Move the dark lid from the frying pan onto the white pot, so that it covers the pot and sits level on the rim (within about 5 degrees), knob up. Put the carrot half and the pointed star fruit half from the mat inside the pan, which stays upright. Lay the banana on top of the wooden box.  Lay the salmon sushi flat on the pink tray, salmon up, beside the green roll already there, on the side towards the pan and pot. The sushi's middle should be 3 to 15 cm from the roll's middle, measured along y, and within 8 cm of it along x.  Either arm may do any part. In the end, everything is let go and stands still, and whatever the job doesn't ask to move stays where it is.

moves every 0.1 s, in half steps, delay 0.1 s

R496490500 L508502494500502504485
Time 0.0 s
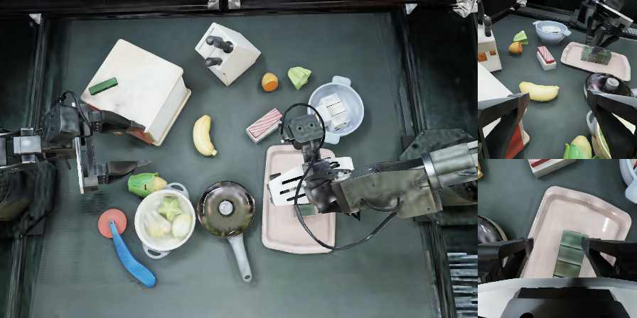C577 R527664278483594528405492470060 L459644288591536519476511596061

R494480498 L516504491500504508485
R490464500500490500500 L533502480497508512491
R486450501500480502500 L548498470499512514500
R483456511500470504500 L554498465499516516500
R483470521502464504500 L554498465497514518500
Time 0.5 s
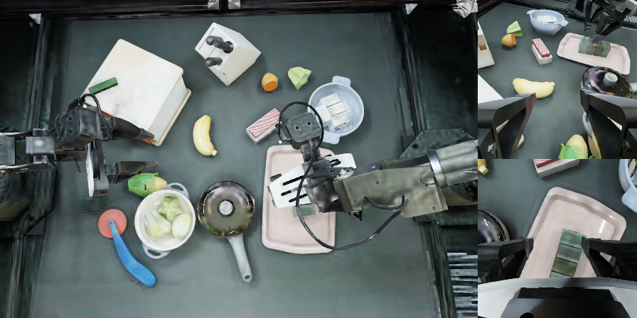C577 R527661278483595527408495462060 L464646286588544515478511597047

R483480529502460504500 L552498465499514518500
R486488531500460504500 L550496462499514518500
R488492533500460504500 L550496460499512518500
R490492532500460504500 L548496462499512518500
R489492529500460504500 L546496462501512518500
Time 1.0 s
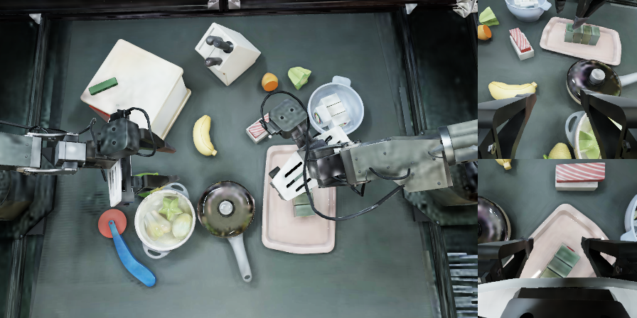C577 R524659284475595521425495434060 L473647279581558507485509598047

R488492531500460502500 L546494462501512518500
R488494531500460502500 L544492464501510518500
R490492532500460504500 L542492464501510518500
R490494532500460504500 L540492466501510518500
R489492529502460504500 L540490466501508518500
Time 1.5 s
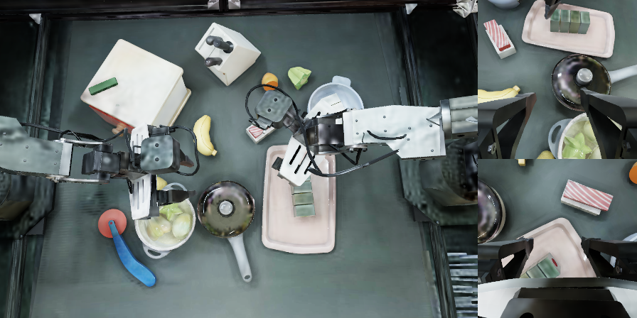C577 R522659290470595512452496412060 L481649273571571502491507599047

R491494530500462502500 L538490468501508518500
R489494529500462502500 L536488468501508518500
R484494531500462502500 L534490470501506520500
R480490533500462504500 L531488472503506518500
R480490533500462504500 L529488473503506518500
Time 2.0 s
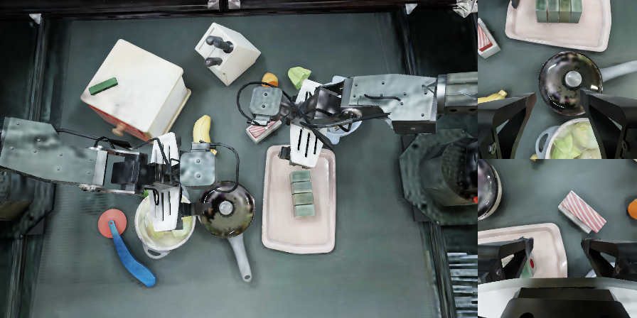C577 R521659297469595503484498401060 L487651268557582499494505600047

R482492533500462504500 L529486475503506518500
R482490531500462504500 L527482479501504518500
R482490531498462502500 L525484479503504518500
R482490533498462502500 L523482483503504518500
R480490531500460502500 L523480483503504518500
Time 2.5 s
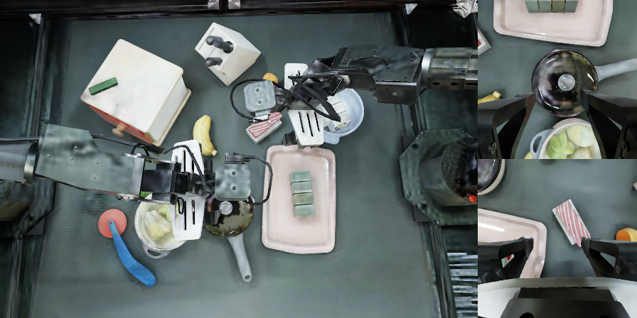C577 R520659303470595493517498401060 L491651265542591500495502600047

R482492533500460502500 L521486487503502516500
R482490533500460504500 L517488489501502512500
R485494529500462504500 L515498489
R485496523500462504500 L512506491
R487506513500470502500 L508510490
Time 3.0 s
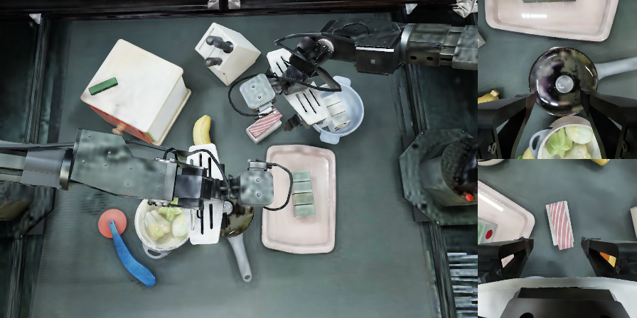C577 R518660309474595484548499412060 L493653264530595501495501600047

R488510507500480504500 L506508490
R490512505500488504500 L502510492
R490508503500492504500 L500506492
R492506504 L500502492
R492504504 L500500492
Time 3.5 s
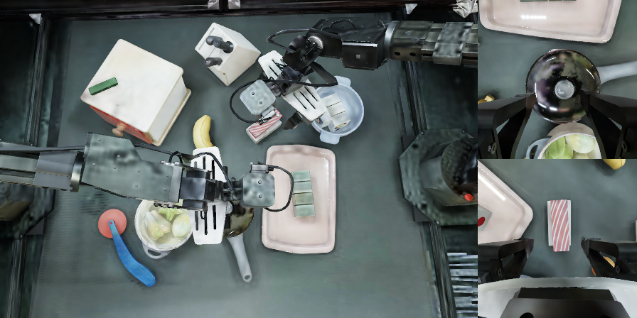C577 R518664310477595481560499420060 L494657264531595501495501600047

R492506504 L500498492
R494508502 L498500492
R496506502 L500498492
L500494492
L500492492
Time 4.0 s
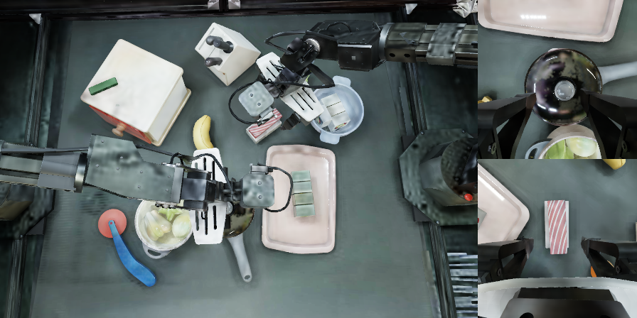C577 R517666311476595481561500421060 L494659264531595501495501600047

L502490492
L500492492
L500490492
L500490492
L500490492
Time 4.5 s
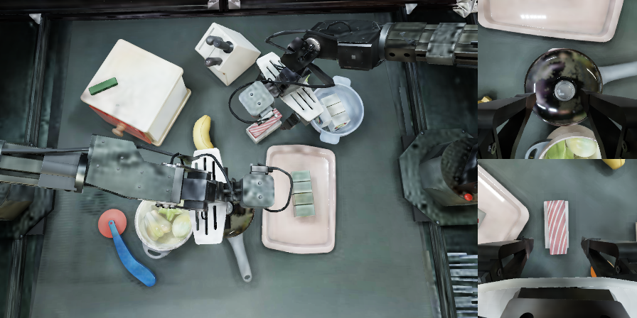C577 R517666311476595481560499420060 L494659264531595501495501600047

L502490492
L500490492
L502490494
L500490492
L500490492
L500490492
L502488490
L502488492
L500490494
L502488494
L500490494
L500490494
L502488496
L502488494
L500490494
L502488496
L500490496
L502488494
R500510498 L500498492502500498500
R504522498 L501508488
R504536496 L499522484
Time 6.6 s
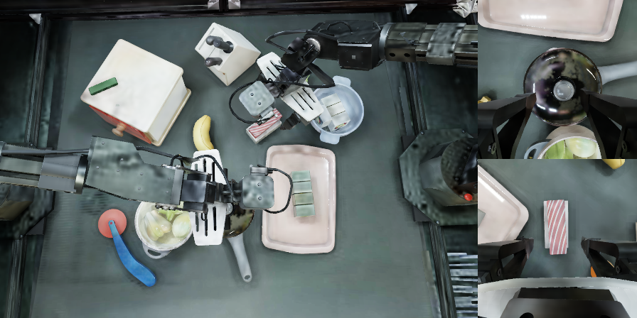C577 R517667311475595481560500420060 L494659263531595501495500600047

R504542494 L499528486
R504542494498498498500 L499526490
R502532496 L498518492
R504530496 L498512494
R502526496 L500512494
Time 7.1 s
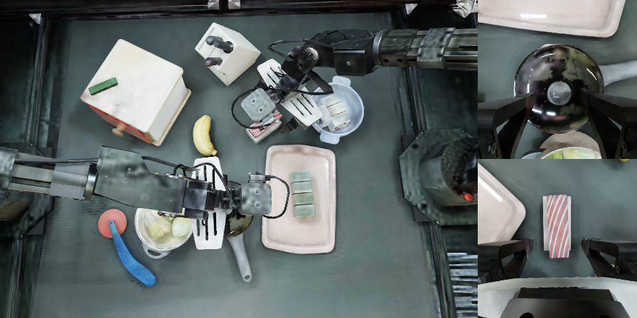C577 R517672311474595481561501421060 L494665262531595502495500600047

R504528498 L500512494
R502526496 L500510494
R502522496 L500506496
R504522498 L500506494
R504524498 L498508494
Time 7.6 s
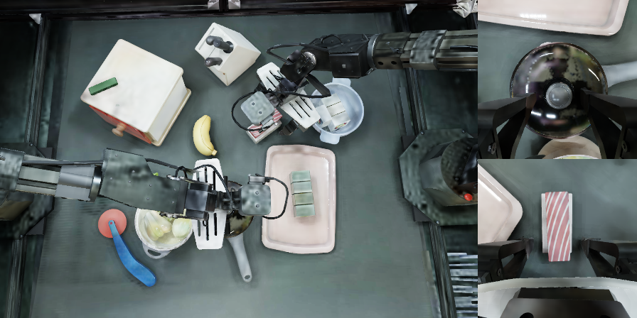C577 R517676311474595481561501421060 L494668262531595502495500600047

R504522496 L498508494
R504516496 L496508496
R504512496 L496506496
R504510496498502496460 L496506496500500502460
R504510496498500496460 L496506496500500502460
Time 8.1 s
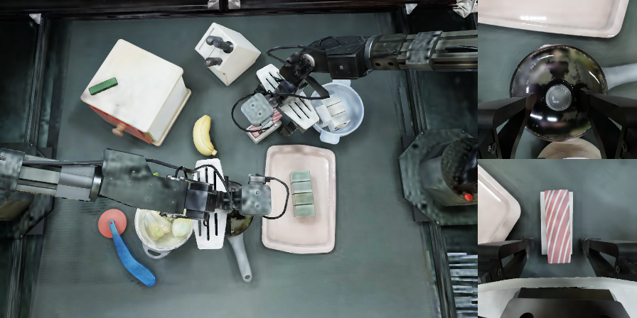C577 R517677311474595481561501421054 L495668262532595502495500600040

R504510496498500496460 L495506490498500502467
R502510498498500498466 L493506488498500504476
R502510496498500498466 L495506490500500502476
R502510496498502498466 L492506494500500504476
R502510496 L492508492
R502510496 L492506492
R504510496 L492506492
R504510498 L492506492
R504510496 L492508492
R504510496 L494506492
R504510496 L492508492
R504510496 L494506492
R504510496 L492506492
R504510498 L492508492
R504510496 L492508492
R504510496 L494506494
R504510496 L492506492
R504510496 L492508494
R504510498 L494506492
R504510496 L502488494
R502510496 L510470497
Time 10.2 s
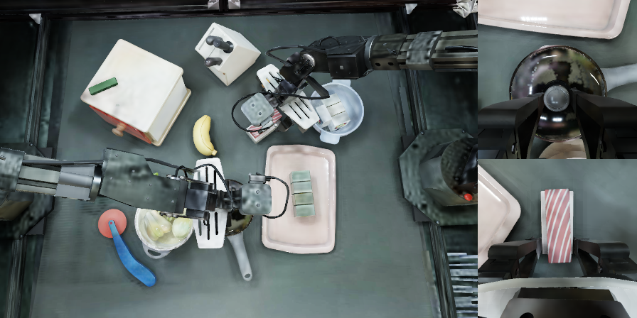C577 R517677311474595481561501421036 L495668262532595502495500600025

R498498500 L514442499
R496486502 L520418501
R494482504 L522418501
R490450505500502500490 L500418496498500492490
R488420509502506502490 L478418495499500490490
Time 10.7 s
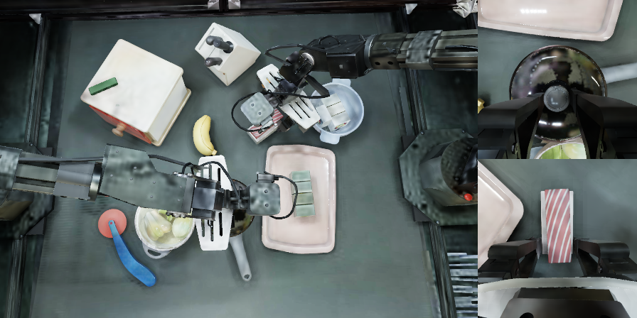C577 R518676310477595480561498421036 L495660262527596502495500600025

R486418505502514504490 L453436488499500490490
R490436501502520502490 L431466483500500494490
R490450498502524502490 L425482478
R491464486504526502490 L425488476500502494490
R491474476504528504490 L423490478500502494490
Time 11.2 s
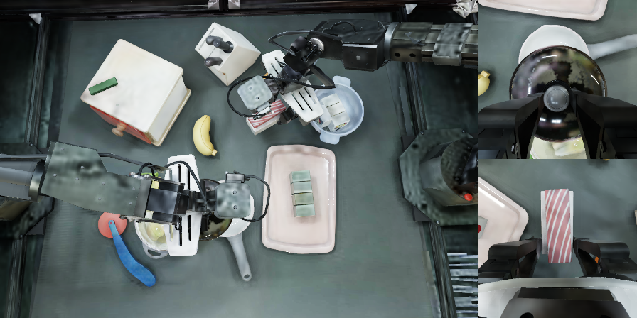C577 R518664311475595484548498413036 L483654260529596502495500600025

R494486468502526504490 L427490482
R498492460502530502490 L427498480
R500494454502536502490 L425508480
R500494464502524502490 L451506486
R500494464502526502490 L474506491
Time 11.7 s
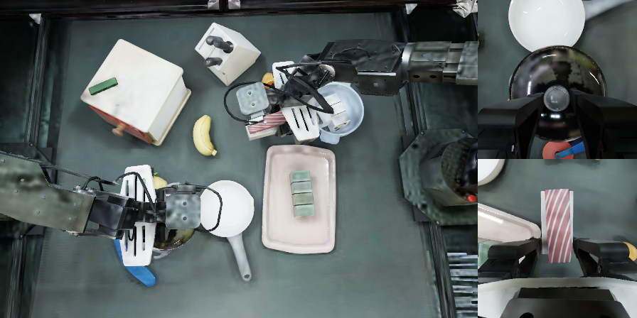C577 R517662304471595491525499403036 L467656256530595502495500600025

R500496460502534502490 L492508496
R501496448504538502490 L496508496
R501496444504538500490 L498508496
R503496446504540500490 L500510496
R501494448504540502490 L500510498
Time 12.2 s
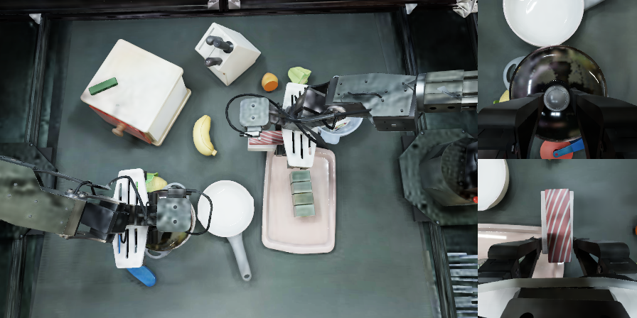C577 R519662294470595501494499400036 L465658255531595502495500600025

R500496450504538502490 L500512498
R503496448504538502490 L498514498
R503496448504538502490 L498514498
R503496448504538500490 L498510498
R503496448504538500490 L500506498
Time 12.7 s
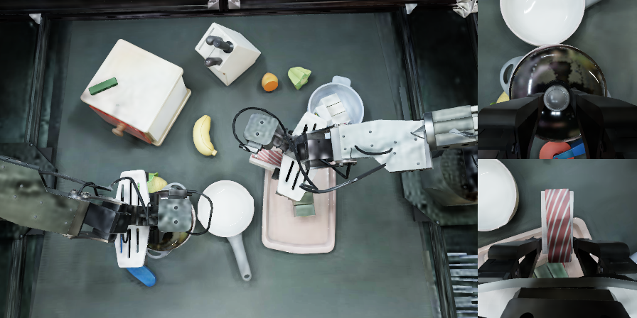C577 R520662283472595511460499408036 L465661255532595502495500600025

R501496448504538500490 L498504498
R497496448504538502490 L498504496
R497498448504540500490 L498504496
R495496448504540500490 L498504496
R497498448504540500490 L498504496
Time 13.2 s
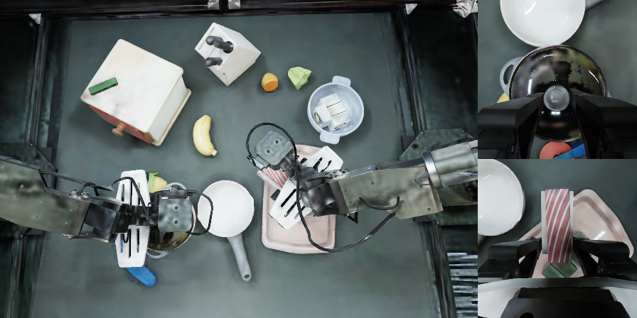C577 R523662272479596521431500428036 L465661256532595502495500600025

R497496446504540502490 L498504496
R497498446504540500490 L498504496
R497496446504540500490 L498504496
R497496446502540500490 L498504496
R498504454502542500490 L496504496
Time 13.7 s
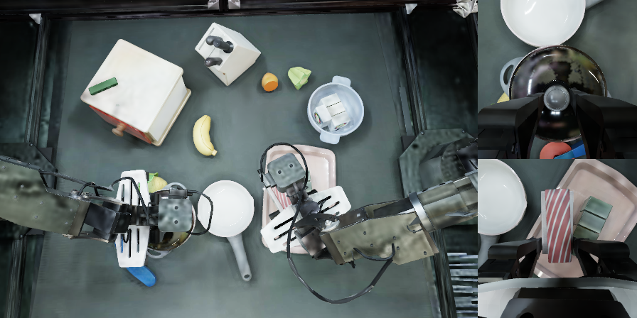C577 R524662261488595527411501455036 L465661256532595502495500600025

R498510460502542502490 L498504496
R495524474502540502490 L496504496
R495534486502538500490 L496504496
R494540496504528500490 L496504496
R494538498504518500490 L496504498
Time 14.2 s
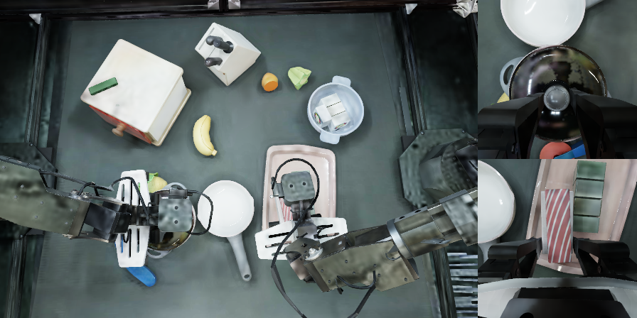C577 R525667255497595530401502486036 L465661256532595502495500600025

R492530496502508502490 L496504496
R492524498 L498504498
R494522500 L498504498
R498522502 L498502498
R498520504 L498504498
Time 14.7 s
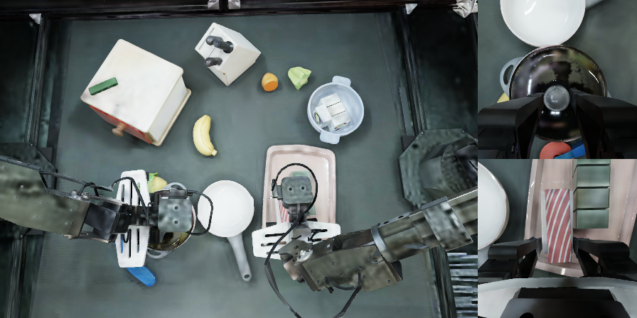C577 R524672254498595530400501492036 L465661256532595502495500600025

R500516504 L498504498
R500516504 L498504498
R500516504 L498504498
R500516504 L498504498
R500512504 L498504498
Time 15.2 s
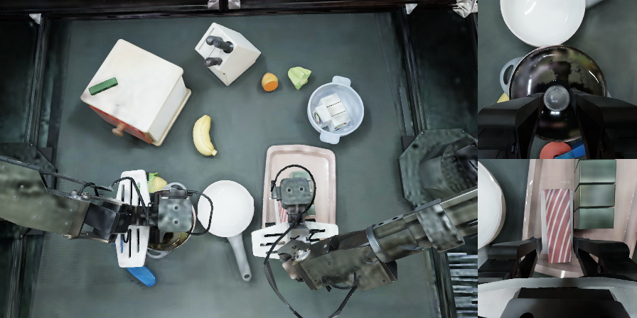C577 R524675254498595530400501492036 L465661256532595502495500600025

R500508502
R500504504 L498504498
R502504504 L498504498
R500504502 L498504498
R502504504 L498504498
R500504504 L496504496
R500504502 L498504498
R498504504 L498504498
R500504504 L496504496
R500504504 L498502496
R500504504 L498502496
R500504502 L496504498
R500504504 L498504498
R500504504 L498504498
R500504502 L498504498
R500504504 L496504498
R498502504 L498504498
R500504502 L498504498
R498502504 L498502498
R500504504 L496504498
R500504504 L498504498
R500504504
R500504504 L498504498
R500504504 L498502498
R498500502504500498514 L500498496500500500520
R498500500504498498511 L500496498500500500520
R494496500504498500509 L502492498500500500517
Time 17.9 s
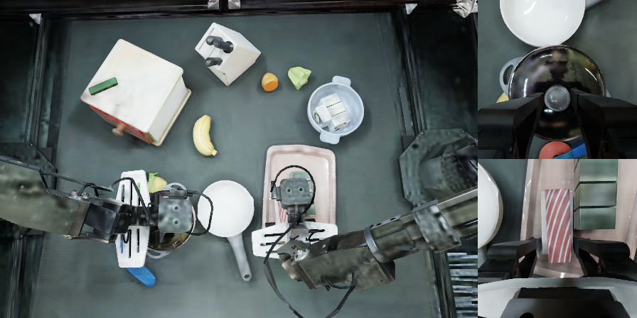C577 R524676254499595531400501492041 L465661255532595502495500600034

R488490495 L508486498
R488472493 L510464499
R490454492 L514442499
R490422494 L516428507502512500516
R488396493498494504500 L517422513504524502516
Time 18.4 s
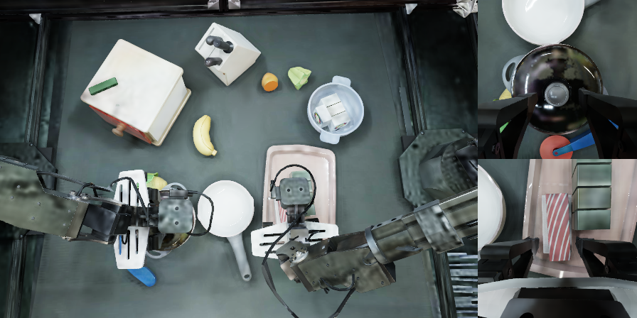C577 R524672254500595532400503493046 L465657255529596502496499600047

R493406520496488504515 L522444533504532504510
R498428548494486504515 L525468553504532506500
R498458548496492504508 L522480547502520504500
R505480562496494502500 L520490541502518504500
R509492569496488502500 L520492539504522504500
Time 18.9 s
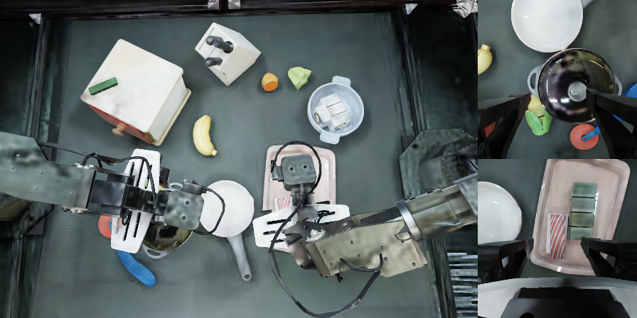C577 R524658260497596528401502485060 L467651262524597499520496598059

R510494581496488502500 L522494545504524504500
R510496589496490502500 L523494551504524506500
R510498589496488502500 L523494551504524506500
R508496584494488502500 L522494549504524506500
R510496585496488502500 L522494547504524504500
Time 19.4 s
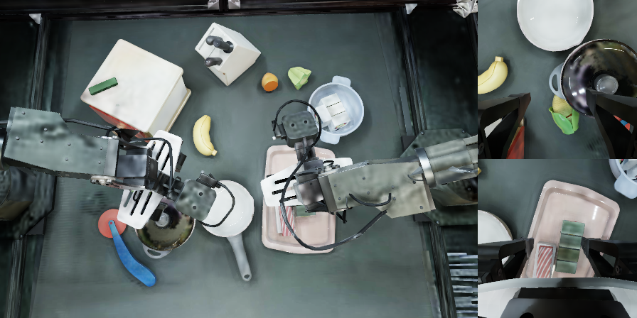C577 R527657276495597523403501474060 L470653270517599498540495591059

R510498585496490502500 L524494549506524504500
R512498585496490502500 L524492549506524504500
R510498585494490502500 L523492551506524506500
R510498585494488502500 L521492553504524506500
R512500585496488502500 L521492553504524506500
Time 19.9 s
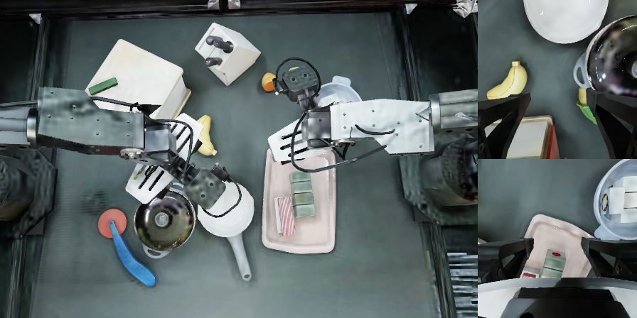C577 R529657294492598517407499464060 L472654279510600499559495580059

R512498585496490502500 L521492553506526504500
R510498585496490502500 L521492553506526504500
R508498584496490502500 L521494551506524504500
R506498584494490502500 L519494553506524506500
R504496588494488502500 L519492553506524506500
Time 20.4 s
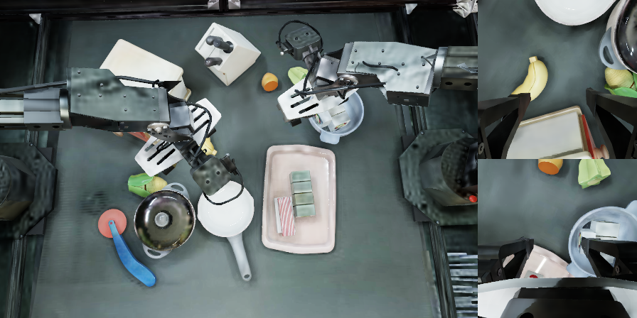C577 R533657312490599512411497455060 L475656289503600502576496565059

R504498586494490500500 L519492553506526504500
R506498588496490500500 L516498545506524504500
R504498582496490502500 L514502535506522504500
R502500574496492502500 L513504527504520504500
R499498558498494502500 L511500521504516502500
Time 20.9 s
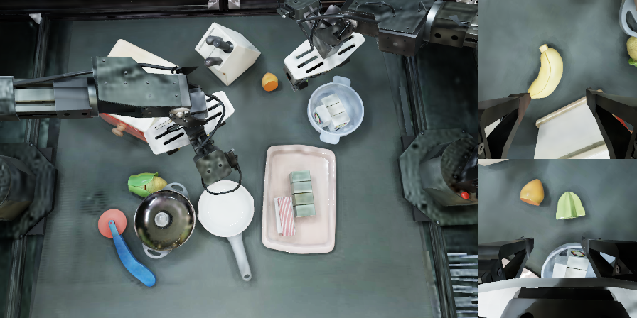C577 R535657329490599506416494447060 L477659297497600505587500549059

R498510542498494500500 L507508516502508500500
R494518532 L507512512502506498500
R497520528498496500500 L507512510
R495516526 L502512508
R495512524500498502500 L498510506500502500500
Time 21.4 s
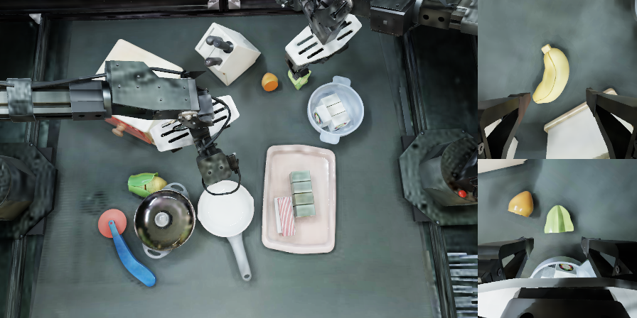C577 R536660336490599503418493443060 L479663299497600507590500543059

R493512516 L500508506
R493510514 L498506506
R492512510 L498506506
R496512510 L500504506
R496512508 L498504506
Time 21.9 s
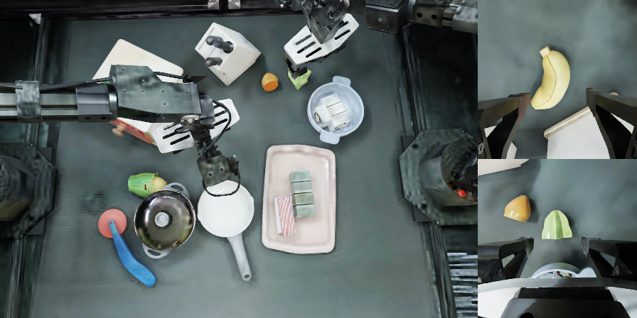C577 R535663337489599503418493443060 L479666299496600507591500542059

R498510506 L498500506
R498508504 L498496506
R500506504 L500494506
R502506504 L498494506
R500506504 L498492508
R502506504 L498492508
R500504504 L500490506
R500504502 L500490506
R502506504 L498492506
R500504504 L498492506
R500504504 L500490506
R502504504 L500490506
R500504504 L498490508
R500504504 L500490506
R502504504 L500490506
R500504504 L500490506
R500504504 L500490506
R500504504 L498490508
R500504504 L500490506
R500504504 L500490506
R502506504 L500490506
L500490506
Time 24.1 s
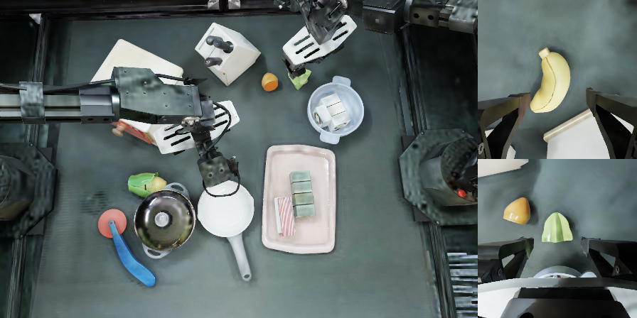C577 R535664338489599503418492443060 L479668299496600507591501542059

R500500504 L500490506
L500490506
L500490506
R500498504 L500490506
L500490506
L502492504
L502492504
R500512500 L498504504
R500522500 L498512504
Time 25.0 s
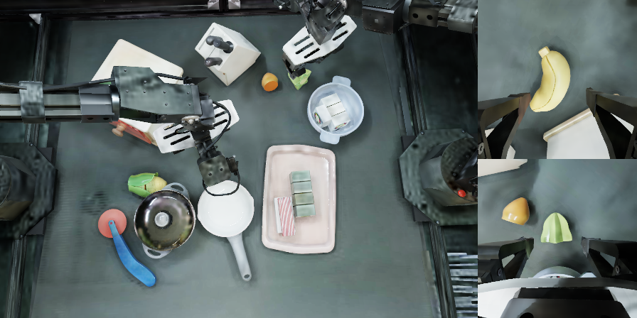C577 R535665338489599503418493443060 L479668299496600507591501542059

R500536498 L496526506
R504542494 L494532506
R504538492 L494532506
R502526494 L496524504
R500522494 L496518504
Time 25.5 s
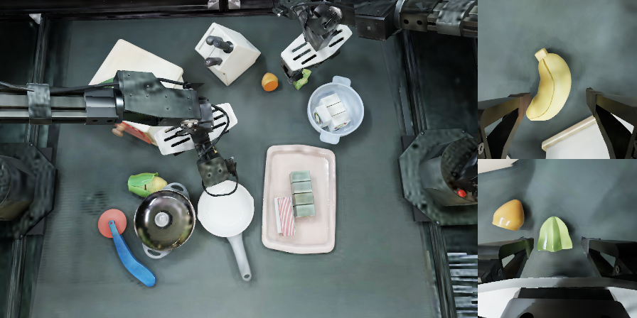C577 R535671339489599504418493443060 L478673299497600507591500542059

R502522492 L498518504
R502522492 L498516502
R502520492 L498514504
R500518494 L496512502
R502516492 L498512502
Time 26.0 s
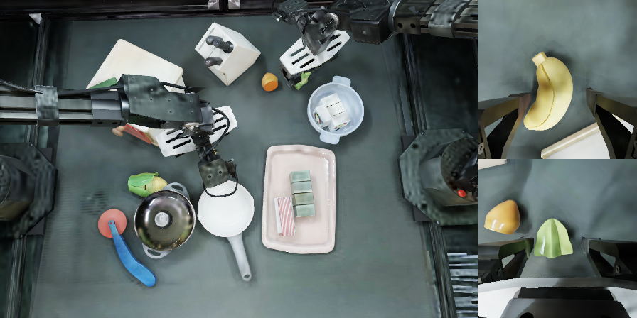C577 R535674339489599504418493443060 L478676299497600507591500542059

R500516492 L496514502
R500514492 L498510504
R502508492 L498504504
R502506492 L498502504
R502504492498500500460 L498502502500498500460
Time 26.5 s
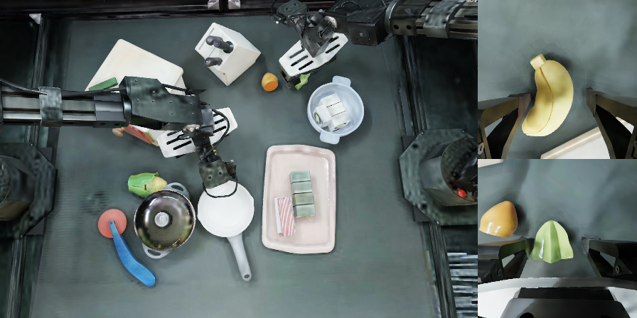C577 R535676339489599504418493443060 L478678299497600507591500541059

R502504492498500500460 L498502502500498500460
R502504494500500500460 L500502504500498500460
R502504492500498498463 L498502502500498500468
R502504492500498498463 L500502504500498500470
R502504492498500500464 L498502502500498500471
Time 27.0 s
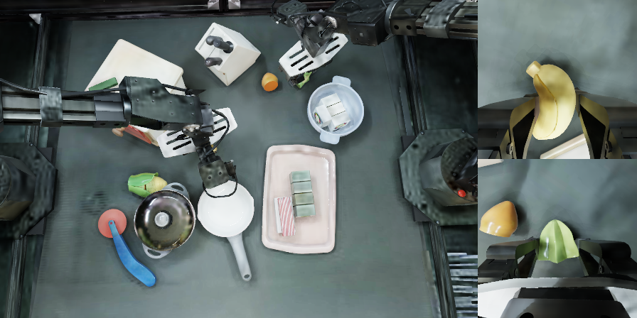C577 R535676339488599504418493443038 L478678299497600507591500541030

R502504492 L500502504500498500471
R504504492 L500502504
R502504492 L500502504
R502504490
R502504492 L500502504
R500502492
R502504492
R502504490
R502502494
R502504492 L498504502
R502502494
R502502492
R502504490
R500502492
R502504490
R502504492
R504504492
R502502494
R502502492
R502504490
R502504492
R502502494
R504504492
R502504492
R502502492
R502504492
R502504492 L504488502
R502504492 L512472503
R502502492 L514444503
R502504490 L514420501
R504504492 L514418501
R500494498 L514406499500502492490
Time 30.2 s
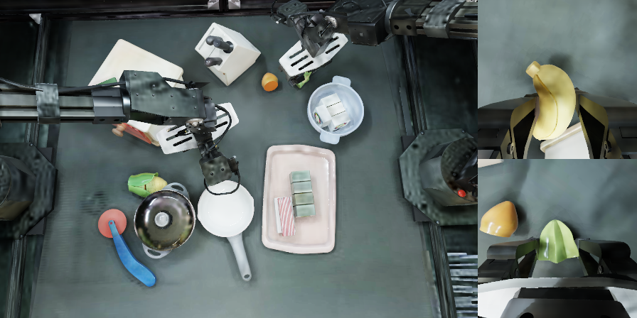C577 R535676339488599503418492443037 L478672300493600507590503543030

R498486502 L512400499502502494490
R494480502 L510404499502502494490
R490450503 L510394499500494494490
R488422501502502500490 L510380497500484492490
R475426477504508502490 L498392506502474492490
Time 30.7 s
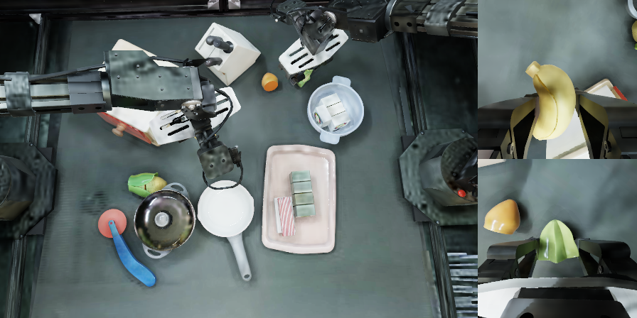C577 R535673338490600501418493443037 L479656300493600507589503545030

R462444452504512504490 L485414515502470492490
R457464440504510504490 L483436521500472494490
R453472434504508502490 L471456529500474494490
R457478430502510502490 L460468536500472494490
R452478424502510502490 L452476540502472494490
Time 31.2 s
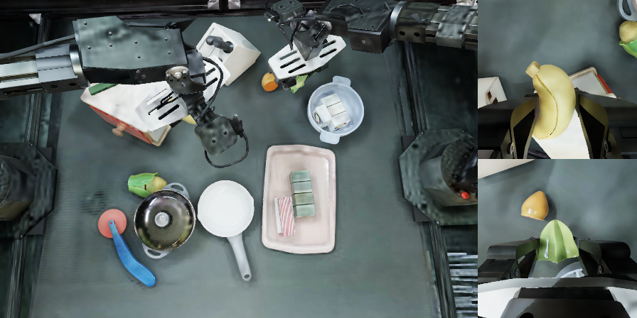C577 R528665329491600504412493452037 L474644305493600506577502564030

R465482448502504504490 L465484526500482496490
R463482448502504504490 L465486526500482496490
R459480442504510504490 L458488530500478496490
R450478427504510504490 L450486540502472496490
R463482442 L465488526502480496490
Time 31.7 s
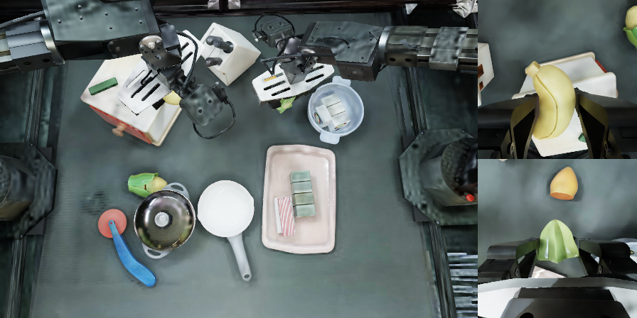C577 R521664316491600505409494460037 L465643312492600504564502577030

R463484446502504504490 L465488526502482496490
R461484442502510502490 L459490528500480496490
R454486426502510502490 L450488540500472496490
R467492442 L462490530500480496490
R467492442500504500490 L469492522502482496490
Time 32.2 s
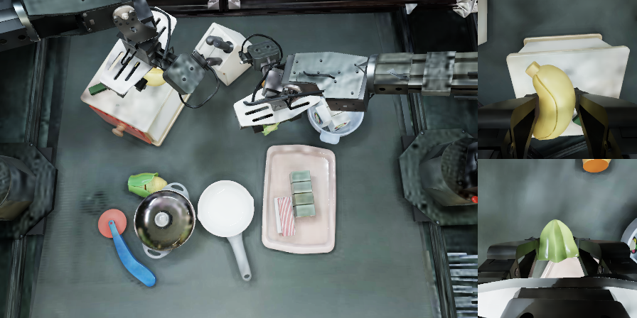C577 R513662304490599506406493466037 L456643321492600503549501587030

R463492440500510500490 L473498517502482496490
R454490426500512500490 L469500522502478498490
R467492442 L477498517500484498490
R469490444502504502490 L488500505500492498490
R463490440502508502490 L496500498
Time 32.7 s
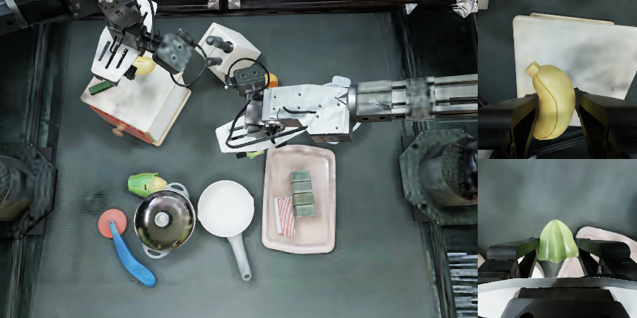C577 R507661292491599506404493473037 L450645326491600502536501593030

R456490426502510502490 L498504496502496498490
R467492440 L502498496
R469488440500506502490 L502498496
R463488440502510500490 L500502496
R456488426502510500490 L500502496
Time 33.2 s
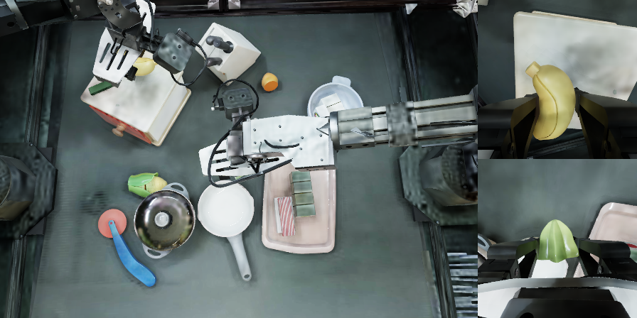C577 R499660281491599507402493482037 L450646326492600502534501594029

R469490438 L502502496
R473506445500506502490 L500502496
R472518451500512502490 L502504496
R478516459502510502490 L500506494
R488522469 L500506494
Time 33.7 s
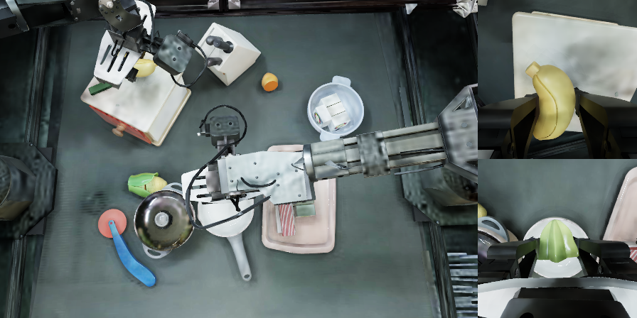C577 R493663270493599508401494490037 L450648326492600502534500594029

R491524482502502504490 L502506496
R495530490 L502508496
R500520492 L502506496
R504518492 L500506496
R504518492 L500506494
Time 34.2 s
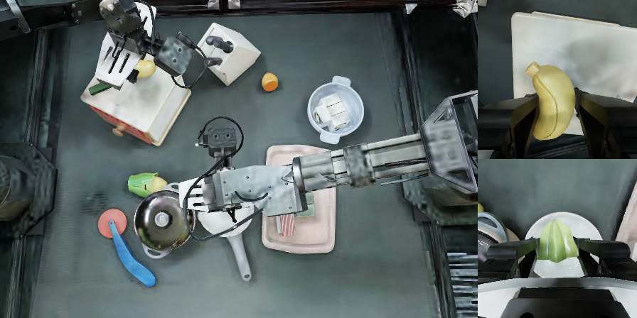C577 R491668268491599509401492492037 L450649326493600503533500594029

R504516490 L500504494
R504514492 L500504496
R506514492 L500504496
R504510490 L502502496
R504510490 L500504496
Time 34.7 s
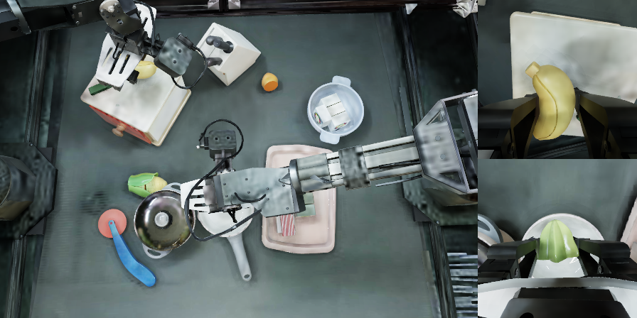C577 R491672268491599509401492492037 L450649326493600503533500594029

R504512490 L500502496
R504508490 L500502494
R506504490
R506500490 L502502496
R506500490 L500502496
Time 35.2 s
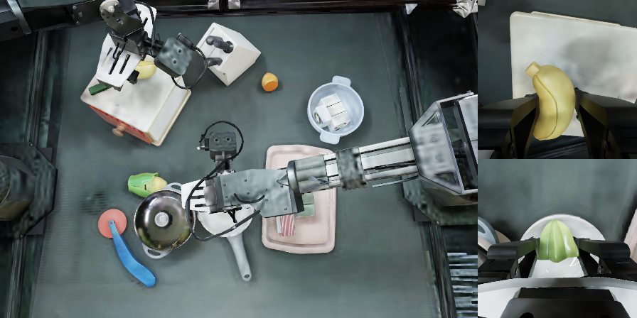C577 R491674268491599509401492492037 L450649326493600503533500594029

R506498490 L502502496
R504498490
R504498490 L500500496
R504498490 L500502496
R504498490 L502500496
R504498490 L502500496
R504498492 L502500496
R504498496 L502500496
R504498496 L500500496
R504498496
R504498496
R504498496
R504498496
R502496496
R504498496
R504498496
R502498496
R502498496
R504498496
R504498496
R502498496
R500494496500500500524 L502498498500502498529
R498492496500500500524 L502496500500500498529
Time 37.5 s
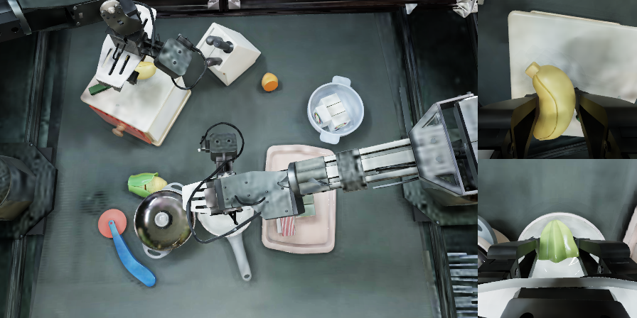C577 R492674267492599509401493492038 L450650326492600503534500594031

R496488496500500500520 L504492502500500498524
R490482498 L502488504500500500506
R488462497 L504478504
R492446498 L508468506
R498426506 L508458506
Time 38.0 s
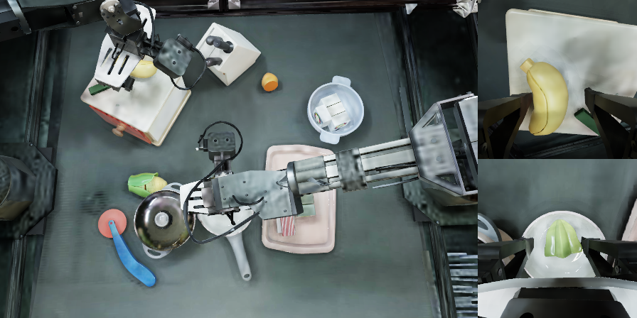C577 R491672267493599509400494492059 L449649325491600502534501594056

R503406514502500504500 L506452506
R499414514504500506500 L508458506
R508438538506500506500 L508458506
R519460563508498506500 L508456504502500494500
R524470577508500504500 L506454504
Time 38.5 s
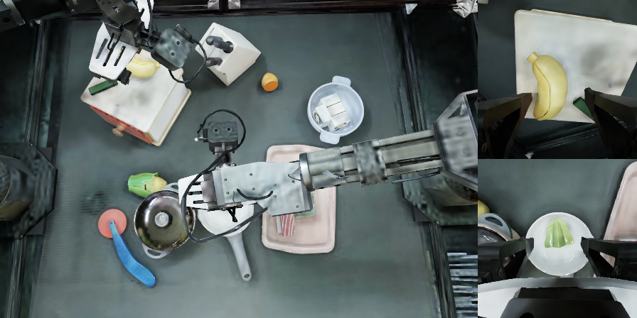C577 R493661270494599512401495491059 L449643326490600501534502594056

R528478583508500504500 L508454506502500494500
R530482582508500504500 L508456504
R532484584508500504500 L506456504
R523486557506500504500 L506466504
R523486559506500504500 L500468502
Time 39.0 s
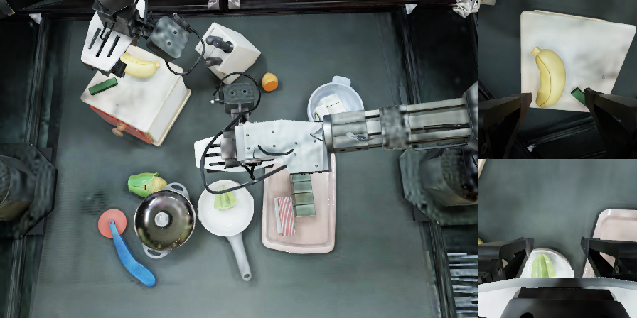C577 R499659287492598517401494491059 L449636326491600501534502594056

R527488567508498502500 L494466502
R532488580508500502500 L490464500
R523488561506502502500 L496470502
R523490559506500502500 L488476499
R527490565508498504500 L480478495
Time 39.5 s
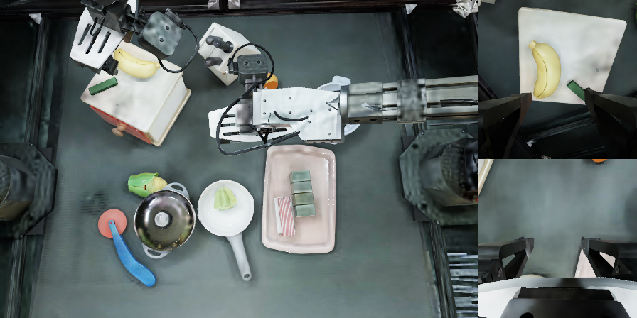C577 R504659300492598521401494491059 L448633324491600502534501594056

R532490578508500504500 L470478493
R525490561506502502500 L476486495
R523488561508502502500 L474488497
R527492563508498502500 L470488493
R532492576508498502500 L466486492
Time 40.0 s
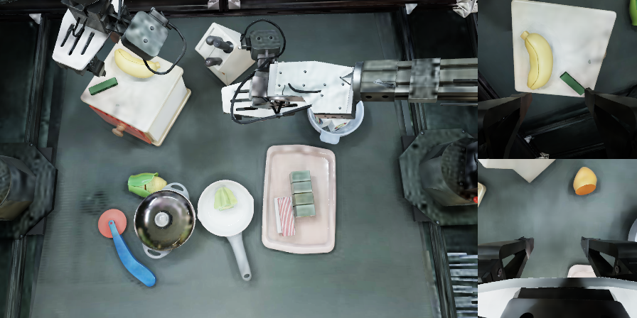C577 R509659313491596525401494490059 L444630322492600503535500594056

R525490561506500502500 L476490495
R525490561508502502500 L474490495
R525492559508500502500 L472488495
R527492563508500502500 L470488495
R523492557506500502500 L474490495
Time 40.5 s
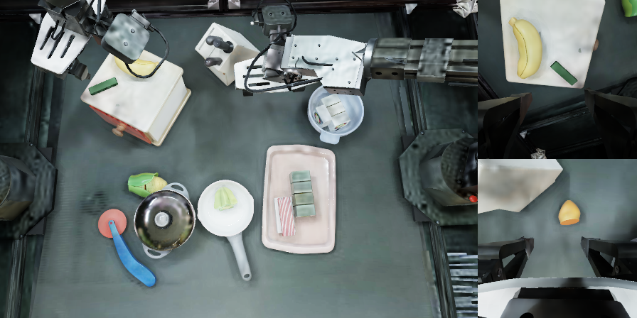C577 R515659326491595529401494489059 L438628320493600503535500594056

R518502541 L474492495
R510510531506500502500 L472492495
R509514522506498502500 L472492495
R509516518 L476494497
R507516516 L480494499
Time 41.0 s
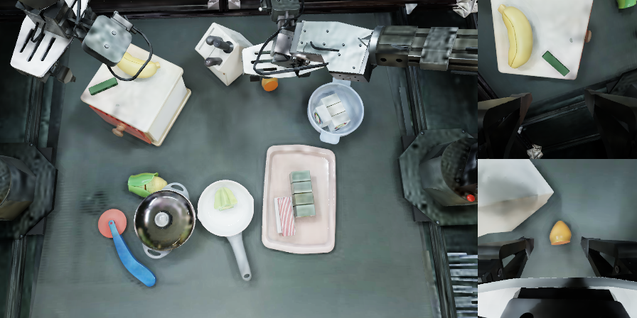C577 R517661334489594532401493488059 L433626318493600503535500594056

R507514512 L488496501
R508514506 L488498501
R504514504 L488498499
R504516502 L484496499
R504518502 L484496499
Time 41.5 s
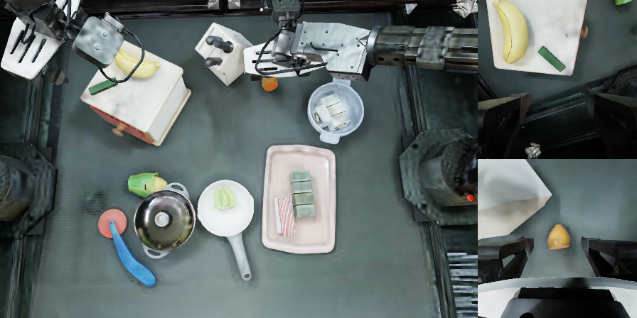C577 R517663335489594533401492488059 L431625317493600503535500594056

R506516502 L486496501
R506512504 L492498504
R506508502 L494500504
R506506502 L496500504
R506504502 L496500504
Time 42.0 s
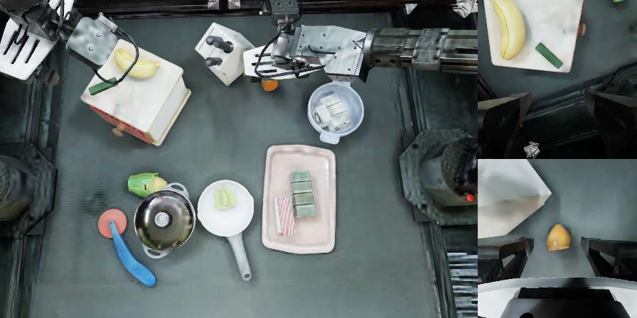C577 R517665335489594533401493487059 L430625316493600503535500594056

R506504502 L496502504
R506504502 L496502504
R504502502 L498500504
R504504502 L498498504
R504504502
R506504502
R504502502
R506504502
R504502502
R504502502
R506504502
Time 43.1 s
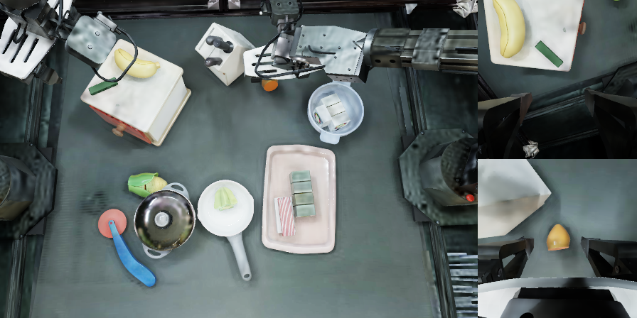C577 R518665335489594533401493487059 L429625317493600502534500594056

R504502504
R504502502
R504504502
R504504502
R506504502
R504502504
R504502504
R504502502
R504502504
R506504502
R504518500
R504532500
R504530500
R504528500
R504528498
R504528498
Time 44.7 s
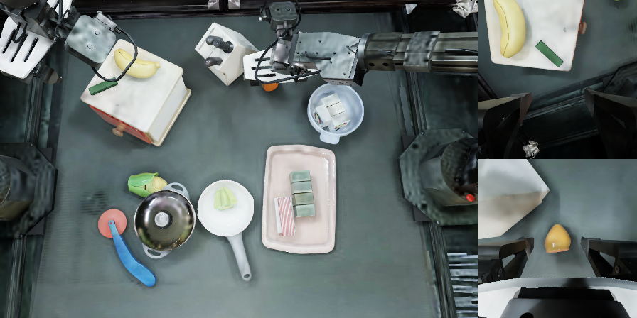C577 R518670335489594533401493488059 L429625317493600503534500594056

R504524500
R504522498
R502518498
R504514498
R504514498
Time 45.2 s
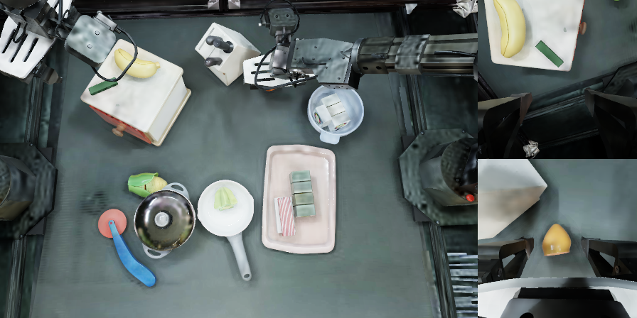C577 R518674335489594533401493488059 L429625317493600503534500594056

R502514498
R502516498
R504512498
R502508498
R504506498500500498460
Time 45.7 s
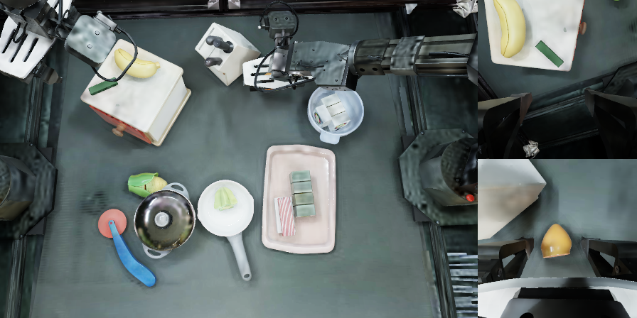C577 R517676336489594533401493488059 L429625317493600503534500594056

R504506498500500498460
R502504498500500500460
R504504496500502500467
R502504496500502500468
R504504496500500498468
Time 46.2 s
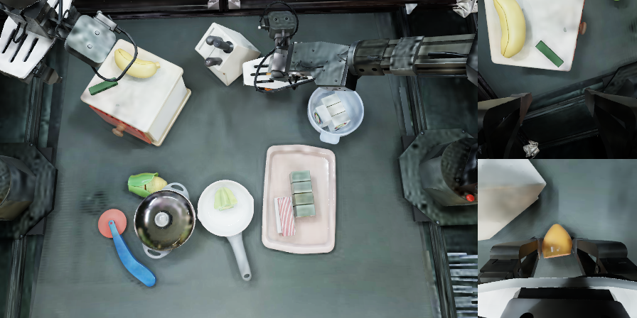C577 R517676336489594533401492489033 L429625317493600503534500594056

R504504496
R504504496
R504504496
R502504496
R504504496
R504504496
R502502496
R502504496
R502504496
R502506496
R502504496
R504504496
R502504496
R502504496
R504504496
R502502496
R502504496
R502504496
R502504496
R504504496
R502504498
R500502496
R504504496
R502504494
R502504496
R498492498
R494478502
R492446498
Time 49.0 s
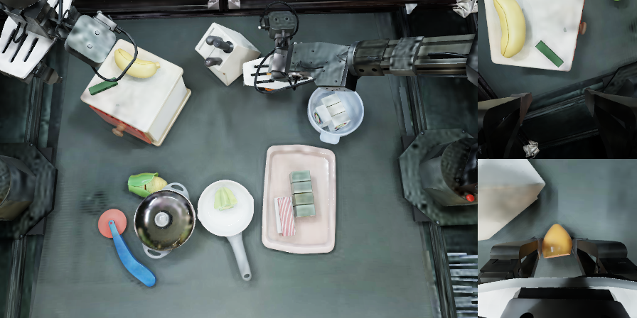C577 R518676336490594533401494489033 L429625317493600503534500594056

R486416493498498502490
R474416467496494504490
R467434440494492504490
R468454428494492504490
R466462426494492504490
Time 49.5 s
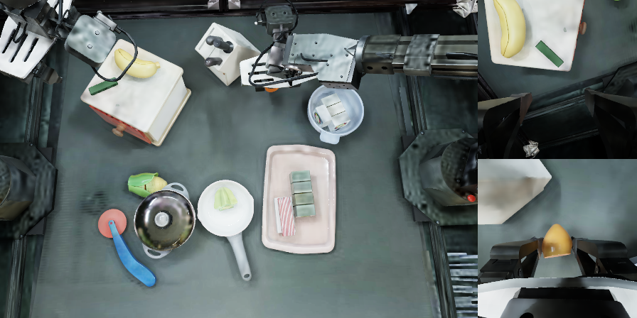C577 R517666329493596529401497487033 L429625317493600503534500594056

R466466426494494504490
R464466420494494504490
R471470442496496504490
R471470442496494504490
R469470438494496504490
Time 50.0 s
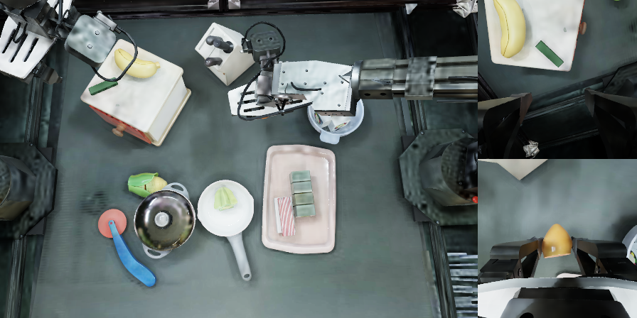C577 R512663313494597524402499481033 L429625317493600503534500594056

R466470422494494504490
R473476439496496504490
R473478441494496502490
R471478434494496502490
R468480420492494500490
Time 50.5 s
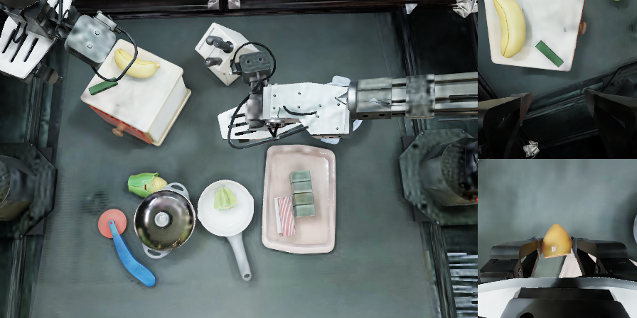C577 R508660300494598519402499478033 L429625317493600503534500594056

R473484437494494502490
R473484439494494502490
R471482434492496502490
R468482420492494500490
R475482437494496500490
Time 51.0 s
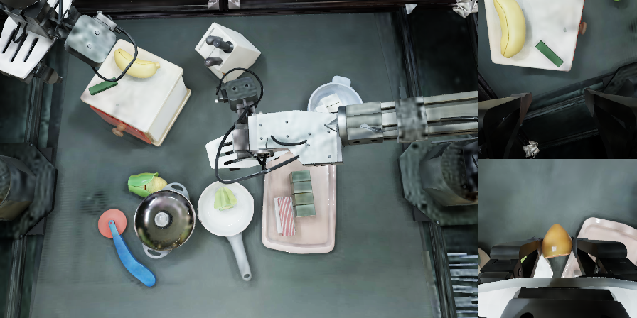C577 R504658286496599514403499474033 L429625317493600503534500594056

R475482437494496502490
R473482433492496502490
R468480418490494500490
R475482437494494502490
R475486437494494502490
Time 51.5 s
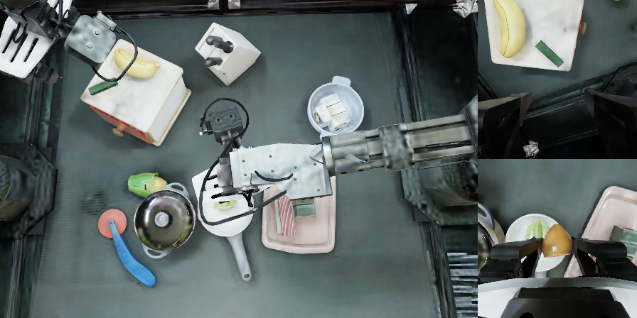C577 R500657271498600509405501470033 L429625317493600503534500594056

R473490431492494500490
R474490427490494500490
R479518443490494500490
R484540463490494500490
R487540481492496502490
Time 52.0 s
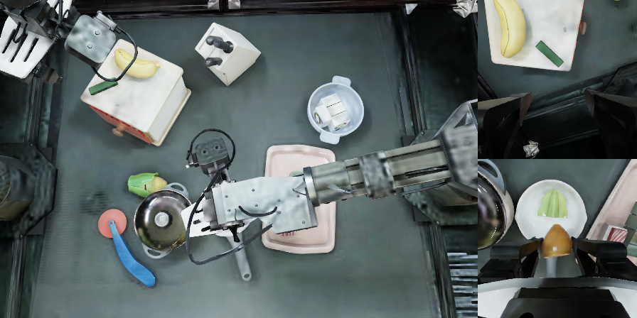C577 R497659259500600504406502466033 L429625317493600503534500594056

R491536490496498502490
R496536496
R498534498
R498520498
R498516498
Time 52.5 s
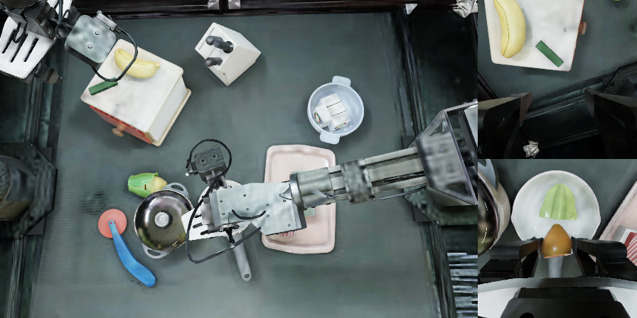C577 R496668257500600502406501465033 L429625317493600503534500594056

R498514498
R498514496
R498512498
R498508496
R496506498
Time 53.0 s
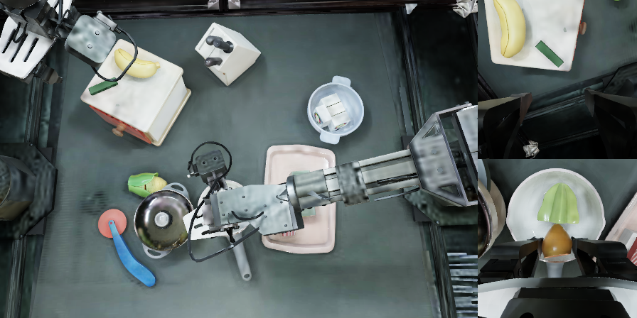C577 R496672257500600502406501465033 L429625317493600503534500594056

R496508496
R498510496
R498504498
hold
R498496498
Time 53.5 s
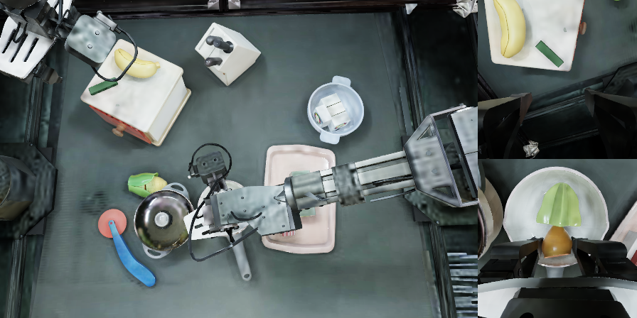C577 R496674257500600502406501465033 L429625317493600503534500594056

R498496496
R498496498
R498496498
R498496496
R498494498
R496494498
R496494496
R496494498
R498496498
R496494496
R496494498
R496494496
R496494496
R498494496
R496494496
R496494496
R496494496
R496494496
R496494496
R498494498
R498494496
R498496500
R496492498498498502514
R494488498498498502514
R492484500500500502512
R486480501
R488462499
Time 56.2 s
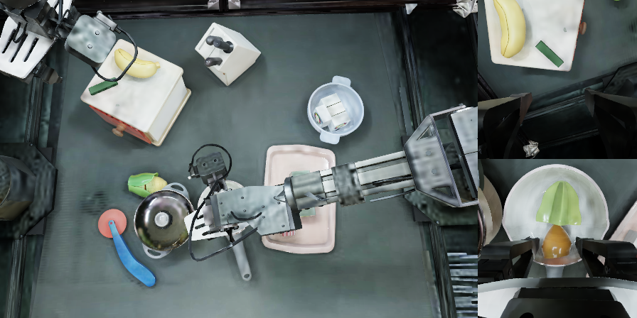C577 R496674257501600501406501465046 L429625317493600503534500594056

R486446499
R490418501
R490392503
R501392530498500508500
R513408555498500506500
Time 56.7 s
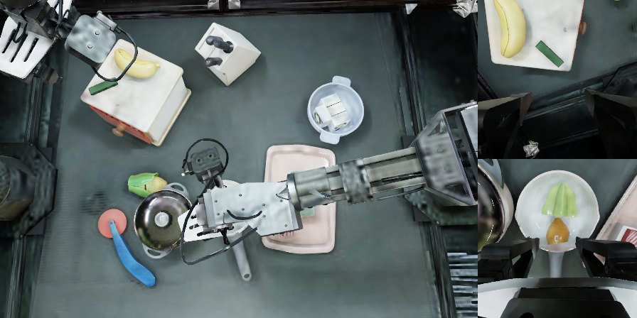C577 R495663257502600501407503464046 L429625317493600503534500594056

R518430575
R522454575
R521468563
R518472549
R514476541
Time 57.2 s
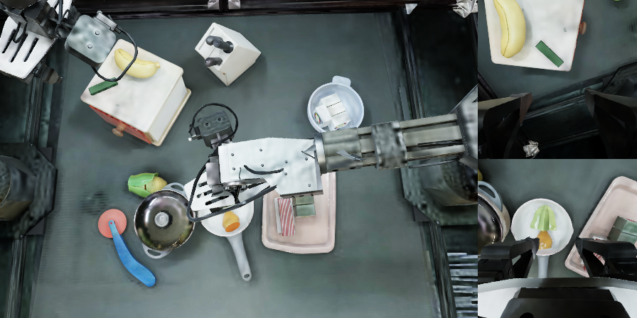C577 R499653269501600501407501464046 L429625317493600503534500594056

R512480537
R510482531
R509482526
R507482522
R505482522
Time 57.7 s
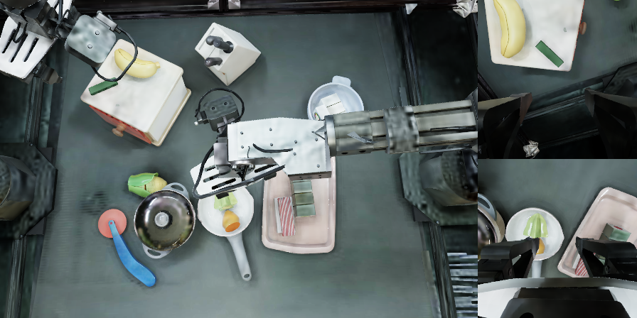C577 R501651274501600501407501464046 L429625317493600503534500594056

R505484520
R505486522
R505486520
R503486516
R501486510
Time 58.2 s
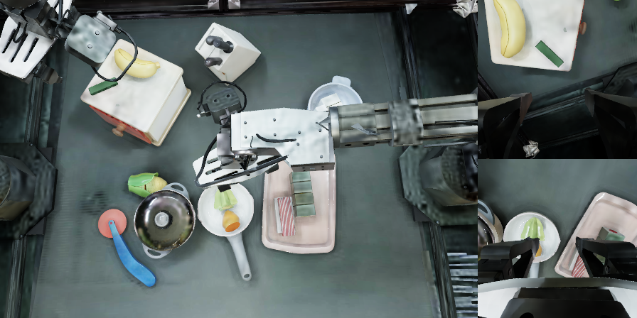C577 R502650276501600501407501464046 L429625317493600503534500594056

R504490508
R501488510
R500488510
R500488508
R500488508
R500486508
R500488510
R500488508
R500488508
R500488508
R500488508
R498486508
R500488510
R500486508
R500486510
R500488508
R500488510
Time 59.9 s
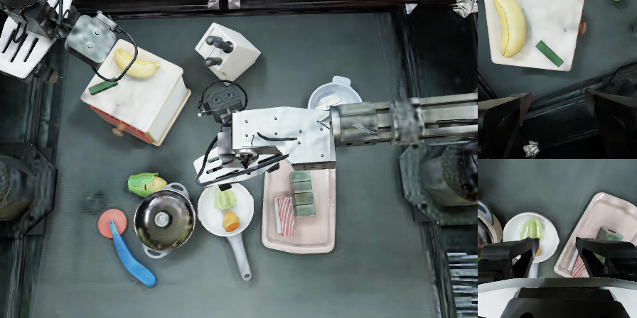C577 R502650277501600501407501464046 L429625317493600503534500594056

R500490506
R500494504
R500496502
hold
R500496502
hold
R500496502
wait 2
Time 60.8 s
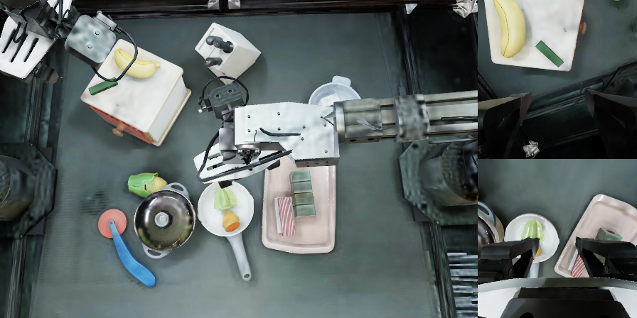C577 R502649278500600500407500464046 L429625317493600503534500594056

hold
hold
hold
hold
hold
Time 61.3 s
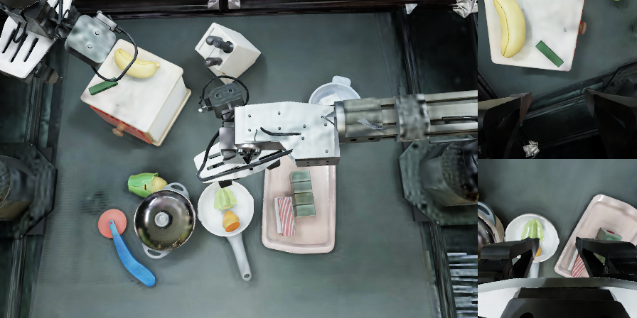C577 R502649278500600500407500464046 L429625317493600503534500594056

hold
hold
hold
hold
hold
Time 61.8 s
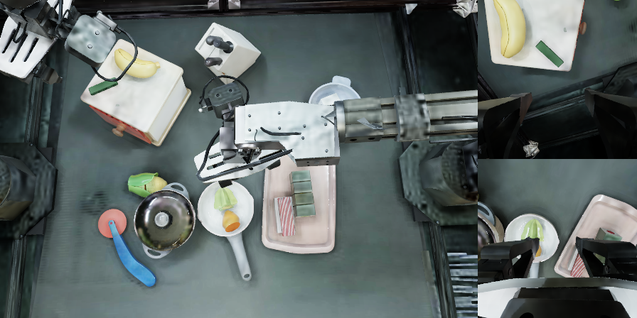C577 R502649278500600500407500464046 L429625317493600503534500594056

done
